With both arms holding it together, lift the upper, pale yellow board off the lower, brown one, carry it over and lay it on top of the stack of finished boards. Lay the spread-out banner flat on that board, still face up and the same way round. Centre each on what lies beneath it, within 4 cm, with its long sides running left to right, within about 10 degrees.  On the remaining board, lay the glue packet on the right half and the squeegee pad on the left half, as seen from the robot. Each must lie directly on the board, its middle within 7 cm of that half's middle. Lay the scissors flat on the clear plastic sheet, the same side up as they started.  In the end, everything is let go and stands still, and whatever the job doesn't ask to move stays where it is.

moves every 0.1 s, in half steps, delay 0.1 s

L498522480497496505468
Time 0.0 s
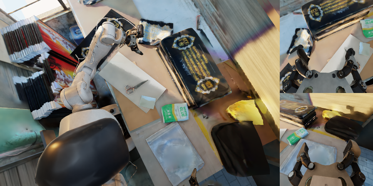C579 R596710167565528570574496433121e484728125 L506706369583556504502503400120e405716324

L494544459496492511468
L493556445494494515480e454498484
L497534466496498507500e450480503
L493540468498496511500
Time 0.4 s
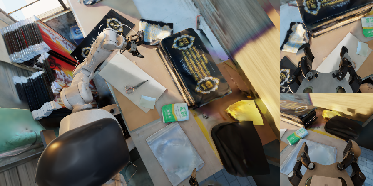C579 R596710167565528570574496433121e484728125 L505713362579561506507500400089e401717321

L491550457496492514500
L492556442494492515500e459486494
L495534465495496509500e457470509
L490538466498496511500
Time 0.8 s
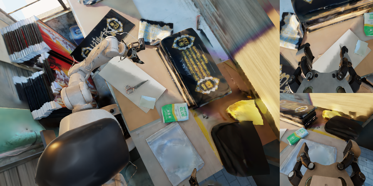C579 R596710167565528570574496433121e484728125 L504721355574567508513498401089e394715320

L489548459498490515500
L490556443495490516500e477486500
L496534463498496508500e476476509
L491536464498496511500
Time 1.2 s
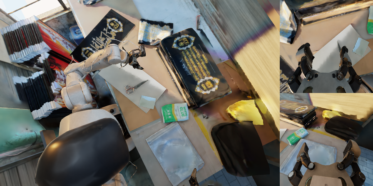C579 R596710167565528570574496433121e484728125 L503730347567573511520497402089e390712320

L489546456497488512500
L489554444498490515500
L493534461497496510500e489478514
L494532464498496508500e490474517
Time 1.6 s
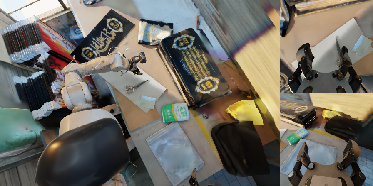C579 R596710167565528570574496433121e484728125 L501738339560579515527498404089e388711321

L487546460500490512500
L488556442497490512500
L493534461498496508500
L495532462497498505500e502488513
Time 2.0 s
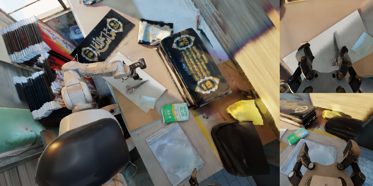C579 R596710167565528570574496433121e484728125 L498747332553583518534499406089e388708323

L492542458499492506500e506490513
L488554446498494511500
L494532464499498506500
L495532465497498505500
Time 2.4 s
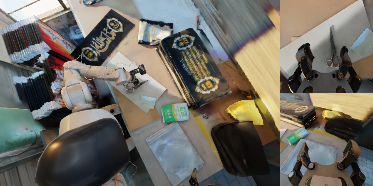C579 R596710167565528570574496433121e484728125 L497755324548585520538500408089e389708324

L494542459497494505500
L492548451495494509500e516514496
L494534464496496507500e514510499
L487524478
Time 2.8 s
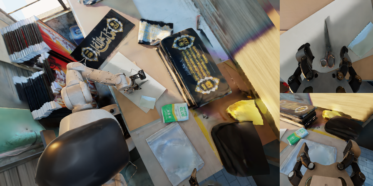C579 R596710167565528570574496433121e484728125 L495762317544588520542500409089e391711322

L480522483
L476520486
L481516489
L485512491
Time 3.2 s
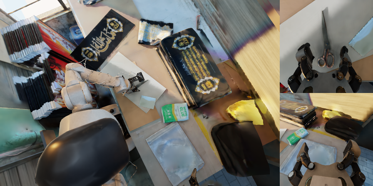C579 R596710167565528570574496433121e484728125 L492767313543588520542500409089e389711320

L488510493e486508480
L493506496e489512479
L498508496
L498510499
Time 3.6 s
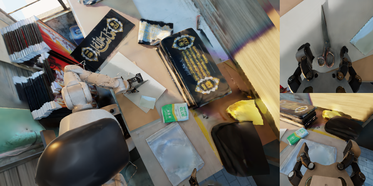C579 R596710167565528570574496433121e484728125 L490768313543588520542500409089e387712318

L498514499
L498516499
L499510497
L499504497e496506491
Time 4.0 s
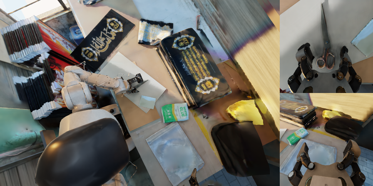C579 R596710167565528570574496433121e484728125 L490770313543588520542500409089e387713317

hold
hold
hold
hold
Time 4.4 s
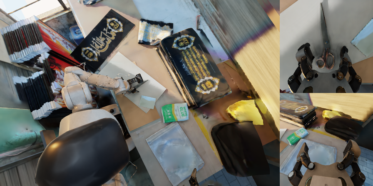C579 R596710167565528570574496433121e484728125 L490770313543588520542500409089e386714316

L497502501
L499504502
L500506500
L501504498500502500500
L501504498
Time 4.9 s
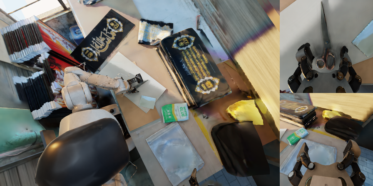C579 R596710167565528570574496433121e484728125 L490771313543588520542500409089e386714316

L500504500
L500506500
L499506497e496508486
L499506497e496508486
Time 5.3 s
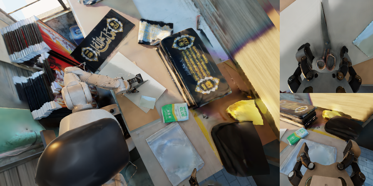C579 R596710167565528570574496433121e484728125 L490772313543588520541500409089e386714316

L498504499
L500504500
L500504500
L500504500
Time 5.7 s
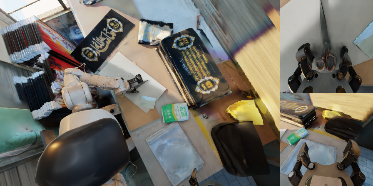C579 R596710167565528570574496433121e484728125 L490773313543588520542500409089e386715314

L501504498
L501506498
L501506498
hold
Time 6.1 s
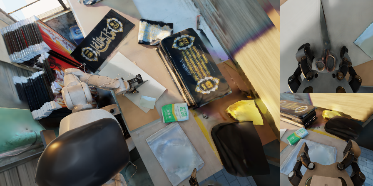C579 R596710167565528570574496433121e484728125 L490774313543588520542500409089e386715314

L501504498
L500500500
hold
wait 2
L500496500500500500460
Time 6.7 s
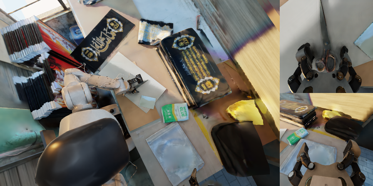C579 R596710167565528570574496433121e484728125 L490774313543588520542500409089e386715314

L499490497500500500460
L499494497500500500460
L501498498500500500460
L500498500500500500460
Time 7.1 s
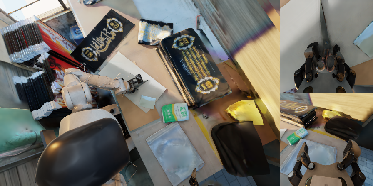C579 R596710167565528570574496433121e484728125 L490773313543588520541500409031e386715314

L500498500500500500470
L502498501501500498473
L502498501501500498473
L502498501500500500473
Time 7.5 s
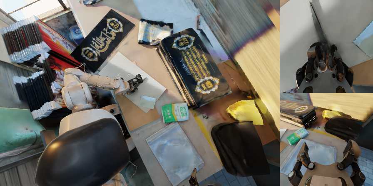C579 R596710167565528570574496433121e484728125 L490773313543588520541500409028e386715314

hold
hold
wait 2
L525462513
L547422526
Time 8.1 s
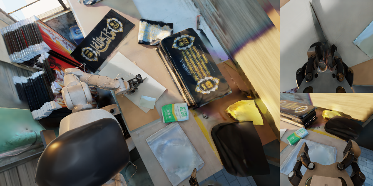C579 R596710167565528570574496433121e484728125 L490772313542589519541500409028e387715315

L562424502502508497490
L555452465502518497490
L542474448500522500490e554496530
L540478445500522500490e555492533
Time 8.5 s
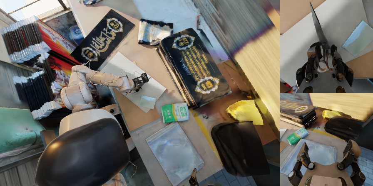C579 R596710167565528570574496433121e484728125 L500761310543589516534500406028e398716320

L538480444499524502490
L538482439499524502490
L528486461500514500490
L527486458500516500490e548486524
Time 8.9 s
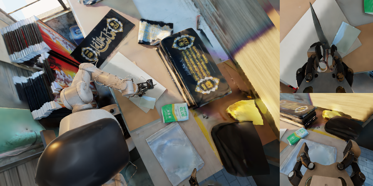C579 R596710167565528570574496433121e484728125 L508757299544589509520500402028e410716324

L532486447499522502490e563482528
L538482444502524501490
L525488461502514501490
L526486457500514500490
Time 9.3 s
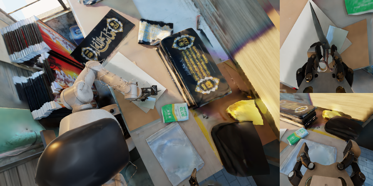C579 R596710167565528570574496433121e484728125 L513754289544590503506500400028e421715327

L532484447499520502490e564482510
L538480436499524502490e576476513
L528486465503514499490
L524486459501514498490
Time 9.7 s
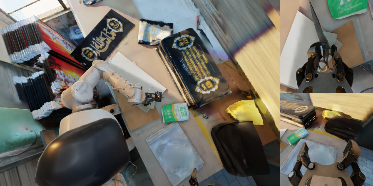C579 R596710167565528570574496433121e484728125 L520750278544590496493499400028e433712327

L526486444502518501490e560482496
L533482433502520501490e575474495
L525486461503514499490
L522488459500512500490
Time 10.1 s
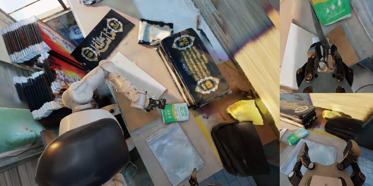C579 R596710167565528570574496433121e484728125 L524748269542590492482500402028e443710326

L524488444502516501490
L527484430502518501490e570470484
L519488456501512498490e551460500
L521490461504510498490
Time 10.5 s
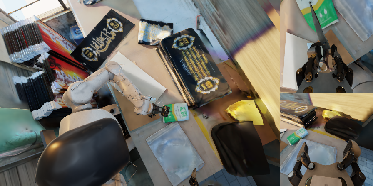C579 R596710167565528570574496433121e484728125 L529746257541590488472500404028e454708322

L521494445503512499490
L522492427503514499490
L516494454503510499490e546466485
L514500453501508498490e544462489
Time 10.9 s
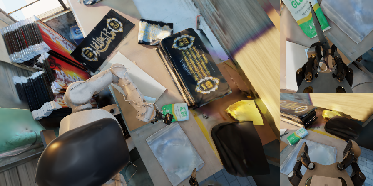C579 R596710167565528570574496433121e484728125 L532744246540590486465501406028e463704317

L522502448504508498490
L519506430503512499490
L513504454503510499490
L515508455501508498490e532474477
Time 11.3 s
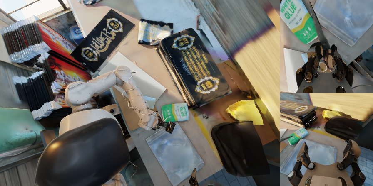C579 R596710167565528570574496433121e484728125 L536745234540590484458503409028e472700311

L520514442501510498490e537472469
L522518436502512497490
L514512457500508500490
L512518456499508502490
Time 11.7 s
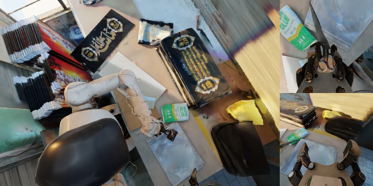C579 R596710167565528570574496433121e484728125 L540747224541589482453503412028e477697305

L519524444500510500490e523492458
L518528434500512500490e525492450
L515516460501508498490
L515518460498508499490
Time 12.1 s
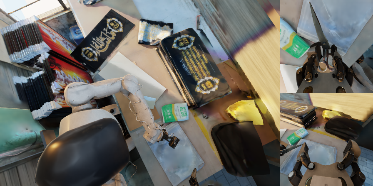C579 R596710167565528570574496433121e484728125 L544751213540589478447503415028e481697295

L520528447497512501490
L520532435497514501490
L513522459499508502490
L513522459499508502490
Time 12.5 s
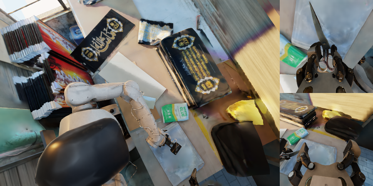C579 R596710167565528570574496433121e484728125 L547756203538589473440501420028e483698286

L520528447497512501490
L519530441497512501490
L514524462499508502490
L504530481
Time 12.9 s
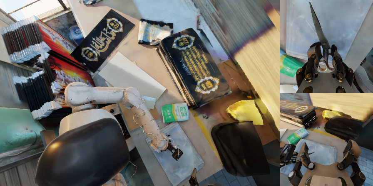C579 R596710167565528570574496433121e484728125 L552761193536588469434500425028e483699278

L499536495
L496538500
L497526498
L498520496
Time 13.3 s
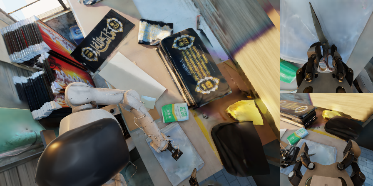C579 R596710167565528570574496433121e484728125 L552767193535588469434500425028e483700275

L498518496
L497516498
L497516498
L498514496
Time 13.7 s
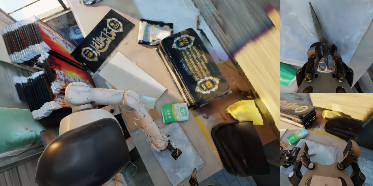C579 R596710167565528570574496433121e484728125 L552770193536588469434500425028e482701274

L498514496
L498514496
L498508496
L498504496
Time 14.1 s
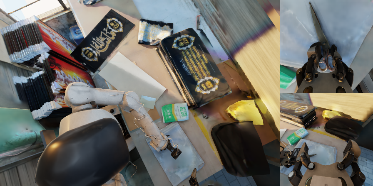C579 R596710167565528570574496433121e484728125 L552772193535588469434500425028e482702273

L498500496
L498500496
L498500496
L498500496
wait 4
L500500500500500500540
L500500500500500500540
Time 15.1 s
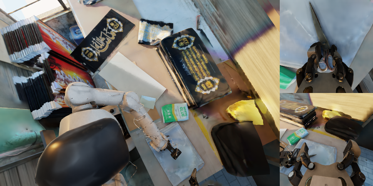C579 R596710167565528570574496433121e484728125 L552773192535588469434500425031e482702273

L500500500500500500540
L499502502500500500537
L499502502500500500523
L499500502500500500511
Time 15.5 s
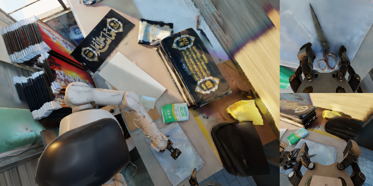C579 R596710167565528570574496433121e484728125 L552773192535588469434500425090e482702273

hold
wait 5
L500498500
L500494500
L500466500
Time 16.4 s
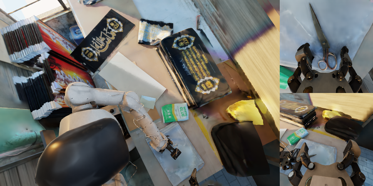C579 R596710167565528570574496433121e484728125 L551772192535588469434500425091e482702273

L503440499
L505454496
L504482498
hold
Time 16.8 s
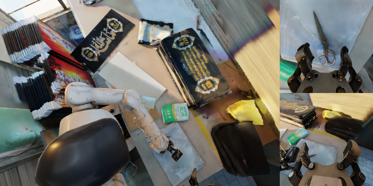C579 R596710167565528570574496433121e484728125 L551765192535588469434500425091e483700276

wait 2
L486496527501494503509
L473494554503490507509
L467496564505492508506
L477494540502496504500
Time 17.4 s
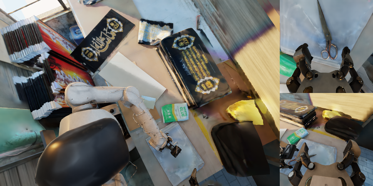C579 R596710167565528570574496433121e484728125 L548765200534590472438499422099e482700282

L478494541502494504500
L471494553503492507500
L469494563503492507500
L478496541502494504500
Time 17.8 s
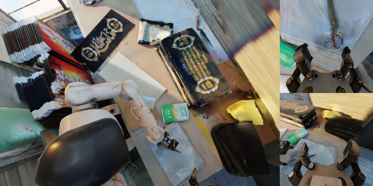C579 R596710167565528570574496433121e484728125 L542764210531592476442499419100e480701291

L480496542501494505500
L472496555503494507500
L472496567503490507500
L478496541502494504500
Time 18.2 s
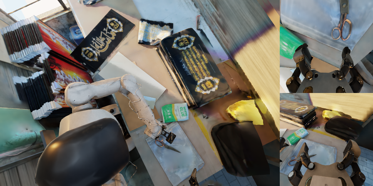C579 R596710167565528570574496433121e484728125 L537763221528594480446498416100e477700300

L480498542502494504500
L474500556504494505500
L471500569505492508500e481478552
L482498543502494504500e492476537
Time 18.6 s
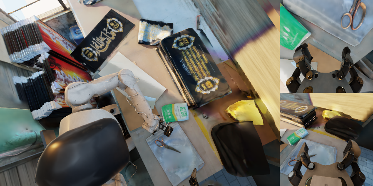C579 R596710167565528570574496433121e484728125 L530763234524596484452497412100e473699309

L485500545503494502500
L475502557503494507500
L473504570505492508500
L482502545502494504500
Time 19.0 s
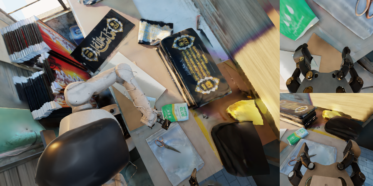C579 R596710167565528570574496433121e484728125 L527763243522597487456498410100e470696316

L483502544502494504500e487476530
L476504556503492507500e483472536
L476504572507490509500
L482504545503494507500
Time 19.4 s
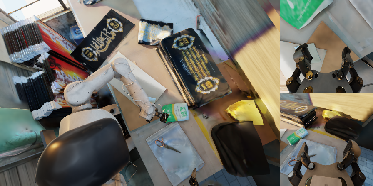C579 R596710167565528570574496433121e484728125 L523764254519598490461498408100e466692323

L482504545503492507500
L475506557506490510500
L475508569506488510500e478472529
L485504545503492507500e489470522
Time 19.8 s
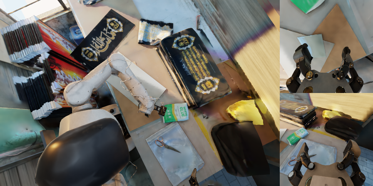C579 R596710167565528570574496433121e484728125 L518765265513599494467498406100e461690329

L485504549507492509500
L480506553505490512500
L481506556506490510500
L483504544505492508500
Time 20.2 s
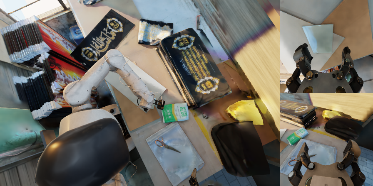C579 R596710167565528570574496433121e484728125 L514766276506600498474499404100e458685332

L487504530503494507500e497476510
L495514513e505480503
L504520509
L499522502
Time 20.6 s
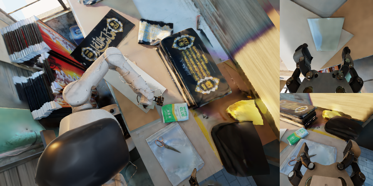C579 R596710167565528570574496433121e484728125 L512768281502600500478501403100e457683334

L498514499
L498512499
L501514498e508492498
L499516497e508492498
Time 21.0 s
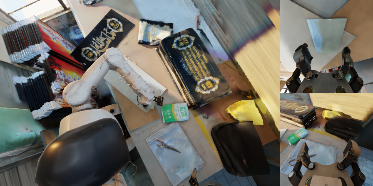C579 R596710167565528570574496433121e484728125 L512770281502600500478500403100e458683334

L502514501
L500514500
L498510499
L498506499
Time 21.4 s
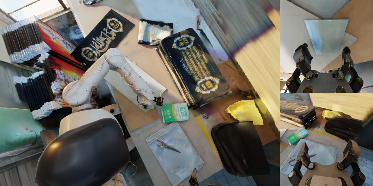C579 R596710167565528570574496433121e484728125 L512773281502600500478500403100e459683333

hold
hold
hold
hold
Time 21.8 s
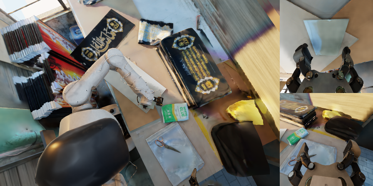C579 R596710167565528570574496433121e484728125 L512773281502600500477500403100e459683333

hold
L500502500
L500504500
L500504500
L500506500
L502506501
L499506502
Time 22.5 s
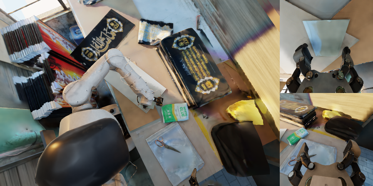C579 R596710167565528570574496433121e484728125 L512774281502600500477500403100e459683333

L500504500
L500504500
L500504500
L500506500
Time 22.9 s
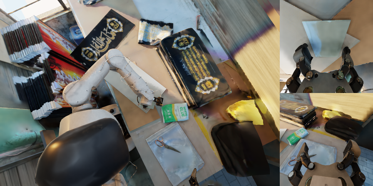C579 R596710167565528570574496433121e484728125 L512775281502600500477500403100e459684333

L500506500
L500506500
L500500500
hold
L500498500
L498496499
L498494499
L499496502
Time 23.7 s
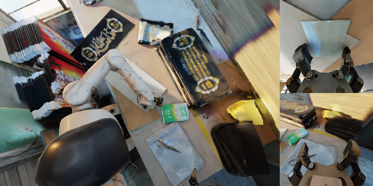C579 R596710167565528570574496433121e484728125 L512776280502600500477500403101e459684332

L501498503
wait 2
L501496503500498500494
L501496503500498500494
L500496500500498500488
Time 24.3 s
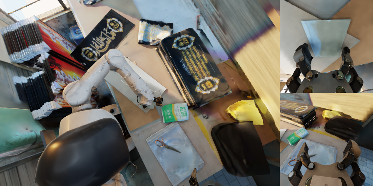C579 R596710167565528570574496433121e484728125 L512775281502600500477500403098e459684333

L501498498500500500488
L500498500500500500488
L500498500500500500488
L500498500500500500488
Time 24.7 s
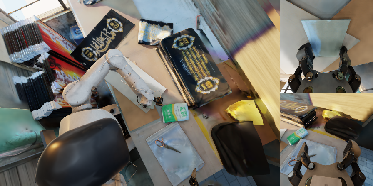C579 R596710167565528570574496433121e484728125 L512775281502600500478500403085e459684333

L500500500500500500494
L500500500500500500494
L500500500500500500494
L499478521500502500490
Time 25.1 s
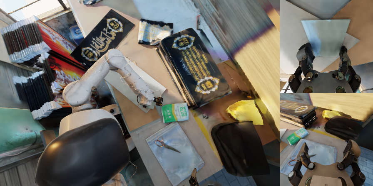C579 R596710167565528570574496433121e484728125 L512775281502600500478501403085e458683334

L499458541
L501468561499502497490
L499488569
L497500572500502500490
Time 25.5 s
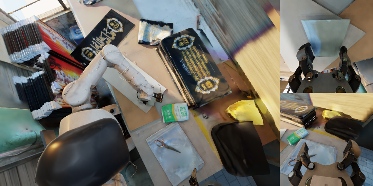C579 R596710167565528570574496433121e484728125 L511769289502600499476500403085e453679337

L498502573
L497502575
L497500575502502501490
L497500575
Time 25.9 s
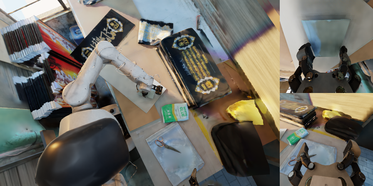C579 R596710167565528570574496433121e484728125 L511769304502600499474499404085e446677341

L496500577
L496502574501500498490
L496502574
L496502574500502500490
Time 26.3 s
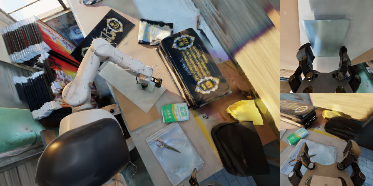C579 R596710167565528570574496433121e484728125 L510769320502600499472500404085e440675343

L497500575
L497500575
L496500577502500501490
L496502574
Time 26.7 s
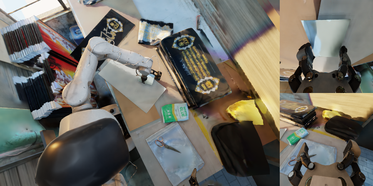C579 R596710167565528570574496433121e484728125 L509769333502600499471499404085e437674344

L496502574503500499490
L495502576501502498490
L496500574
L495500576
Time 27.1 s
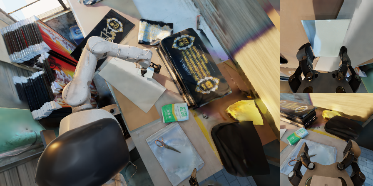C579 R596710167565528570574496433121e484728125 L509769348503600499469500405085e436673345

L496500577502500501490
L496500574e507516497
L499502569500502500490e509518496
L498504559
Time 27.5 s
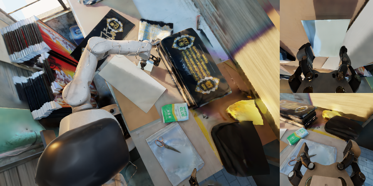C579 R596710167565528570574496433121e484728125 L508769363502600499468500405085e437674344

L497502552
L496502542
L497502528
L499512513
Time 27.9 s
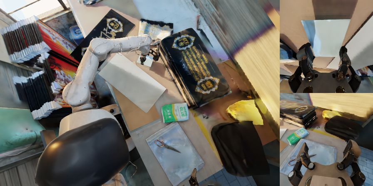C579 R596710167565528570574496433121e484728125 L507769373503600499468500405085e439676343

L501520503
L499522497
L497520498
L497518498
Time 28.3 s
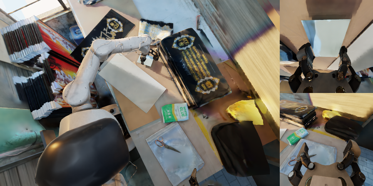C579 R596710167565528570574496433121e484728125 L508772373503600499468500405085e441677343

L497516501
L498514499
L498516499
L498512499
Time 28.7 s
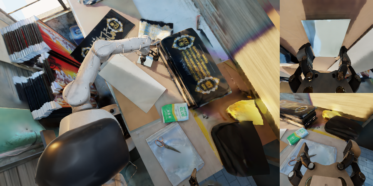C579 R596710167565528570574496433121e484728125 L508775373503600499468500405085e442679342

L496506500
hold
hold
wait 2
L498502499502502501520
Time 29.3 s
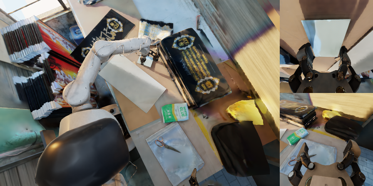C579 R596710167565528570574496433121e484728125 L507775373503600499468500405085e442679342

L500502500502502501520
L500500500500500500514
hold
hold
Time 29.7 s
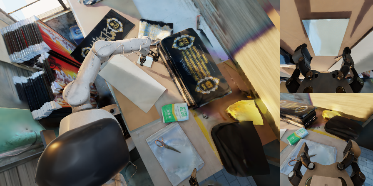C579 R596710167565528570574496433121e484728125 L507775373502600499467500406103e442679342

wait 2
L500498500
L500494500
L500466500
L502438501
L506454501
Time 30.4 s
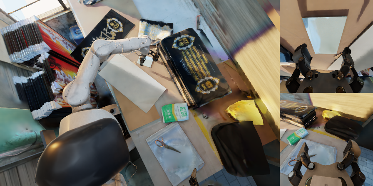C579 R596710167565528570574496433121e484728125 L506769373501600499467500406103e440677343

L507484500
hold
hold
hold
L481492505496514495460
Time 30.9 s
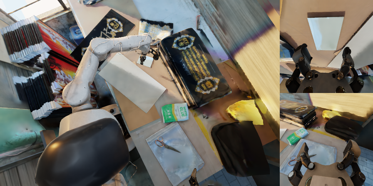C579 R596710167565528570574496433121e484728125 L507767373502600499467500406103e438675344

L461486507490526489460
L442486519489528487461
L437490521490530485480
L430500524493522489491
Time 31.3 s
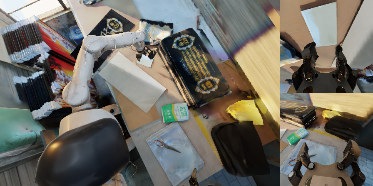C579 R596710167565528570574496433121e484728125 L499765375510599492450498414056e429673346

L429506525493514491500
L436506522492512493500
L430504516493508496500
L422502514493506496500
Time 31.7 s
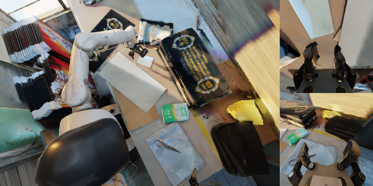C579 R596710167565528570574496433121e484728125 L487766379516598485440497420051e420667347

L423504508493504496500
L435500487490502497500
L447496476486500496500
L456496476488500497500
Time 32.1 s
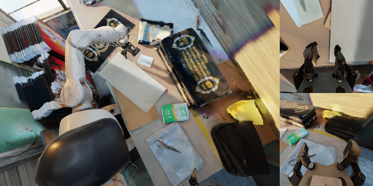C579 R596710167565528570574496433121e484728125 L473767378519596478438494422051e413662347

L464496483492500498500
L476498486
L490508494493500503500
L497516498491500507500
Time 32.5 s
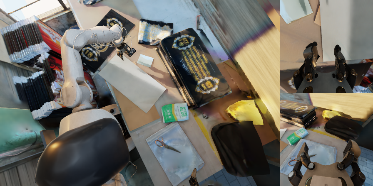C579 R596710167565528570574496433121e484728125 L467766375521594472438491422051e410660346

L495518504493502508500
L492514502497500505500
L492512502
L497512501e528494500
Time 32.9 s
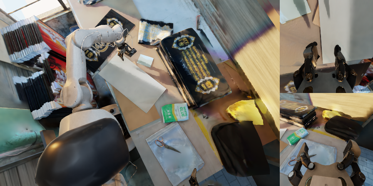C579 R596710167565528570574496433121e484728125 L467769375518593469438486423051e418659347

L500514500e535494500
L495514504
L496512502
L497506501
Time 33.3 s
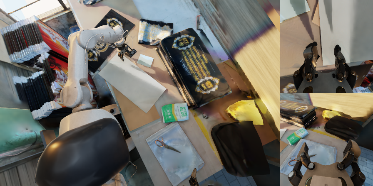C579 R596710167565528570574496433121e484728125 L467772375518593469438486423051e422659347

Le513498498
Le513496498
hold
hold
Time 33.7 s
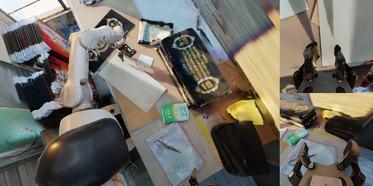C579 R596710167565528570574496433121e484728125 L466772375518593468438486423051e424658347

hold
hold
hold
hold
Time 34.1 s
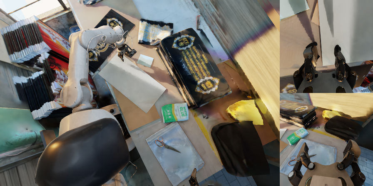C579 R596710167565528570574496433121e484728125 L466772375517593469438486423051e424658347

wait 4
L500502500
L500504500
L498508499
L498508499e527498497
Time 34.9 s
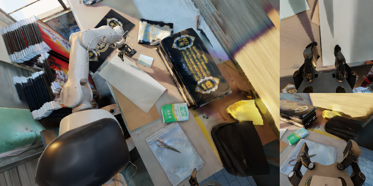C579 R596710167565528570574496433121e484728125 L466772375518593469438486423051e425658347

L500508500e532496498
L493508503
L495508501
L496508500
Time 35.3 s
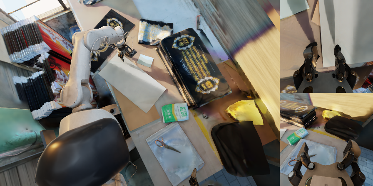C579 R596710167565528570574496433121e484728125 L467774375518593469438486423051e428658346

L498508499
L498508499e525500496
L500500500
L500500500
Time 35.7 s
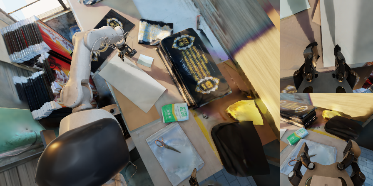C579 R596710167565528570574496433121e484728125 L467774376518593469438486423050e429658346

hold
hold
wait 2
L492500490501500498500
L484500484504500498500
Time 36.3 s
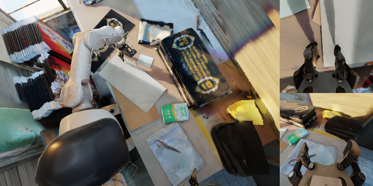C579 R596710167565528570574496433121e484728125 L467774376518593469438486423050e428658346

L473500475501496498500
L471498471499492497500
L480498479498494499500e483480497
L483498481498494499500e495480497
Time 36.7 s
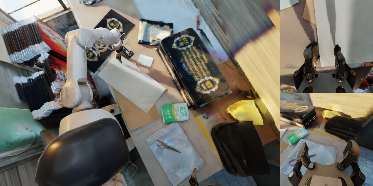C579 R596710167565528570574496433121e484728125 L462774371520594471440488421050e420655346

L481500484502494501500
L478500482500494500500
L489500487
L492500490500496500500
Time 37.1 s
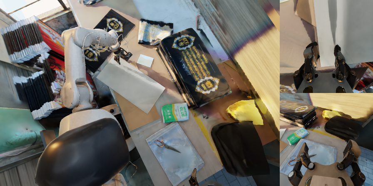C579 R596710167565528570574496433121e484728125 L458774368521594472443488418050e418651346

L490502489e505488499
L488502488498496499500e508488498
L486500489
L486500489499496502500
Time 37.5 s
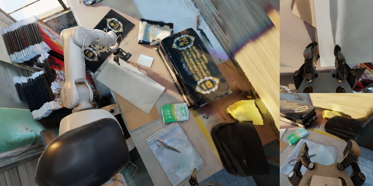C579 R596710167565528570574496433121e484728125 L456774367522594472445488417050e418650345

L490500489
L493502491
L496502495
L498502496
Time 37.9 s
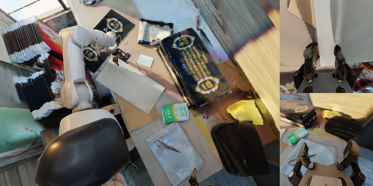C579 R596710167565528570574496433121e484728125 L456773366522594472446488417050e417649345

L498502496
L498502496
L498502496
L498502496
L498502496
R481514512499496490460 L494476483499498497500
R462530524500492481460 L490450466
R460534525500492484460 L497446470500500496500
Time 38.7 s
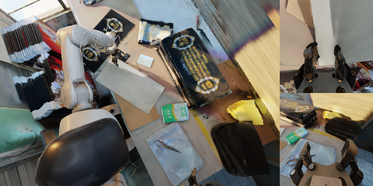C579 R592713170565524572576489435089e480730127 L454769362523593472447487416050e415645344

R458528519499492486461e446508501 L489462463500504488500
R453522516497492482473e441500493 L472476449500506484500
R446534517493490484487 L461480440498506485500
R442526515495490485500 L458484445499506483500
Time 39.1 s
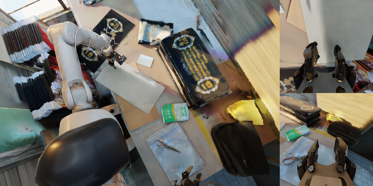C579 R584717173563518575577479440052e470732129 L451764354530591471443492418050e412636341

R441518509496490484500 L452490448500506481500
R438520507494490483500e429468458 L448494446498506480500
R434524505490490485500 L446496450499506478500
R431522506489488487500 L445500451499506478500e498508503
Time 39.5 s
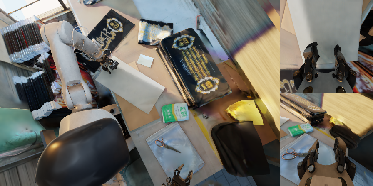C579 R571721175559512580578465448051e456729126 L440762342544584468438503422050e409633339

R436516502492490486500e440466476 L445502451499506478500e499516509
R433516500492490486500e439458473 L440506453499506478500
R428518499491488488500 L440508453499504478500
R436516499491490488500 L443508459500504481500
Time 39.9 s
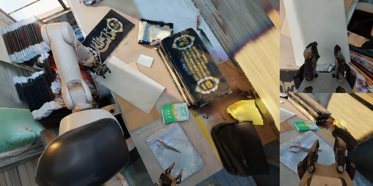C579 R559723176554510583577454455051e446723122 L431762333555576466436513425050e408636340

R437516497492490486500e450438463 L445508460501504479500e494548518
R431516499490488485500e451422453 L442510461503502476500e492562518
R432524501489488491500 L442512461502502480500
R433520502493490489500 L444514465504500481500
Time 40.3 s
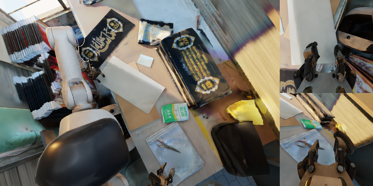C579 R544726176548510587574442466051e435711117 L419763323568564465437527427050e403648343

R433518500491488483500e462448486 L448512467507500476500
R437518500491490488500e470452487 L453512470505498480500e469562501
R436522502493488489500 L458514473508496482500e470558496
R431522503493486484500 L455514471511496481500
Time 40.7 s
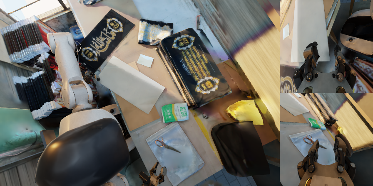C579 R533729176543509590569433474051e429703115 L412764318578555469443539428050e396658342

R439524501494490487500 L461512475510496483500
R441526502494490487500 L467512481515494483500
R437530504493488484500 L471512483517490482500
R447526503494490487500 L473512482513492487500
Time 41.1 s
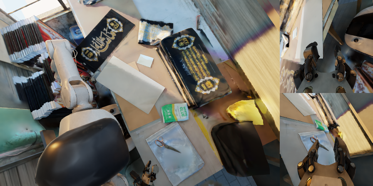C579 R519734177535509593560422485051e423698116 L404767312587544478455555430050e385668337

R449530504495492485500 L485510494518490490500
R442534508495488481500 L490508506527484490500e387478412
R452530506495490488500e495484497 L487504513526484492500e401480416
R454532507496492486500e497484493 L487502525530480492500e410482409
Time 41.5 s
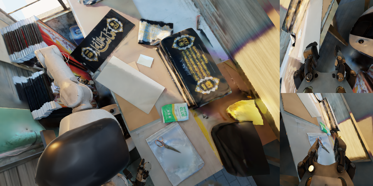C579 R508739178529508595551414492051e421696118 L403769309591539488463565434050e371670326

R444542511495488481500 L494504522530480492500
R454536510496490486500 L502504513522486494500
R461536512496492486500 L506504513521486496500
R454542515496490479500e509498489 L511504516525484496500
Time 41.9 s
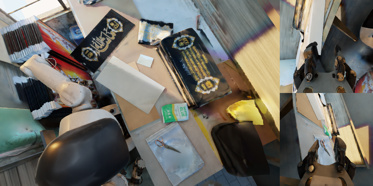C579 R499747180523508597539408499051e420695118 L403770312593537505472577443050e358669310

R462536513498492485500e516492481 L510502515521486496500
R460542513496490486500 L513500517521486496500e471512423
R457550518498488480500 L517502519525484496500e472520409
R467540516499492486500e517512491 L512500519521484496500
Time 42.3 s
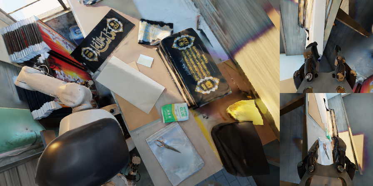C579 R491755183518508598527404503051e422696116 L405771313593534517478585452050e352671297

R471540518498494485500e521510484 L515502518522486499500
R464546518497490482500 L519502516523488500500e492524428
R468542518499492486500 L518498517520488498500e494526427
R487522511500496493500 L510498515513492498500
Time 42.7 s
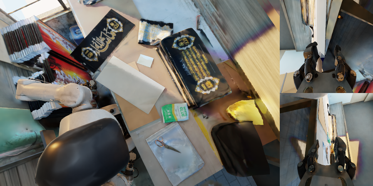C579 R484764187512507599513401506051e424699116 L408772316590529532482592465050e349675282

R488518509500496493500e510508494 L507500511510494499500
R486522508499496490500e512510495 L508500510512494500500
R483524509500496493500 L508500510510494499500e506524439
R489518507500498493500 L507500509508496498500e509526431
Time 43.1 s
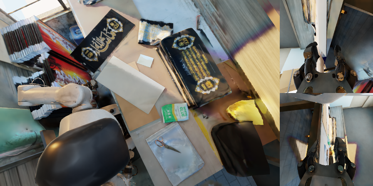C579 R481768188510507599508401507051e425702117 L410772317589527536483594470050e349678276

R491514507499498495500 L502498513510494499500
R494512506500498496500 L501500510507496500500
R494512506500498496500 L503500507504496500500e511518458
R492512505 L504500505506496501500e514522448
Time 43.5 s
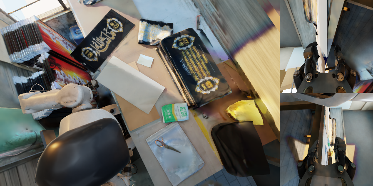C579 R480770189509507599503400507051e425704118 L411772318589525539485595474050e351682267

R492510505500498496500 L502498508507494500500
R495508504 L502498508
R498504503 L501500505e510514476
Le509512477
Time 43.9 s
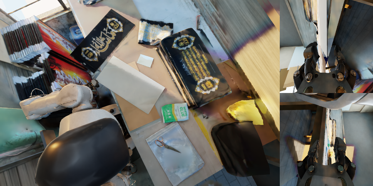C579 R479772190508507599501400507051e426705119 L411772318588524542485596476050e352684260

L500498504
hold
hold
hold
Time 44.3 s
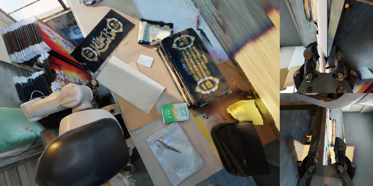C579 R478772190508507599501400507051e425705119 L411772319587524542485596477050e353686258

hold
L511504504
L523506512
L529504515e515526479
L523502512e517528471
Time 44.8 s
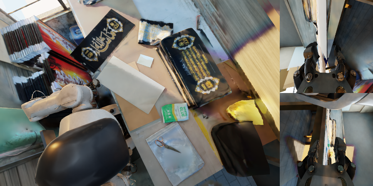C579 R478772190508507599501400507051e425705119 L414773320588524542484596477050e354687258

L518500513
L511500509
L509502505
L510502506e513516482
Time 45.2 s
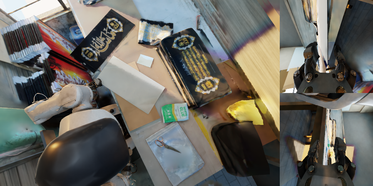C579 R478772190508507599501400507051e425705119 L417774321588524542485596477050e356691254

L512502507e515520479
L513500510
L512502507
L507502504
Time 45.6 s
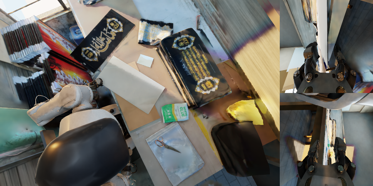C579 R478772190508507599501400507051e425705119 L420774323588524542485596477050e358693252

L503500502
Le506506490
Le506506490
hold
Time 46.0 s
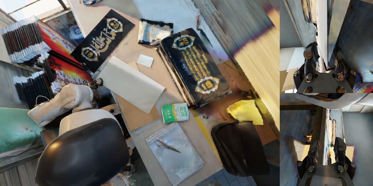C579 R478772190508507599501400507051e425705119 L420774323588524542485596477050e359694251

hold
hold
L500500500500500500460
L500500500500500500460
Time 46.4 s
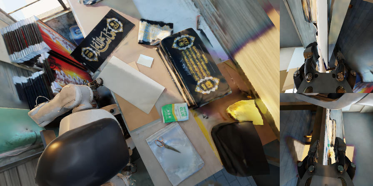C579 R478772190508507599501400507051e425705119 L420774323587524542485596477043e359694251

L500500500500500500464
L500500500500498500483
L500500500500498500492
L498502499500500500493
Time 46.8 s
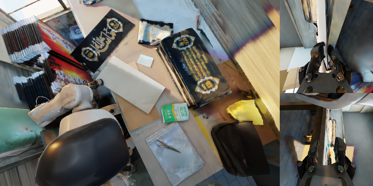C579 R478772190508507599501400507051e425705119 L420774323587524542485596477009e359694251

L497502501500500500493
hold
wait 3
L492500509500508500493
L485498517500518500493
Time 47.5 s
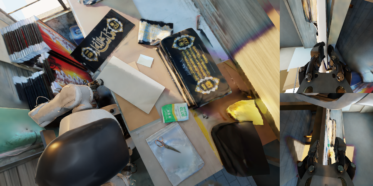C579 R478772190508507599501400507051e425705119 L420774323588523541485596477009e358694253

L485498521500522500493
L488500521500522500493
L492502514502522501493
L493502508501524503493e500516535
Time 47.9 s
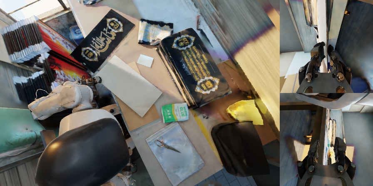C579 R478772190508507599501400507051e425705119 L416773328593523529483596480008e356695262

L499502497499524502493e503516527
L504502493500522500493
L511502478500524500493
L516502465500524500493
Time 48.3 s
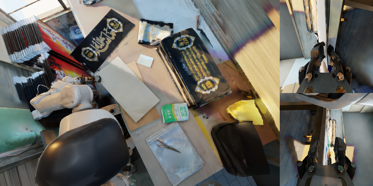C579 R478772190508507599501400507051e425705119 L416773327596523513479596484008e356697268

L522504450500522500493
L526504441499522502493
L529502436497520501493
L527502435497516501493
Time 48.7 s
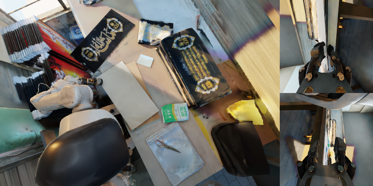C579 R478772190508507599501400507051e425705119 L420773320597523502477596487008e356697269

L524502440498514499493
L522500448498512499493
L517500456499510502492
L510502471499506502493
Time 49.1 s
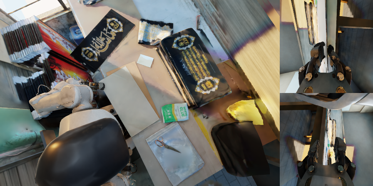C579 R478772190508507599501400507051e425705119 L425773310597523494476596488009e356696267

L508502475
L509502473497506501493
L507502472497506501493
L506502474e505506484
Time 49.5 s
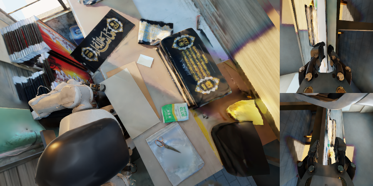C579 R478772190508507599501400507051e425705119 L427773307597523492476596489009e356695265

L505504475499506502493e506506482
L507502481
L507502481
L507502481
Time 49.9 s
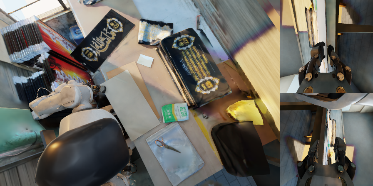C579 R478772190508507599501400507051e425705119 L428773304597524491475596489009e356696263

L504502486
L500502488
L500502488
L500502488
L501502491
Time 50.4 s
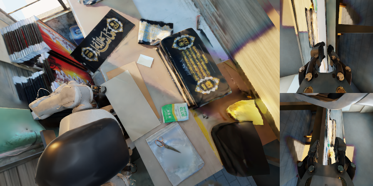C579 R478772190508507599501400507051e425705119 L428773303597524491475596489009e356696262

L500502493
L500502493
L500500496
hold
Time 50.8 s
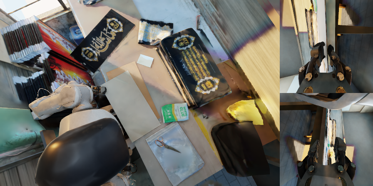C579 R478772190508507599501400507051e425705119 L428773302597524490475596489009e356695262

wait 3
L500500500498504499492
L501500498498508499492
L502502501501510498492
L502500501501510498492
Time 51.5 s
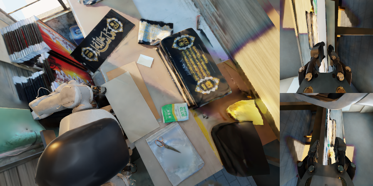C579 R478772190508507599501400507051e425705119 L428774301596524486475596489009e356696263

hold
hold
hold
hold
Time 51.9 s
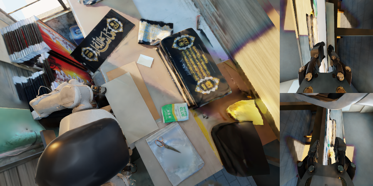C579 R478772190508507599501400507051e425706120 L428774301596523483475596490009e356696265

R501504514 L501498503500500500528
R502506529 L502498501500500500528
R505504535 L498498508508490502521
R507502532 L496500511513480505505
R506500525 L492498509513478505500
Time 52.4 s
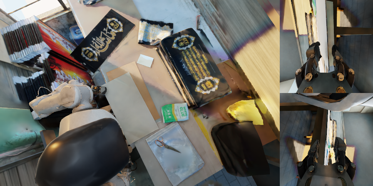C579 R478774195508508599501400507051e425707122 L428774302596526487473596492036e356696263

R504498514 L496496507508488502500
R503500511 L496496507506490501500
R504502514 L497498510508488502500e515504463
R504500516 L496498507508488502500e518506457
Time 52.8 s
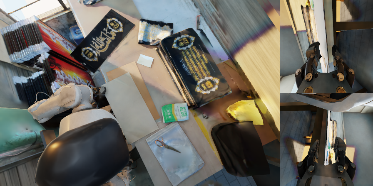C579 R478774199508507599501400507051e424709124 L427775302596529499471596495036e358694255

R504500514 L498496511508488502500
R504500514 L497498512508488502500
R504500514 L497498510508488502500
R502498508 L497496505504492500500
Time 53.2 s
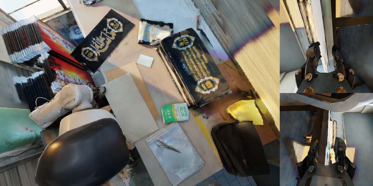C579 R479775201508507599501400507051e424710125 L427775303595530507470595497036e360695249

R503498502 L498496503
L500496504
L500498504
L498498503
L498498503
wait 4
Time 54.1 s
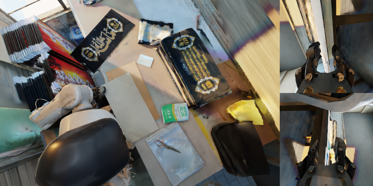C579 R479774202508507599501400507051e424710126 L426774304595530509470595497036e361694247

R500500500500500500460 L500500500500500500464
R500500500500500500460 L500500500500500500464
R500500500500500500463 L500500500500500500478
R500500500500500500481 L500500500500500500493
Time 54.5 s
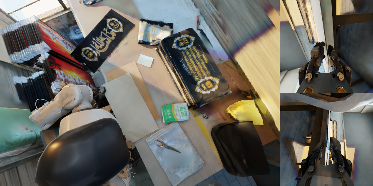C579 R479774202508507599501400507004e424710126 L426774304595530509470595497008e361694247

L500500500500500500493
L500500500500502500493
hold
hold
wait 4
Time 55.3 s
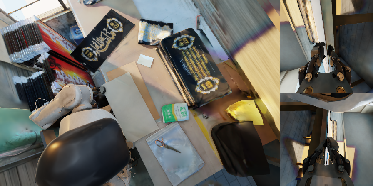C579 R479774202508507599501400507003e424710125 L426774304595530509470595497008e361694248

hold
R517474507499500509497 L517474507497498489493
R531450514500500516497 L533448515495498476493
R539434521502502513497 L545436522496500475494
R540432526502502508498 L550434530497502477500
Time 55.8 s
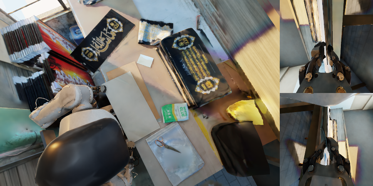C579 R484767205508508599511401507003e424708123 L431766307598519509482598495004e360695250

R542424534503502499498e508486479 L557426541501502482500
R544420540504504493498e512490479 L560424547504504489500e495504516
R541420545505504491498 L562420553504504489500
R541420548505502491498 L562418556506504490500
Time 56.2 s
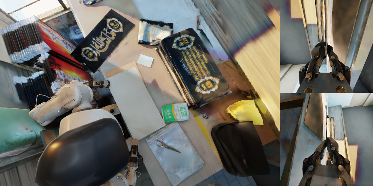C579 R492754211510507599510401506002e425707120 L441753314599510507490599495003e359695253

R544418547505502491498 L563418554505504491499
R544418547506504490498e529516487 L563416554505504491499
R550428548506502490498e545528483 L568426554505502491499
R557438550504500493498 L572436555505502491499e495514567
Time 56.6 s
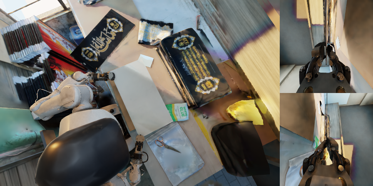C579 R502739221513504599505400503003e429710120 L454738325600505504495600498003e358697261

R559454546504500493498 L568456550504500493499e500518570
R559470542505500496498 L563474542
R556482538e577542495 L558484535
R559486537e586536493 L560486536
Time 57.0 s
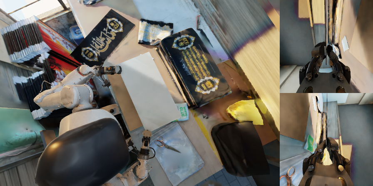C579 R514732229514502599503400502002e440720122 L467731335600502504498600499003e358702273

R559492537 L563492535
R561492538502498497498 L565494536e522524564
R538492522 L539494521e513510545
R537492524e555514505 L539496521
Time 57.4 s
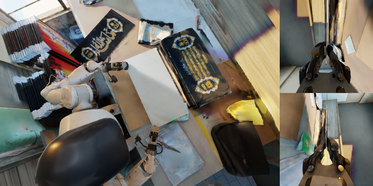C579 R526730237514501599502400501002e457728124 L479729342600502504498600500003e363708285

R551494532e571518510 L552498531
R562492537 L563492535502500497499
R538494522 L539492521
R539492525 L539494521e520506540
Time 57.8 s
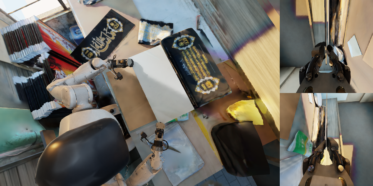C579 R536730242513501599502400501002e469732128 L489729347600501504499600500003e368711294

R552496533 L552498531e528508554
R564490538e571512533 L565494536
R538492522e548502512 L539494521
R538492522 L539494521
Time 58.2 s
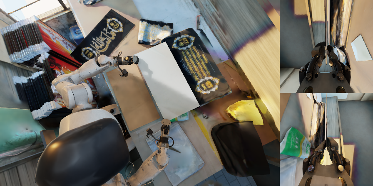C579 R545730248513501599502400501002e477734133 L498729353600501504499600500003e374713302

R552496531 L553498529
R564490538502498497498 L565492536
R539490525 L540492523
R539492525 L538494522e529498533
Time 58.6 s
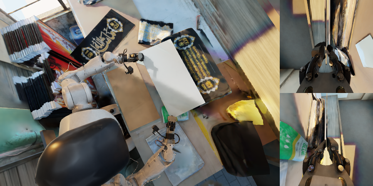C579 R555729253513501599501400501002e487735139 L507728358600501504499600500003e381715309

R552496533 L552498531e542500543
R564490538 L565492536499498497499
R540490523e541490522 L541492522
R537492524e540488519 L541492522
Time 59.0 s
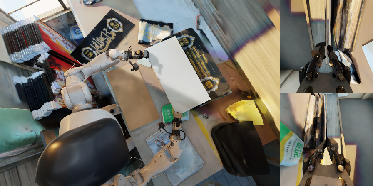C579 R566728260513501599501400501002e497734147 L517728364600500505500600500003e391716316

R551498532 L553496532
R561492538 L564490538
R537492524 L540490523
R537492524 L540492523
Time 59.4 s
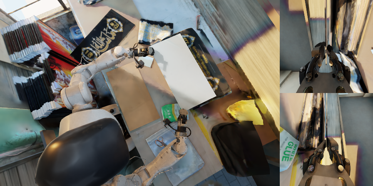C579 R575728265513501599501400501002e505731154 L527727370600500505500600500003e401717320

R551498532 L553496529
R558492535 L560492533
R553498532 L554498530
R546504528 L547504526
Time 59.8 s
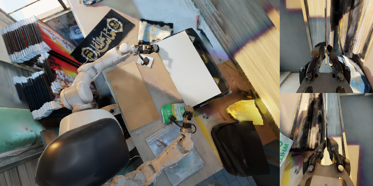C579 R585729271512501599501400501002e512727162 L537728376600500505500600500003e411717323

R534504520 L535504519
R524510514e525478520 L526508511
R517516510e520480514 L521514508
R515518506 L518516506
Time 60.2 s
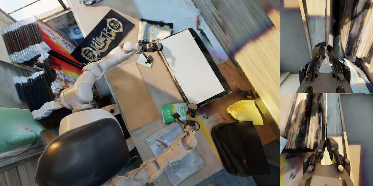C579 R591731275513501599501400501002e517723168 L542731379600501505499600500003e419717325

R509508505 L511506504
R505506503 L508504502
R505506503 L508506502
R507510504 L511508502
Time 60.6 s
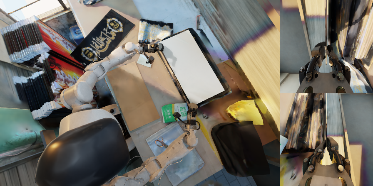C579 R592733275513501599501400501002e518722169 L544733380600500505500600500003e422717325

R507508504 L510506503
R507508504 L510506503
R505506503 L508506502
L504500500
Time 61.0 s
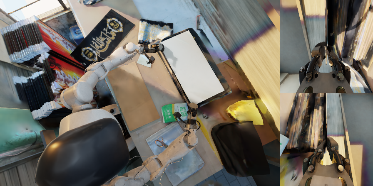C579 R594735276513501599501400501002e519721171 L545735380600501505500600500003e425717325

L503496499
L503496499
L503496499
L503496499
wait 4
R499500502500498500514 L500500500501500498514
R499500502500498500511 L500500500501500498512
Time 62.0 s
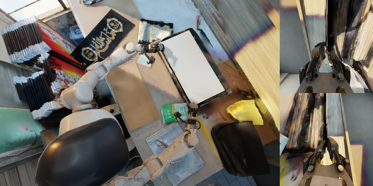C579 R594735276512500599500400500005e520720172 L546734381600499505501600500005e425717325

R499502502500500500508 L500502500500500500508
hold
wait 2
R490504494 L490506494
R478506489 L478508489
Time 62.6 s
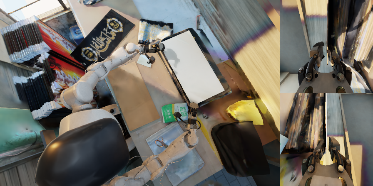C579 R594735276512500599500400500012e519721172 L546734380600499505501600500013e425717324

R472506484 L474506489
R472504484 L476502493
R478502487 L481502493
R481500489 L484502495
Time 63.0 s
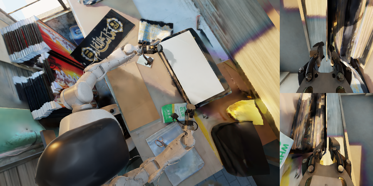C579 R588736274512500599500400500012e515725166 L541735378600499505501600500013e420718323

R487500490 L486502496
R489500491 L488500497
R491500492 L490502497
R491500492 L490500497
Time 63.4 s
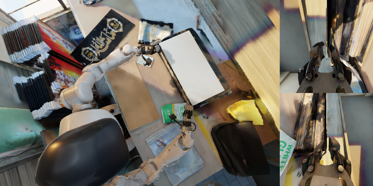C579 R585736272512500599500400500012e513727163 L539735377600499505501600500013e417719323

R492502490 L489500498
R493502491 L491500499
R499500495 L495502501
hold
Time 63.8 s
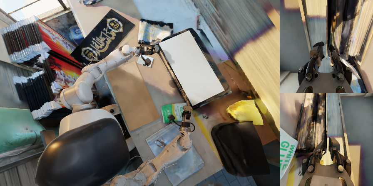C579 R583736271512500599500400500012e512728162 L538735376600499505501600500013e416719323

hold
hold
R495490516 L499492502
R488482532 L501484503
R485484529 L502486501
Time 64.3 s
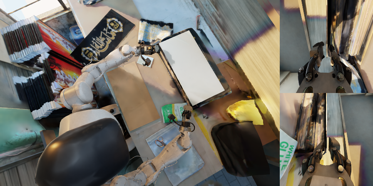C579 R583735273513501599501400501012e512727162 L538734377600499505501600500013e416719323

R508492518 L515496506
R524498514 L525500513
R527498514 L529498510
R521498512 L524498507
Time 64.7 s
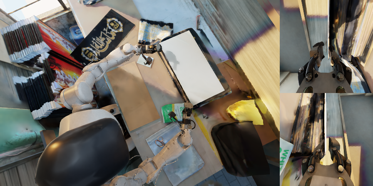C579 R585734277512500599501400500012e514726166 L541733379600500505500600500013e418718324

R514500508 L515500502
R509500508 L512500503
R510500506 L514500504
R512498507 L515498502
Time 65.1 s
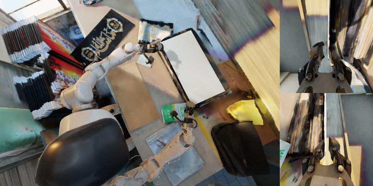C579 R588734278512500599501400500012e516724169 L544733380600499505501600500013e422717324

R512498507 L515500502
R512500507 L514500504
R508500507 L511500502
R504500505 L505500499
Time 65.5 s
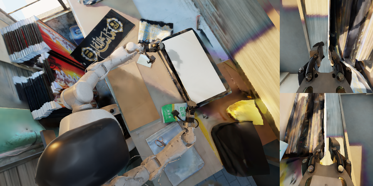C579 R590734279512500599501400500012e518722171 L546733381600499506501600500013e425717325

L504500498
L502500497
L502500497
hold
hold
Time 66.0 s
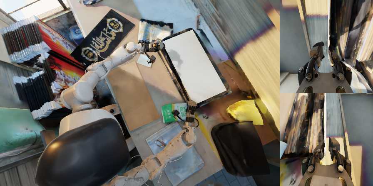C579 R590734280512500599501400500012e518722171 L546733381600499505501600500013e425717325

hold
hold
R477500488500500500540 L481502477503504502540
R452500479500500500540 L459506455504508505540
R457504479500500500534 L460510465504506505533
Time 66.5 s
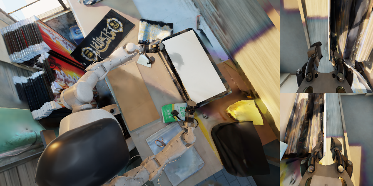C579 R587733279512500599500400500035e517723169 L544733377600500503500600502037e423717324

R478510475492498502516 L489514456508510507514
R494512466485498502506 L510514441512518512505
R497512466486498501500 L515516439512520512500
R495516469486496501500 L514514441512518512500
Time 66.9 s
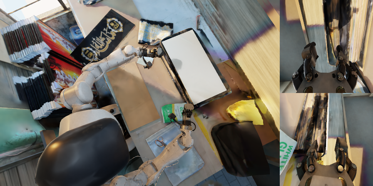C579 R583735272511508599501400508059e514726161 L543736365599507492494599509060e417717324

R494518466483496501500 L517514436512520512500
R496514467485498502500 L517512440510520511500
R495512469485496502500 L516514442512518512500
R494516466483496501500e513482466 L517514436513520513500
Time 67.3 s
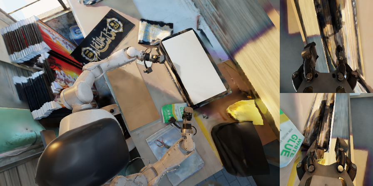C579 R582738267508519598503402518059e515725156 L546739354597515481488598518060e418716325

R499512469484496500500e513482466 L515512439510520511500
R498510471484496500500 L516510442511520509500
R497510470484496500500 L518514439514520511500
R497510473484496500500 L517512440512518512500
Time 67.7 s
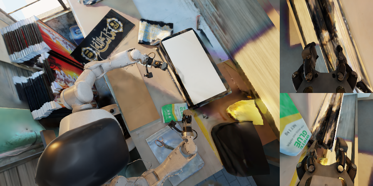C579 R582741260505530595503405530059e517722150 L549743341591525469484594528060e420715326

R499510474484494500500 L518510439510520511500
R499510474484494500500 L518514434512522512500
R501510475485496498500 L517512440511518509500e523480516
R500510477485494498500 L518512439511518509500e527476518
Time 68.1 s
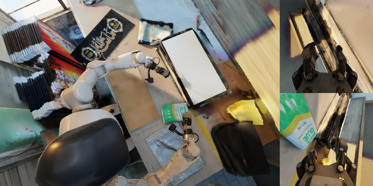C579 R581744255501541591501409541059e519719147 L553746328584536458481590539060e425714328

R499512478484492500500e519472483 L516516437513522513500
R503510479485494498500e521472484 L517512440512520512500
R503514479483496497500 L519512441513518510500
R502516480483494497500 L517514436512520512500e542478508
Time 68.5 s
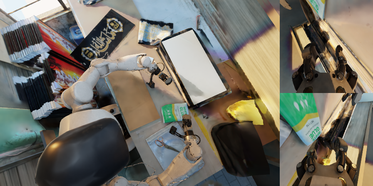C579 R581747250497553585498415552059e523714145 L556750313572548450480584551060e433710330

R500514484485494498500 L517512440510518511500e542472511
R503516483485496498500 L517514445513518510500
R500520484485494498500e517472494 L518516439513520513500
R500518484485494498500e520470493 L517512440512518512500
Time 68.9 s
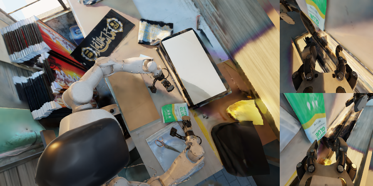C579 R581750248494560580495420560059e525711144 L559753302562556445481578559060e441707330

R504520481483496497500 L520510442511518509500e554472495
R501522482482496499500 L518516439512520512500e562466493
R500522484484496500500 L517514445514520511500
R502522485485496498500 L518514443513518510500
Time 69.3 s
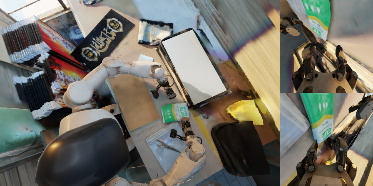C579 R581755244492570571491429570059e528706144 L562756287547567442485571569060e454702326

R500524484485496498500e516472500 L518514443512518512500
R499522486486496501500e516470500 L516512446510516511500e559470472
R504512486489498498500 L514506469506510506500e540472484
R499516502 L510516487505504503500
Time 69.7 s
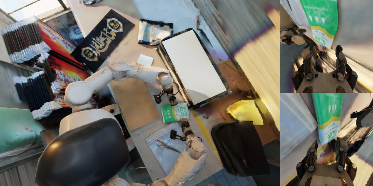C579 R580759241491576564489435575059e530703145 L565759277537572442489566575060e463699322

R495524513 L508524491
R491528515 L505524487
R494524510e505496508 L503522490
R497516505e507490504 L501516494
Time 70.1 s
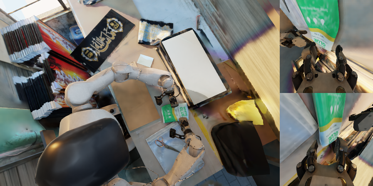C579 R579764244491577564488436576059e530703147 L567763274536574442489564576060e467699318

R501510503 L500514496
R502510504 L502514497
R499512506 L500514496
R497514505 L500514496
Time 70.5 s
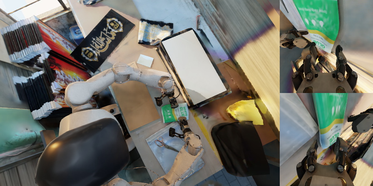C579 R579765245491577563488436576059e531703148 L567765273536574442489564576060e467699317

R496516502 L502516497
R497512501 L501512498
R499508502 L499506502
R500504500
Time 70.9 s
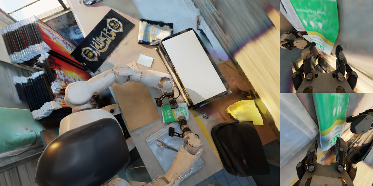C579 R579767245491577563488436576059e531703149 L567767272536574442489564576060e468700316

hold
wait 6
R501502503 L499504497
R501504503 L498506496500502500500
R502506504500502500500 L497506493
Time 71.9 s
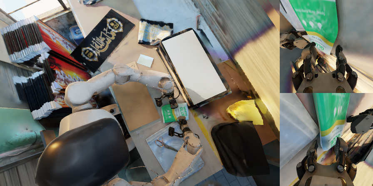C579 R579768246491577563488436576059e531704149 L567768273536574442489564576060e468700316

R503508502 L498506492
R502508501 L498506492
R502508501 L499506495
R499508502 L499506497
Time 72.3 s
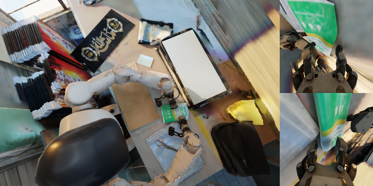C579 R580769246492577563489436576059e531704150 L567769272535574442489564576060e468701315

R499508502 L499506497
R500508500 L499508497
R500506500 L500506496
R500508500e504492500 L500506496
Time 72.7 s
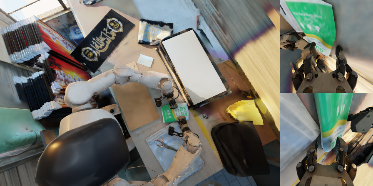C579 R580770246492577563489436576059e531704150 L567770272535574442489564576060e468701315

R500508500e504492500 L502506497
R500500500500500500500 L500500500
L500500500
hold
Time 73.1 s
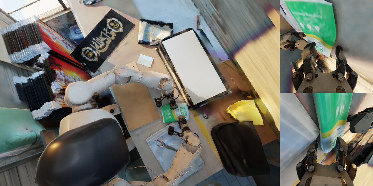C579 R580770247492576564489435575059e531704150 L567770272536573442490565576060e468701314

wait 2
R495500504 L501500494
R490498508497502501500 L503498488501502498500
R490496513 L504496481
R490496517 L505496480
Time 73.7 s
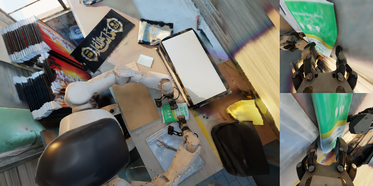C579 R579770247492577563490436576059e531704150 L567770271535574442490564576060e469701314

R490494517 L505492480
R490490517 L504490481
R484486519 L502486480
R481482521 L501480475
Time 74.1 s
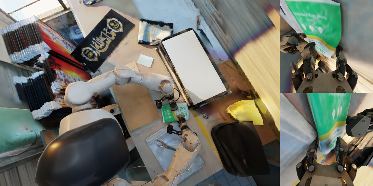C579 R578770249493578562491438578061e531704150 L568770269535575444489563577061e469701314

R477476523 L500474472
R476472525506496501500 L499468469
R474466524506496501500 L497464470495504497500
R472464523506494501500 L494462471495504497500
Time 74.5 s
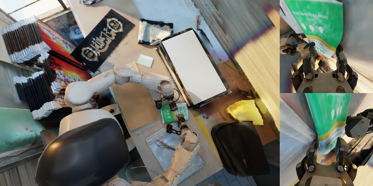C579 R576768249494579561491438578062e531704149 L566768269535576445488562577062e468701315

R477470523506494501500 L498468471493504496500
R481478524506494501500 L503474472493504496500
R484480523506494501500 L505478473493504496500
R484480523506494501500 L505478473493504496500
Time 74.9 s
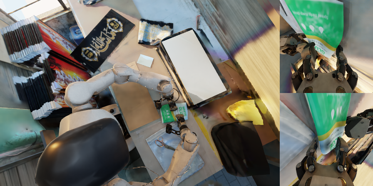C579 R575766249494579561491439578062e531703148 L565767269535576445487562578063e467700317

R484482523506494501500 L505478473493504496500
R484482523506494501500 L505480473493504496500
R484482523506496501500 L505480473493504496500
R484482523506496501500 L505480473493504496500
R471470525506494501500 L494468471493504496500
R458460528506494501500 L482456471493504496500
R440464530508492502500 L464460474493504496500
R426472531508492502500 L449470472493504496500
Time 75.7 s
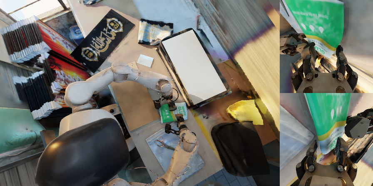C579 R571763250494579561491439578063e530703146 L561763269535576445487562578063e462700321

R413480530506492501500 L436478474493502496500
R408482529508490502500 L430478473493502496500
R426482526507492504500 L450480470493504496500
R426482526507492504507 L450478470493506496500
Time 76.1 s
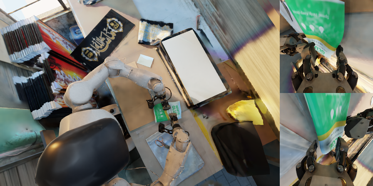C579 R560763251494579561490439579063e528705142 L550763270536576446485561578063e452701328

R415480529508492502500 L438478475493504496500
R426484526508492502500 L451480473492504498500
R426484526508492502500 L449480472492504498500
R416480527508492502500e496502495 L439478473491504495500
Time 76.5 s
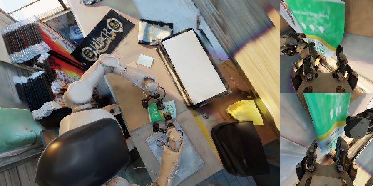C579 R548763252494579561490439578063e525707139 L538763271537576447485561577063e442701333

R425482525507490504500e501498498 L449480472493506496500
R426482523505490503500 L450480470493504496507
R416478527506492501500 L441478474493504496500
R425482525507492504500 L449482472492504498500
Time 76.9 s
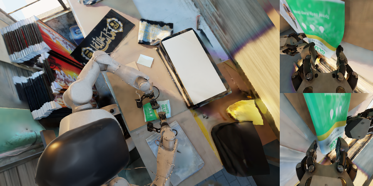C579 R539763253493579560489439579064e524708138 L528763272538576447484561577064e433699337

R425482525510492503500 L448480474493504496500
R414480528508492502500e498506503 L438478475493504496500
R423482524507492504500e503498507 L449482472492504498500
R426480523508490502500 L451480473491504495500
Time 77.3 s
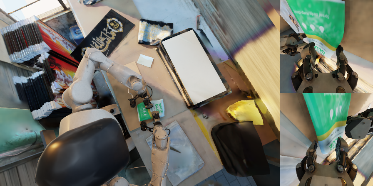C579 R527764254492579560488439579064e522710137 L517763273538577448483561577064e423696340

R415478526508492502500 L438478475491504495500
R423480524509492505500 L448482474492504498500
R427482524509492505500e503502511 L454484472492504498500
R427482524507492504500e506500513 L453484474493504496500
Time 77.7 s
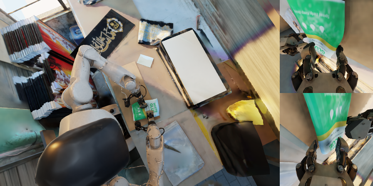C579 R517764255492579560487439578064e521712138 L506763274539576448482561577064e414692342

R426482523507490504500 L452484471493504496500
R446480521510494503500 L471482471491506495500
R451484520509494505500 L476486470490506497500
R453488521509494505500e513492513 L478490471493504496500
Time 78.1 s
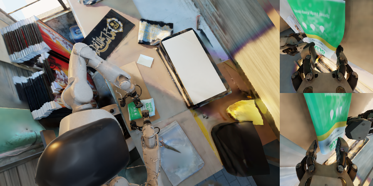C579 R508764256491580560486439578064e522712139 L498764274539576448482561577064e408687343

R454488522507494504500e519486516 L478490471493504496500
R465482519508494502500 L488484470491506495500
R472482520510494503500 L494486471491506495500
R472486520510496503500 L494490471491506495500
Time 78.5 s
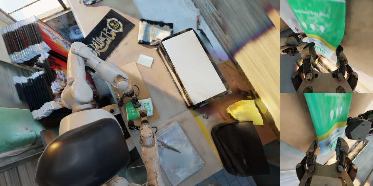C579 R505766256490580559485440578064e523711140 L495765275539577449482561577064e406686343

R472490520510496503500e515488514 L494492471491504495500
R474486520510496503500e520480514 L497488470493504496500e494512494
R483484518508494502500 L501488470491506495500e496514495
R486488515508496502500 L503490472491504495500
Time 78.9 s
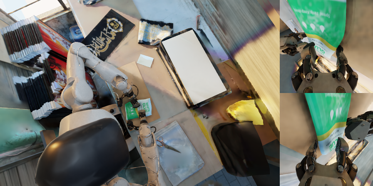C579 R503768256489579560485439578065e525709141 L493767275539576449482561577064e405686342

R486488515508498502500 L503490472490504497500
R488486516508498502500e511490509 L505486473492504498500
R487484518508496502500e511490509 L505484473493504496500
R490480517508496502500 L505482473491504495500
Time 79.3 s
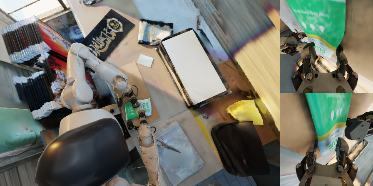C579 R503769256489579560485439578065e526708141 L493768275539576448482561577064e405687342

R488480516508498502500 L505482473493504496500
R487480518508498502500 L505482473493504496500
R487480518508498502500 L505482473493504496500
R487480518507498504500 L505482473493504496500
R487480518507498504500 L505482473493504496500
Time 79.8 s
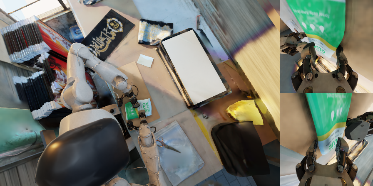C579 R503769256489579560485439578065e526708141 L493768275539576448482561577064e405687342

R487480518508498502500 L505482473493504496500
R487480518508496502500 L505482473493504496500
R490486513508496502500 L502488478493504496500
R493490508508498502500 L499492483493504496500
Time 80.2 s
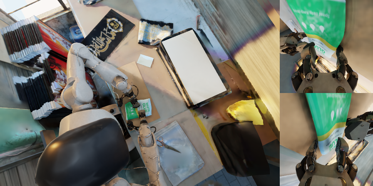C579 R503769256489579560485439577065e526707141 L493768275539576448482561577064e404687342

R497494501506498501500 L494494490493504496500
R500498496e510480492 L492498498495504497500
R506494485e511474486 L489496507
R513490478 L487492518
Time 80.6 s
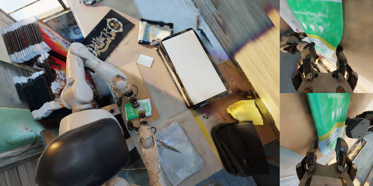C579 R503769255487577562485436576062e526705139 L492768275539574446485564576062e403685342

R517476471 L485478529
R518462469 L483462532498500499514
R520436470 L485436533
R522418471 L487420534500500500494
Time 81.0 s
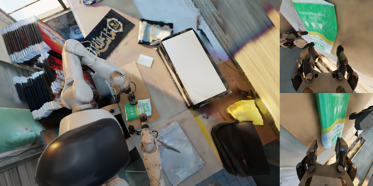C579 R505763249487577562485437576061e527700133 L488763280539573444484565575070e400678343

R514444488 L496446519501500498487
R508480498e505482496 L501482505502500497492
Re506490501 L501496498
R503496502
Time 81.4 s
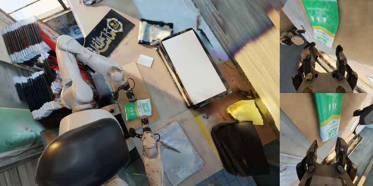C579 R507755246487577562485436575061e527695128 L487754284539574445485564575061e396670343

R501496503
hold
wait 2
R513480487 L505502519499486506539
R523462469 L512506539496470511539
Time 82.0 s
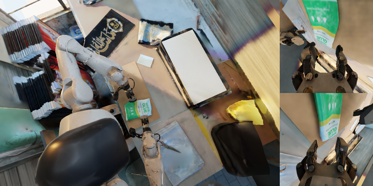C579 R508753245487577563484436575061e526692126 L487754285540574446481565574074e396669343

R538462460500504500500 L513508552496466514526
R542468457500508500500 L511508553498466515507
R546476458501512498500 L513508552497464512500
R546478458501512498500 L513508552497466512500
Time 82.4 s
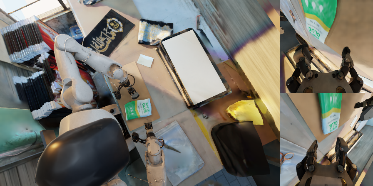C579 R514747237489577563487436576061e523687119 L490756293545576453459564565100e395667343

R547482456500512500500 L511508553496466514500
R549480457500514500500 L513506552496466514500
R548482454500514500500 L513506552497466512500
R547480456500512500500 L516506551497464512500
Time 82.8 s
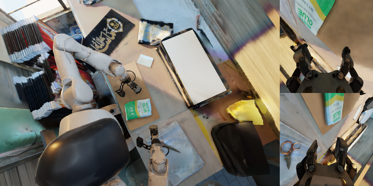C579 R525743227495577564495436576061e515681110 L492757305548580463435560547100e395666343

R550482455498512499500 L513506552496466514500
R553482454499514497500 L514504550497466512500
R551482453501514498500 L516506551497466512500
R550482455500514500500 L515506549497466512500
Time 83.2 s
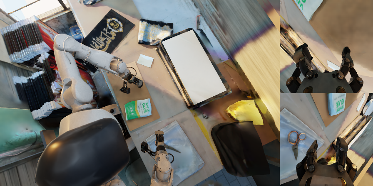C579 R533740219500577564500436577061e509677105 L494759314548584473421554528100e396667343

R553482454500514500500 L517504550497466512500
R551480453500514500500 L516504547496466511500
R551482453499514497500 L517504550496466511500
R550482455501514498500 L514506550496466514500e507536500
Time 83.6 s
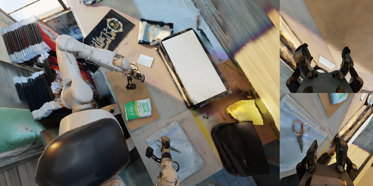C579 R543736209507577563508436577061e502674100 L497761325544588483411545502100e398671343

R550482455500514500500 L517504550497466512500e508542498
R551480453500514500500 L512508547495466513500
R549480452500514500500 L512508547495466513500
R549482452500514500500 L515504549496466511500
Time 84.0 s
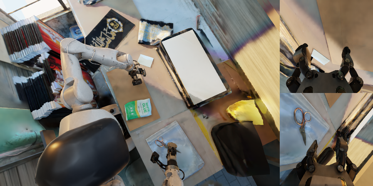C579 R553732200513577563515436575061e498672098 L499762335538592491409535477100e400678343

R531488472500508500500 L515504549496466511500
R513496489 L517504550496464511500
L518504548496466511500
L518504548496466511500
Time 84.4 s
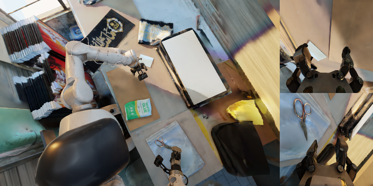C579 R556731197515577562518436575061e496671097 L500764344531595496414526456100e405684343

L517504550496466511500
L515504549495466513500
L515504549495464513500
L518504548497464512500e550510502
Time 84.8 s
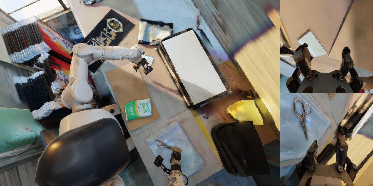C579 R557731197515577562518436575061e496671097 L502765354522598499426516435100e412689342

L518504548497466512500e553506501
L517504550496466511500
L515504549496464511500
L515504546495464513500
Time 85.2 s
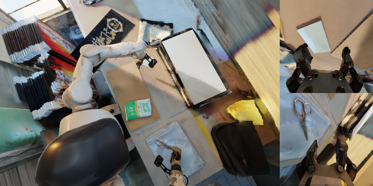C579 R557731197515577562518436575061e496671097 L505767364512599501444508417100e423691342

L517504545495466513500
L516504540497470510500
L511502528497480505500e545480499
L507510511498492503500e524480503
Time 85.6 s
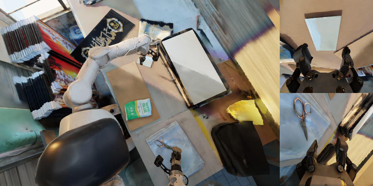C579 R557731197515577562518436575061e496671097 L507768372503600499464501407100e434693340

L501516510
L502520501
L501512498
L501512498
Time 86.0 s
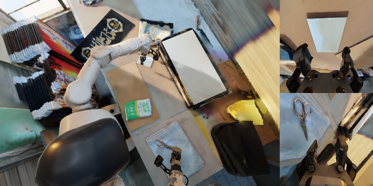C579 R557731197515577562518436575061e496671097 L507771374502600500466500406100e438691340

L501514498e503490502
L500514496e502490504
L498510503
L501510503
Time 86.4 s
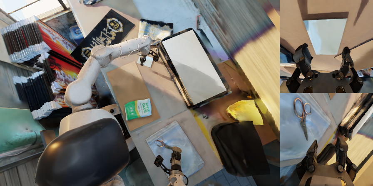C579 R557731197515577562518436575061e496671097 L507774374502600499466500406100e438690340

L502508501
L501504498
hold
hold
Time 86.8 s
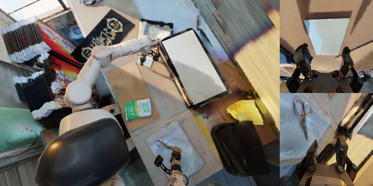C579 R557731197515577562518436575061e496671097 L507775374502600500466500406100e439691340

hold
L502504497
L502506497
L499506497
L498506499500498500500
L500508500
L500508500
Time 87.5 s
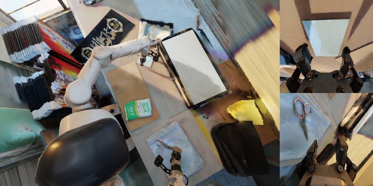C579 R557731197515577562518436575061e496671097 L507776374502600500467500406100e439691339

L501508498
L500506500
L500506500
L500508500
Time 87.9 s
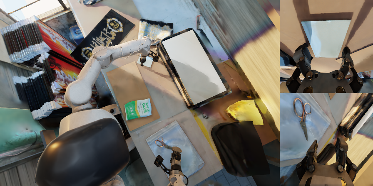C579 R557731197515577562518436575061e496671097 L507777374502600500467500406100e439691339

L500500500
L500500500
hold
L500498500
hold
L501498498500500500494
L501496498500500500494
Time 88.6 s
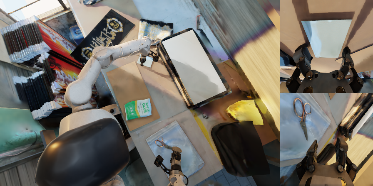C579 R557731197515577562518436575061e496671097 L507777374502600500467500406100e440691339

L500498500500500500488
L500498500500500500488
L500500500500500500488
L500502500500500500488
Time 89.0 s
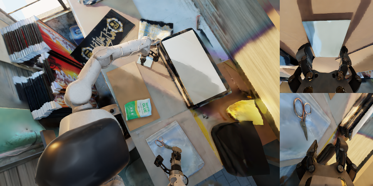C579 R557731197515577562518436575061e496671097 L508776374502600500467500406085e439691339

L498502499500500500488
L498502499500500500494
L498502499500500500494
L498502499500500500494
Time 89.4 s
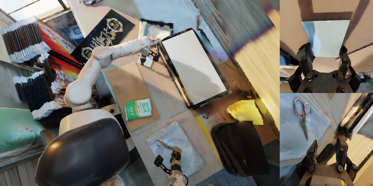C579 R557731197515577562518436575061e496671097 L508776374502600500467501406085e439691340

L482478483500494500490
L468454464500488500490
L461462456501486498490
L459486448501484498490
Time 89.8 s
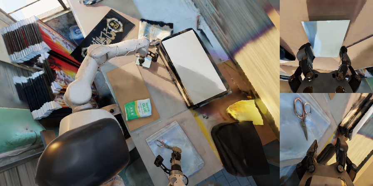C579 R557731197515577562518436575061e496671097 L503771369502600500473500404085e431689342

L452498444499484502490
L469496466499492502490
L471494467500492500490
L462494454501484498490
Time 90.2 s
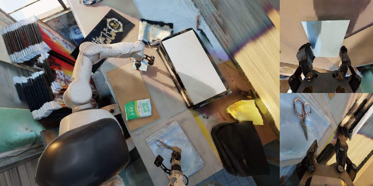C579 R557731197515577562518436575061e496671097 L496771360502600500483500401085e421686344

L453496446500482500490
L471496467500492500490
L471494467500492500490
L462494454501484498490
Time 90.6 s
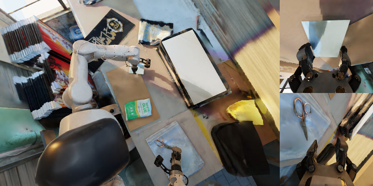C579 R557731197515577562518436575061e496671097 L488770351502600500494500400085e413683344

L454496445500482500490
L469496466500492500490
L471496467500492500490
L461496456500484500490
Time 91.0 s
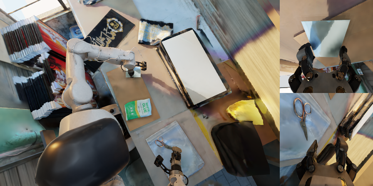C579 R557731197515577562518436575061e496671097 L481769343503600500504500400085e406679344

L450496443500484500490
L468498464500490500490
L469498466499492502490
L467496462500486500490
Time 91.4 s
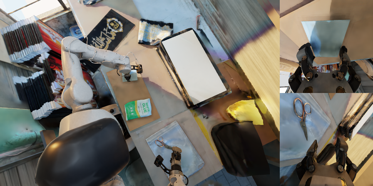C579 R557731197515577562518436575061e496671097 L473769334503600501515500401085e401674344

L463496460500488500490
L470496468500492500490
L479498476500494500490
L490508489
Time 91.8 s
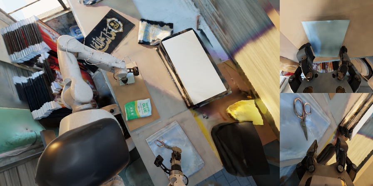C579 R557731197515577562518436575061e496671097 L467769327503600501523500403085e398670343

L498516496
L500518500
L500514500
L502512501
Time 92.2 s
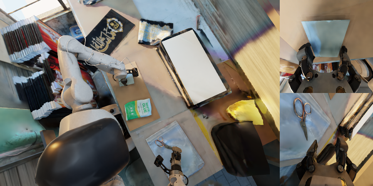C579 R557731197515577562518436575061e496671097 L466772326503600501524500403085e398672343

L502512501e499518497
L502512501e498518496
L498512499
L500506500
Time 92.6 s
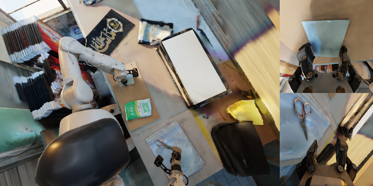C579 R557731197515577562518436575061e496671097 L466774326503600501524500403085e398674343

hold
L504498500
hold
hold
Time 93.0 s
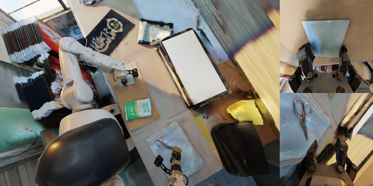C579 R557731197515577562518436575061e496671097 L466775326503600501524500403085e398674343

hold
hold
L500500500500500500520
L500500500500500500520
L500500500500500500514
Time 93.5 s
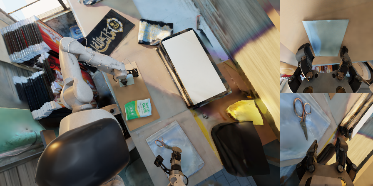C579 R557731197515577562518436575061e496671097 L466775326503600501524500403096e398674343

hold
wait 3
L500498500
L500494500
L500466500
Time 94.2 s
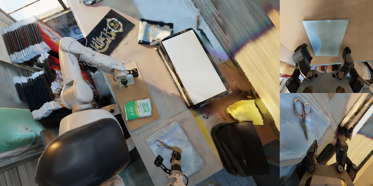C579 R557731197515577562518436575061e496671097 L467774326503600501524500403103e397673343

L499440502
L502456504
L502486504
hold
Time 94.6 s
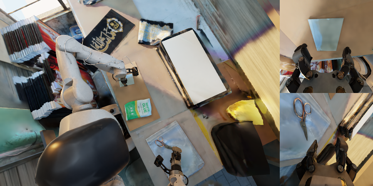C579 R557731197515577562518436575061e496671097 L467767326503600501523500403103e396669343

hold
hold
L471494506496488491460
L443490513493478480460
L441494516497486489461
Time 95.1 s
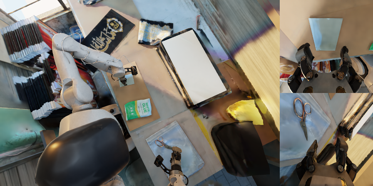C579 R557731197515577562518436575061e496671097 L463765327513599498531495405071e393660341

L439496513495486492480
L436492511492478482491
L441496514496482491500
L438496510495482492500e508430475
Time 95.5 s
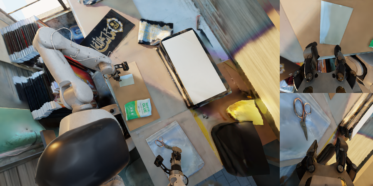C579 R557731197515577562518436575061e496671097 L452764330521598497541488410051e389640335

L438492510492478482500e517422471
L435498512495484492500
L436500511495482492500
L435494512493476484500
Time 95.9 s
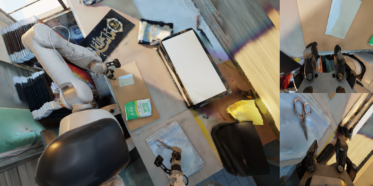C579 R557731197515577562518436575061e496671097 L444762331532595496549479415051e391630331

L436498513493480491500e540466498
L438500514495480492500e553476508
L426500512494476490500
L430500512495478492500
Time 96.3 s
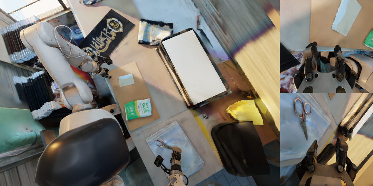C579 R557731197515577562518436575061e496671097 L433761334544590498559469425051e397626331

L433502511497478493500e548510524
L427502513496476491500e565524539
L425506505495480497500
L427508506495480497500
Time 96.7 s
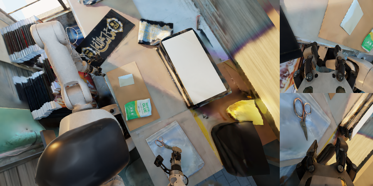C579 R557731197515577562518436575061e496671097 L419761337551586504569462438051e405630336

L427506510497474493500
L426508507497478498500
L425508505497478498500
L425508509500474496500
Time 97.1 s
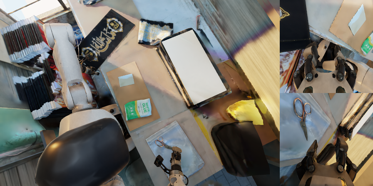C579 R557731197515577562518436575061e496671097 L408761339555583511575457450051e407637340

L430510505501476498500
L430512505500476500500
L427512510503474499500
L432512509503476499500
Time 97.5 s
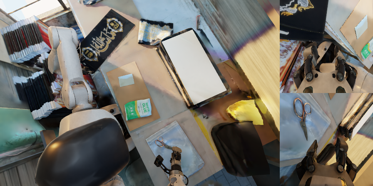C579 R557731197515577562518436575061e496671097 L395763342554581522582455464051e404647343

L433514507505476499500
L428516511507472500500
L439514508504476500500e476544497
L440514511507478500500e473542495
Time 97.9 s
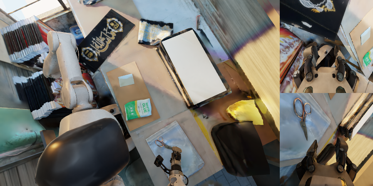C579 R557731197515577562518436575061e496671097 L381766344550579536587455478051e397656343

L430518512510474499500
L443514506507478500500
L449516512509476496500
L438518519515472495500
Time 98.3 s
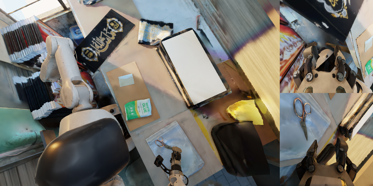C579 R557731197515577562518436575061e496671097 L370769347544576549589455490051e391663341

L454516510509480496500
L458516517510478494500
L447518527515472490500
L441518525514470485500e382474409
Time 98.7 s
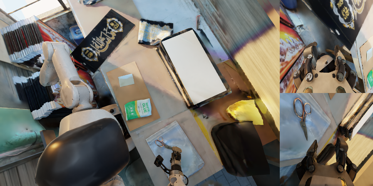C579 R557731197515577562518436575061e496671097 L360773350537569562588452501051e381668335

L429508542518464481500e361464373
L420492564521460476500e352464338
L416478583525460473500e371482326
L425470583522462471500e406504337
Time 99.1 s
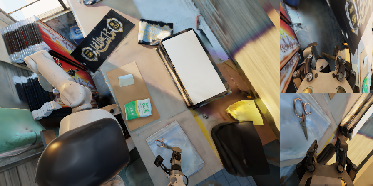C579 R557731197515577562518436575061e496671097 L354779352534562570579440515051e363668318

L445476570516466470500e443528373
L470484554509474468500
L486490547504478465500
L494492541499482467500e494534464
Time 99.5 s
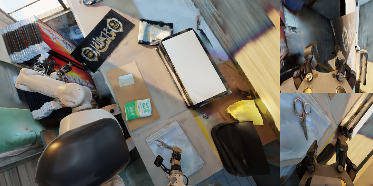C579 R557731197515577562518436575061e496671097 L345776364530550581559423526051e352672296

L498492538498482468500e495532457
L494492526501488482500
L497494524500490484500
L496496523495488481500
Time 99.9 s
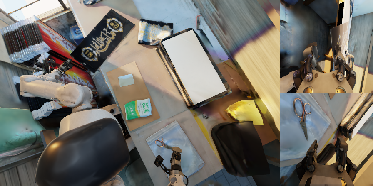C579 R557731197515577562518436575061e496671097 L345775370531546584540414532051e351677290

L498494522495490481500e499524469
L497496512499494490500e499522467
L495490513501492491500
L498494515497494489500
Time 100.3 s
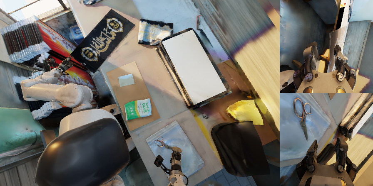C579 R557731197515577562518436575061e496671097 L344775374530545584527411537051e351681286

L501496514498494487500
L499498513497494489500
L499498513495494488500
L498496511498494492500e502510489
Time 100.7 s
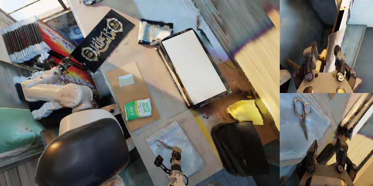C579 R557731197515577562518436575061e496671097 L345774376531544584519410540051e351682285

L499498506e500508488
hold
hold
hold
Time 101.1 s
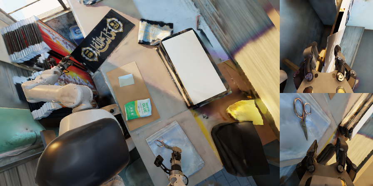C579 R557731197515577562518436575061e496671097 L345774377531544585516410541051e351683284

hold
L503502511
L506506525
L512506530
L512504526
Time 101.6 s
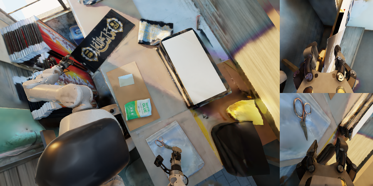C579 R557731197515577562518436575061e496671097 L346775381530544585516410541051e352684286

L509504520
L505502512
L504502509
L506502510
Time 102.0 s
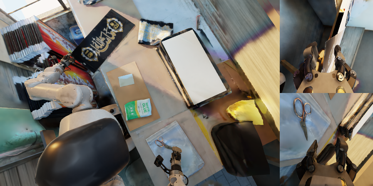C579 R557731197515577562518436575061e496671097 L347775384530544585516410541051e352686288

L506504513
L506504513
L506504513
L504502509
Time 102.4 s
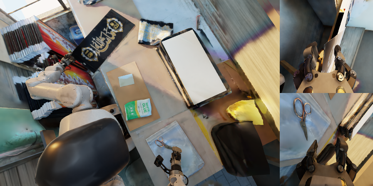C579 R557731197515577562518436575061e496671097 L348776386530544585516410541051e353686289

hold
hold
hold
hold
L502500501500500500460
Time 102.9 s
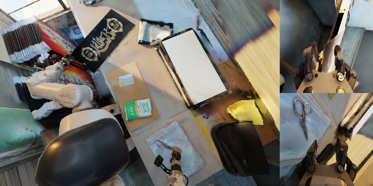C579 R557731197515577562518436575061e496671097 L348776387530544585516410541051e353687290

L501500498500500500460
L501500498500500500464
L500500500500500500483
L498502499498500499487
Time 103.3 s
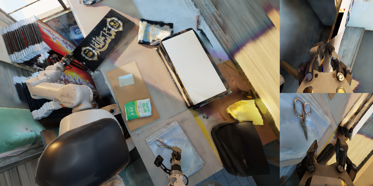C579 R557731197515577562518436575061e496671097 L348776387530544585515410541014e353687290

L498502499498500499487
L500502500500500500488
L500502500
L501500498
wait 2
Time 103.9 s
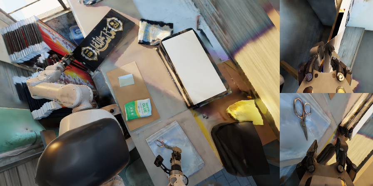C579 R557731197515577562518436575061e496671097 L348776387530544585515410541013e353687290

L505488508512500495490
L511474516527500490490
L520472514529496490490
L525474508527490490491
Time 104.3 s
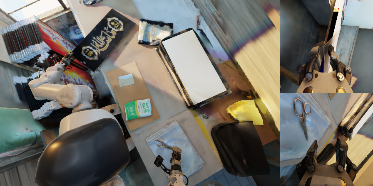C579 R557731197515577562518436575061e496671097 L350773388532533589512405530010e354691288

L535478495520482493492
L546480485515474495494
L554484472512472495495e494502436
L557488466510472494495e503518425
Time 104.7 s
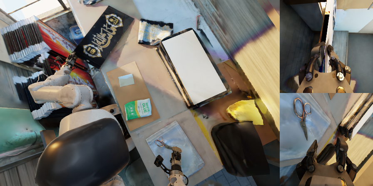C579 R557731197515577562518436575061e496671097 L359769386517518597506402518006e354692281

L550486462509466493496
L555488458506468494496
L554498448503470495497e523534430
L549502445500468496497e534546423
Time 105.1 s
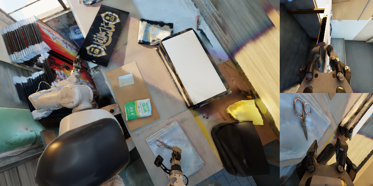C579 R557731197515577562518436575061e496671097 L369767377494514599502401514005e356696269

L528500465500476496497
L532498466502480497497
L536500451501472498497
L534506462500480496497
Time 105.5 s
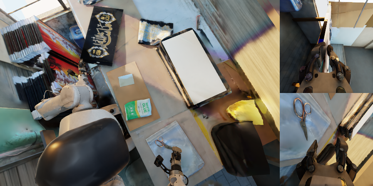C579 R557731197515577562518436575061e496671097 L374767369478513597499401513004e361702259

L533506464500480496497
L536506451499472497497
L534508462499480495497
L533514464499480495497
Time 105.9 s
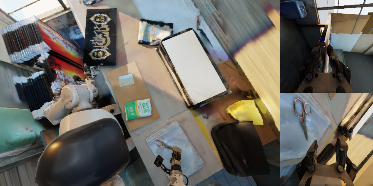C579 R557731197515577562518436575061e496671097 L382768360462514591495401513005e370710252

L532516458497476498497
L538520460497478493497
L528518468499484495496
L521518473498486496496
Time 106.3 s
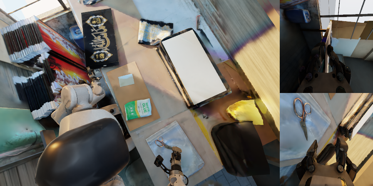C579 R557731197515577562518436575061e496671097 L388771353450515585493401513005e378716248

L516518477497488498496
L513514482497490498496
L509512485497492498496
L507510488498494496496
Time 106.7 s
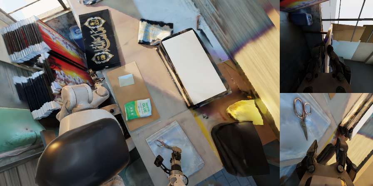C579 R557731197515577562518436575061e496671097 L390773349445516582492401514005e382719247

L505510487498494496496
L505510487498494499496
L505510487498494499496
L504510489497494498496
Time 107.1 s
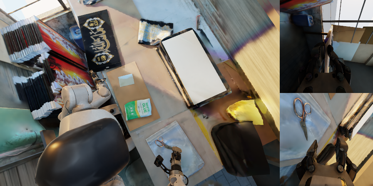C579 R557731197515577562518436575061e496671097 L392774347442517580490401514006e385720246

L502508492
L500506496
L498504496
L498504496
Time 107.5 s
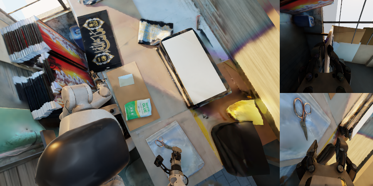C579 R557731197515577562518436575061e496671097 L393774346441518579490402515006e386721246

L498504496
L498504496
L498504496
L498502499
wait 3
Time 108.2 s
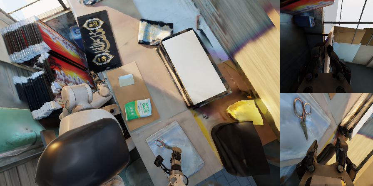C579 R557731197515577562518436575061e496671097 L393775346441519578489402515006e386721246

hold
L500500500502500501540
L500500500502500501540
L502496504503500499535
L502496504501500498515
L501496503
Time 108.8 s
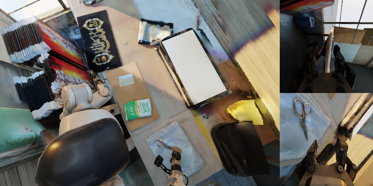C579 R557731197515577562518436575061e496671097 L393775346440519578489402515048e386721246

hold
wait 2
L510498487499504502500
L521496473499508502500
L515500479498518499500
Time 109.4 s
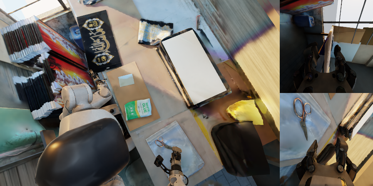C579 R557731197515577562518436575061e496671097 L394774344442518580490402515050e384719245

L503500495498526499500
L487498506496532502500
L484498516495536501500e418444528
L480498518496538502500e418440537
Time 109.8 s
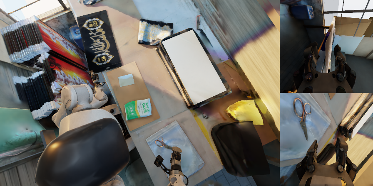C579 R557731197515577562518436575061e496671097 L394775345459520589493402519050e377713244

L484498519496540502500
L479502516496538502500
L478500517496538502500
L478500517495538504500
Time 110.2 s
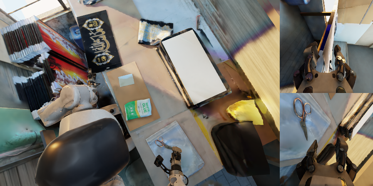C579 R557731197515577562518436575061e496671097 L392774349485522596498402522050e363701252

L480500518495540504500
L479500520496540502500e472456532
L477500523498538503500e479466527
L472500528498534503500
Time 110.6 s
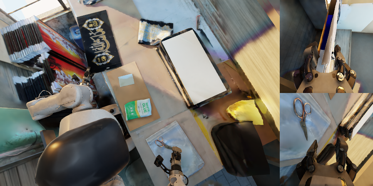C579 R557731197515577562518436575061e496671097 L389775353514525596505403524050e355691261

L479500532498538503500
L481500533498538503500e490486536
L479500532497538505500e498498522
L475498534496534502500
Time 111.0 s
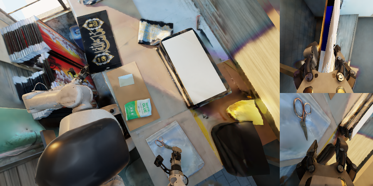C579 R557731197515577562518436575061e496671097 L385775359543528586514404524050e352687271

L478498538496536502500
L481500535499538502500e508526537
L480500534499536502500e517542531
L479500539499528502500
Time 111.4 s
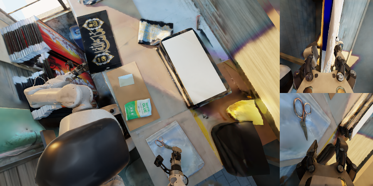C579 R557731197515577562518436575061e496671097 L382775364566530569521405522050e353689280

L487500541499528502500
L503502534500520500500
L508504530502510501500e518530520
L510504518e513524505
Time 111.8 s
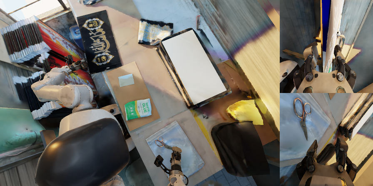C579 R557731197515577562518436575061e496671097 L382775370575531558525405519050e356695287

L508498518
L510502511
L511502509
L514502508
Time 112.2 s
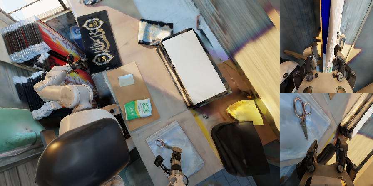C579 R557731197515577562518436575061e496671097 L383775373575531558525405518050e357698288

L515502509
L514502508e507514497
L509502505e506514494
L503496507
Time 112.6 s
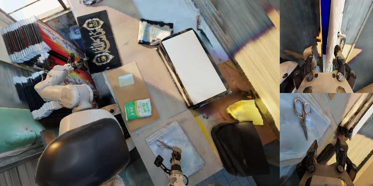C579 R557731197515577562518436575061e496671097 L385776374576532557526405518050e358698288

hold
hold
hold
L500500500498500499460
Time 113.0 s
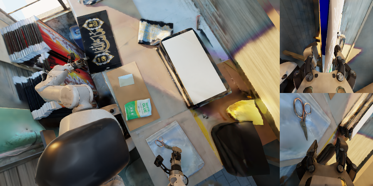C579 R557731197515577562518436575061e496671097 L385776374575531558525405518050e358699288

L500500500500500500460
L500500500500500500464
L500500500500502500483
L501502498500502500492
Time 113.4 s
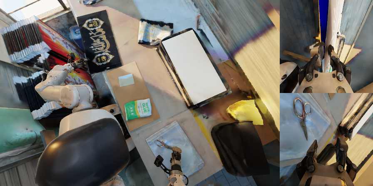C579 R557731197515577562518436575061e496671097 L385775375576531558525405518009e358699288

L501502498499500502492
L501502498499500502492
L498502496
L498504496
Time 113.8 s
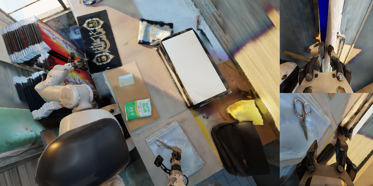C579 R557731197515577562518436575061e496671097 L386775375576531558525405518009e358699288

hold
hold
hold
L513460513512500488493
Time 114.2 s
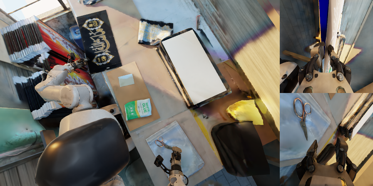C579 R557731197515577562518436575061e496671097 L385776375576531558525405518009e358699288

L527418525525502478493
L548404533524500479493
L563412531516500484500
L579420519508502491500e489486468
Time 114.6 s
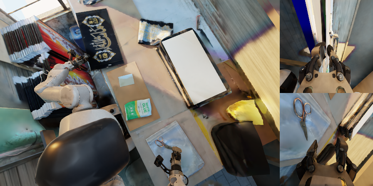C579 R557731197515577562518436575061e496671097 L394760379579514560513401506004e357698285

L589426518505502496500e488484470
L595420517506502494500
L598424511503504495498
L598428507
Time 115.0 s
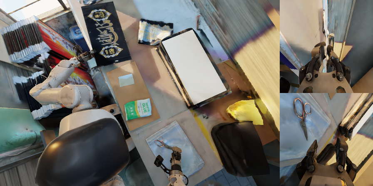C579 R557731197515577562518436575061e496671097 L410749382580513559512401505004e355694282

L600426508
L587436503
L574446500
L566454499502502497498
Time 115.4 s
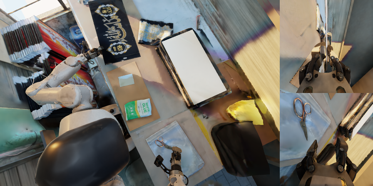C579 R557731197515577562518436575061e496671097 L430737383580512559512401505004e353690282

L545464499
L543466498
L555464498502498497498
L570454492503500495498
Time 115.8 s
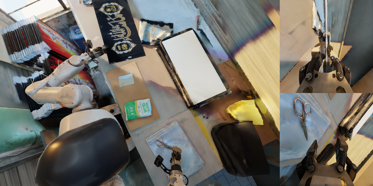C579 R557731197515577562518436575061e496671097 L438733382580512559511401505004e353690283

L548468494
L549470492
L557468490
L573458483501502494498
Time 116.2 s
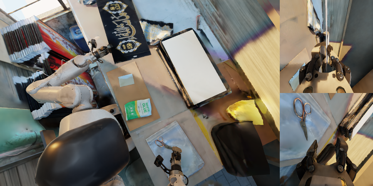C579 R557731197515577562518436575061e496671097 L448728381580511559510401505004e354691285

L548470489501502494498
L548472486
L557472483
L574464474501500494498
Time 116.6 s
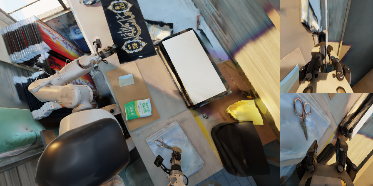C579 R557731197515577562518436575061e496671097 L459724378580510559509401505004e355692287

L547474484
L547476479
L555478477
L570470467503500495498
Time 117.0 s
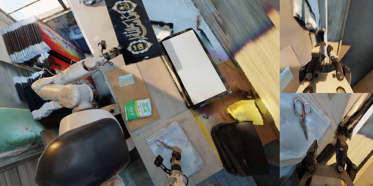C579 R557731197515577562518436575061e496671097 L471720373579509560508400505004e357696291

L547478479
L548480475
L554482472500498496498
L567476461
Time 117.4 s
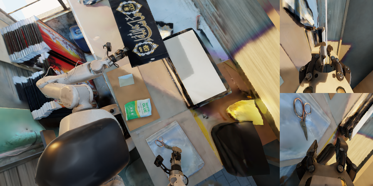C579 R557731197515577562518436575061e496671097 L480718369579508561507400504004e360699294

L546482474e517510531
L546482474e520510533
L554486467500498496498
L565484457
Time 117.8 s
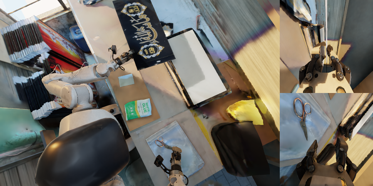C579 R557731197515577562518436575061e496671097 L490716363578507562506400504004e364703300

L545486471
L542486472500500496498
L553490466
L564488454500500496498
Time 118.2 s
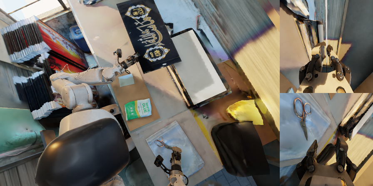C579 R557731197515577562518436575061e496671097 L499716356577506563505400503004e371709304

L542486472
L541492471499498495498
L551496465
L562496455
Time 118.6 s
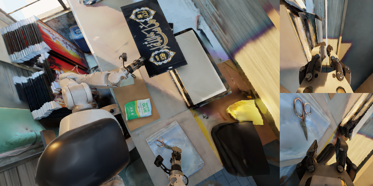C579 R557731197515577562518436575061e496671097 L510715348576505564504400503004e382717306

L540492472500500496498
L540494472
L549500464499496497498
L559500456
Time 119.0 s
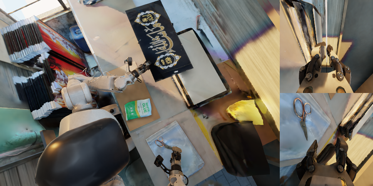C579 R557731197515577562518436575061e496671097 L518716342576504565504400502004e391723306

L540496472
L539496474500498496498
L548502466
L560506454
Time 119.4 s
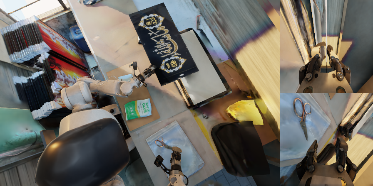C579 R557731197515577562518436575061e496671097 L527716335575503566502400502004e402729302

L537500473e544520473
L537500473499498497498e545518466
L547506468
L559508456498498499498
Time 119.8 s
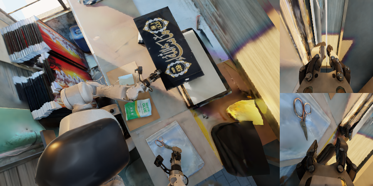C579 R557731197515577562518436575061e496671097 L536718327574502567502400501004e412733297

L539502474
L539502474499498497498
L547506468
L559508456
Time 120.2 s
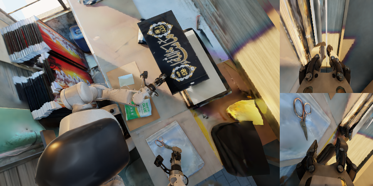C579 R557731197515577562518436575061e496671097 L545719320573502568502400501004e422735292

L538502476499498497498e538502467
L538502476e539502462
L547510468
L557510459498498499498
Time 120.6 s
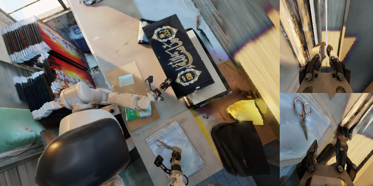C579 R557731197515577562518436575061e496671097 L555721313573501568501400501004e431735285

L538504476
L538504476
L548508470501496498498
L558510458e559482459
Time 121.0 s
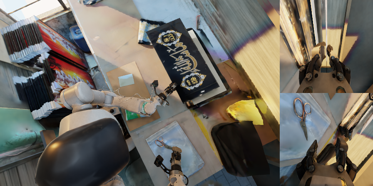C579 R557731197515577562518436575061e496671097 L564723306572501569501400500004e441734280

L539506474e539486474
L537508478
L547510472498496499498
L552508463
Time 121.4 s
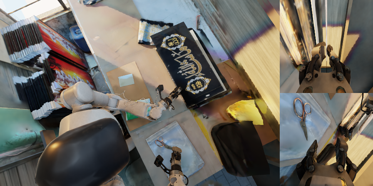C579 R557731197515577562518436575061e496671097 L573726299571501570501400500004e450730274

L539504474
L526514495
L518522508
L513526513e519488518
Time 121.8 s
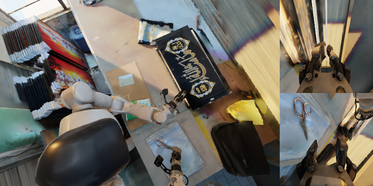C579 R557731197515577562518436575061e496671097 L580728294571500570501400500004e458726271

L508516510e518490520
L509506508
L509508508
L508512507
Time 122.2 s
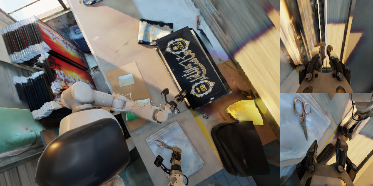C579 R557731197515577562518436575061e496671097 L582732296571501570501400499004e460724273

L508510507
L505506508e512492514
L505506508e514490515
L508502507
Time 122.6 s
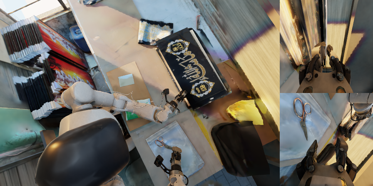C579 R557731197515577562518436575061e496671097 L583735296571501570501400500004e462723274

L505502508
L501500505
hold
hold
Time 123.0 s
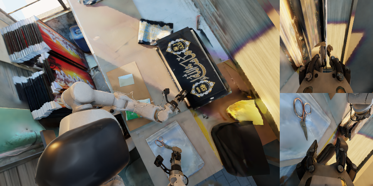C579 R557731197515577562518436575061e496671097 L584735297571501570501400499004e463722275

hold
hold
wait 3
L500500500501500498514
L500500500501500498511
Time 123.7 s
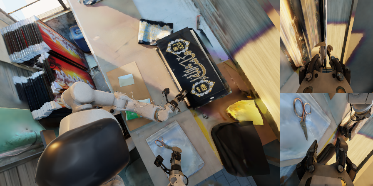C579 R557731197515577562518436575061e496671097 L584735297571500571500400500006e463722275

L500502500502500501507
hold
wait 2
L490502494
L480504490
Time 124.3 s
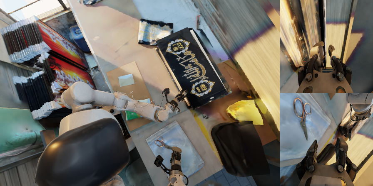C579 R557731197515577562518436575061e496671097 L583735297571500571500400500014e463723275

L482508494
L483506497
L484502495
L484502495
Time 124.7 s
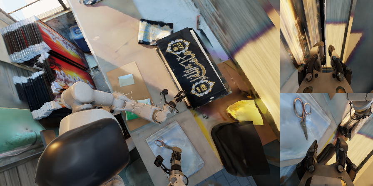C579 R557731197515577562518436575061e496671097 L580735295571500571500400500014e460725275

L486502496
L486502496e494504515
L486504496e495504516
L490498497
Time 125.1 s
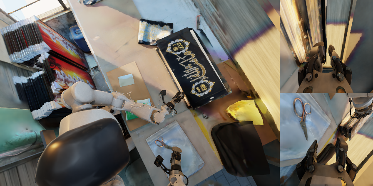C579 R557731197515577562518436575061e496671097 L577735294571500571500400500014e458726276

L494500499
L496504500
L497504501
hold
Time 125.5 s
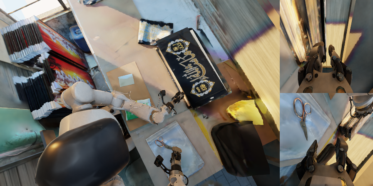C579 R557731197515577562518436575061e496671097 L577735293571500571500400500014e457727277

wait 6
L473494510500504500540
L445486518500508500540
L436488522498508499540
L443486526498512499540
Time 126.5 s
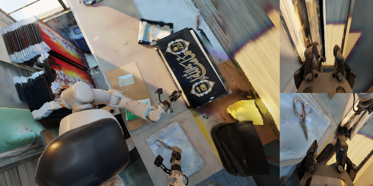C579 R557731197515577562518436575061e496671097 L570734296573500568501400499052e449730283

L446484536500518500532
L445482542500518500517e411514547
L446480547500518500505e412506543
L446484552498518499500
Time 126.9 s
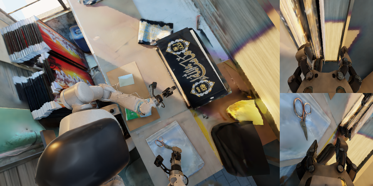C579 R557731197515577562518436575061e496671097 L559730303581500558501400499090e433733293

L452484550500516500500
L468486530501510498500
L474488524501510498500
L475490522498512499500
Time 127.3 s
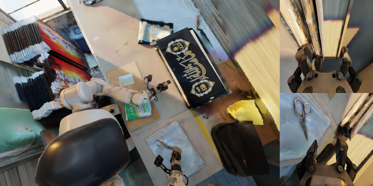C579 R557731197515577562518436575061e496671097 L551728310587500549501400500090e420731303

L475488530500508500500e460488520
L481490521500506500500e468492511
L483494518500504500500
L487494513501504498500
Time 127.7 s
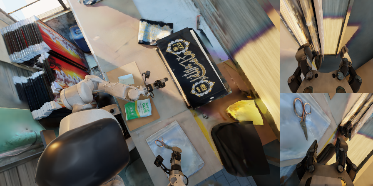C579 R557731197515577562518436575061e496671097 L546726315590501543501400500090e412729307

L491494511501504498500
L491496511500504500500
L491494511
L491494511500504500500
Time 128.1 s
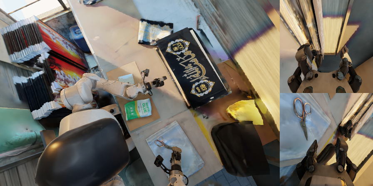C579 R557731197515577562518436575061e496671097 L544726317591501541501400500090e409727310

L493496508
L496496507
hold
hold
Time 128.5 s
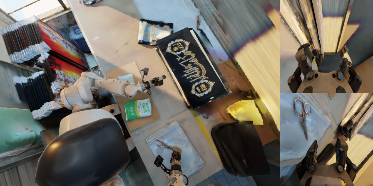C579 R557731197515577562518436575061e496671097 L543725318592501539501400500090e407726312

hold
hold
hold
hold
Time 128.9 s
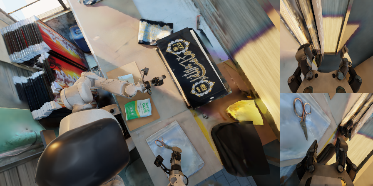C579 R557731197515577562518436575061e496671097 L543725318592501539501400500090e407726312

hold
hold
hold
hold
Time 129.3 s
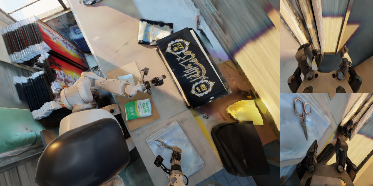C579 R557731197515577562518436575061e496671097 L543725318592501539501400500090e407726312

hold
hold
hold
hold
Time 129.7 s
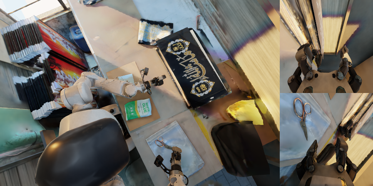C579 R557731197515577562518436575061e496671097 L543725318592501539501400500090e407726312

done
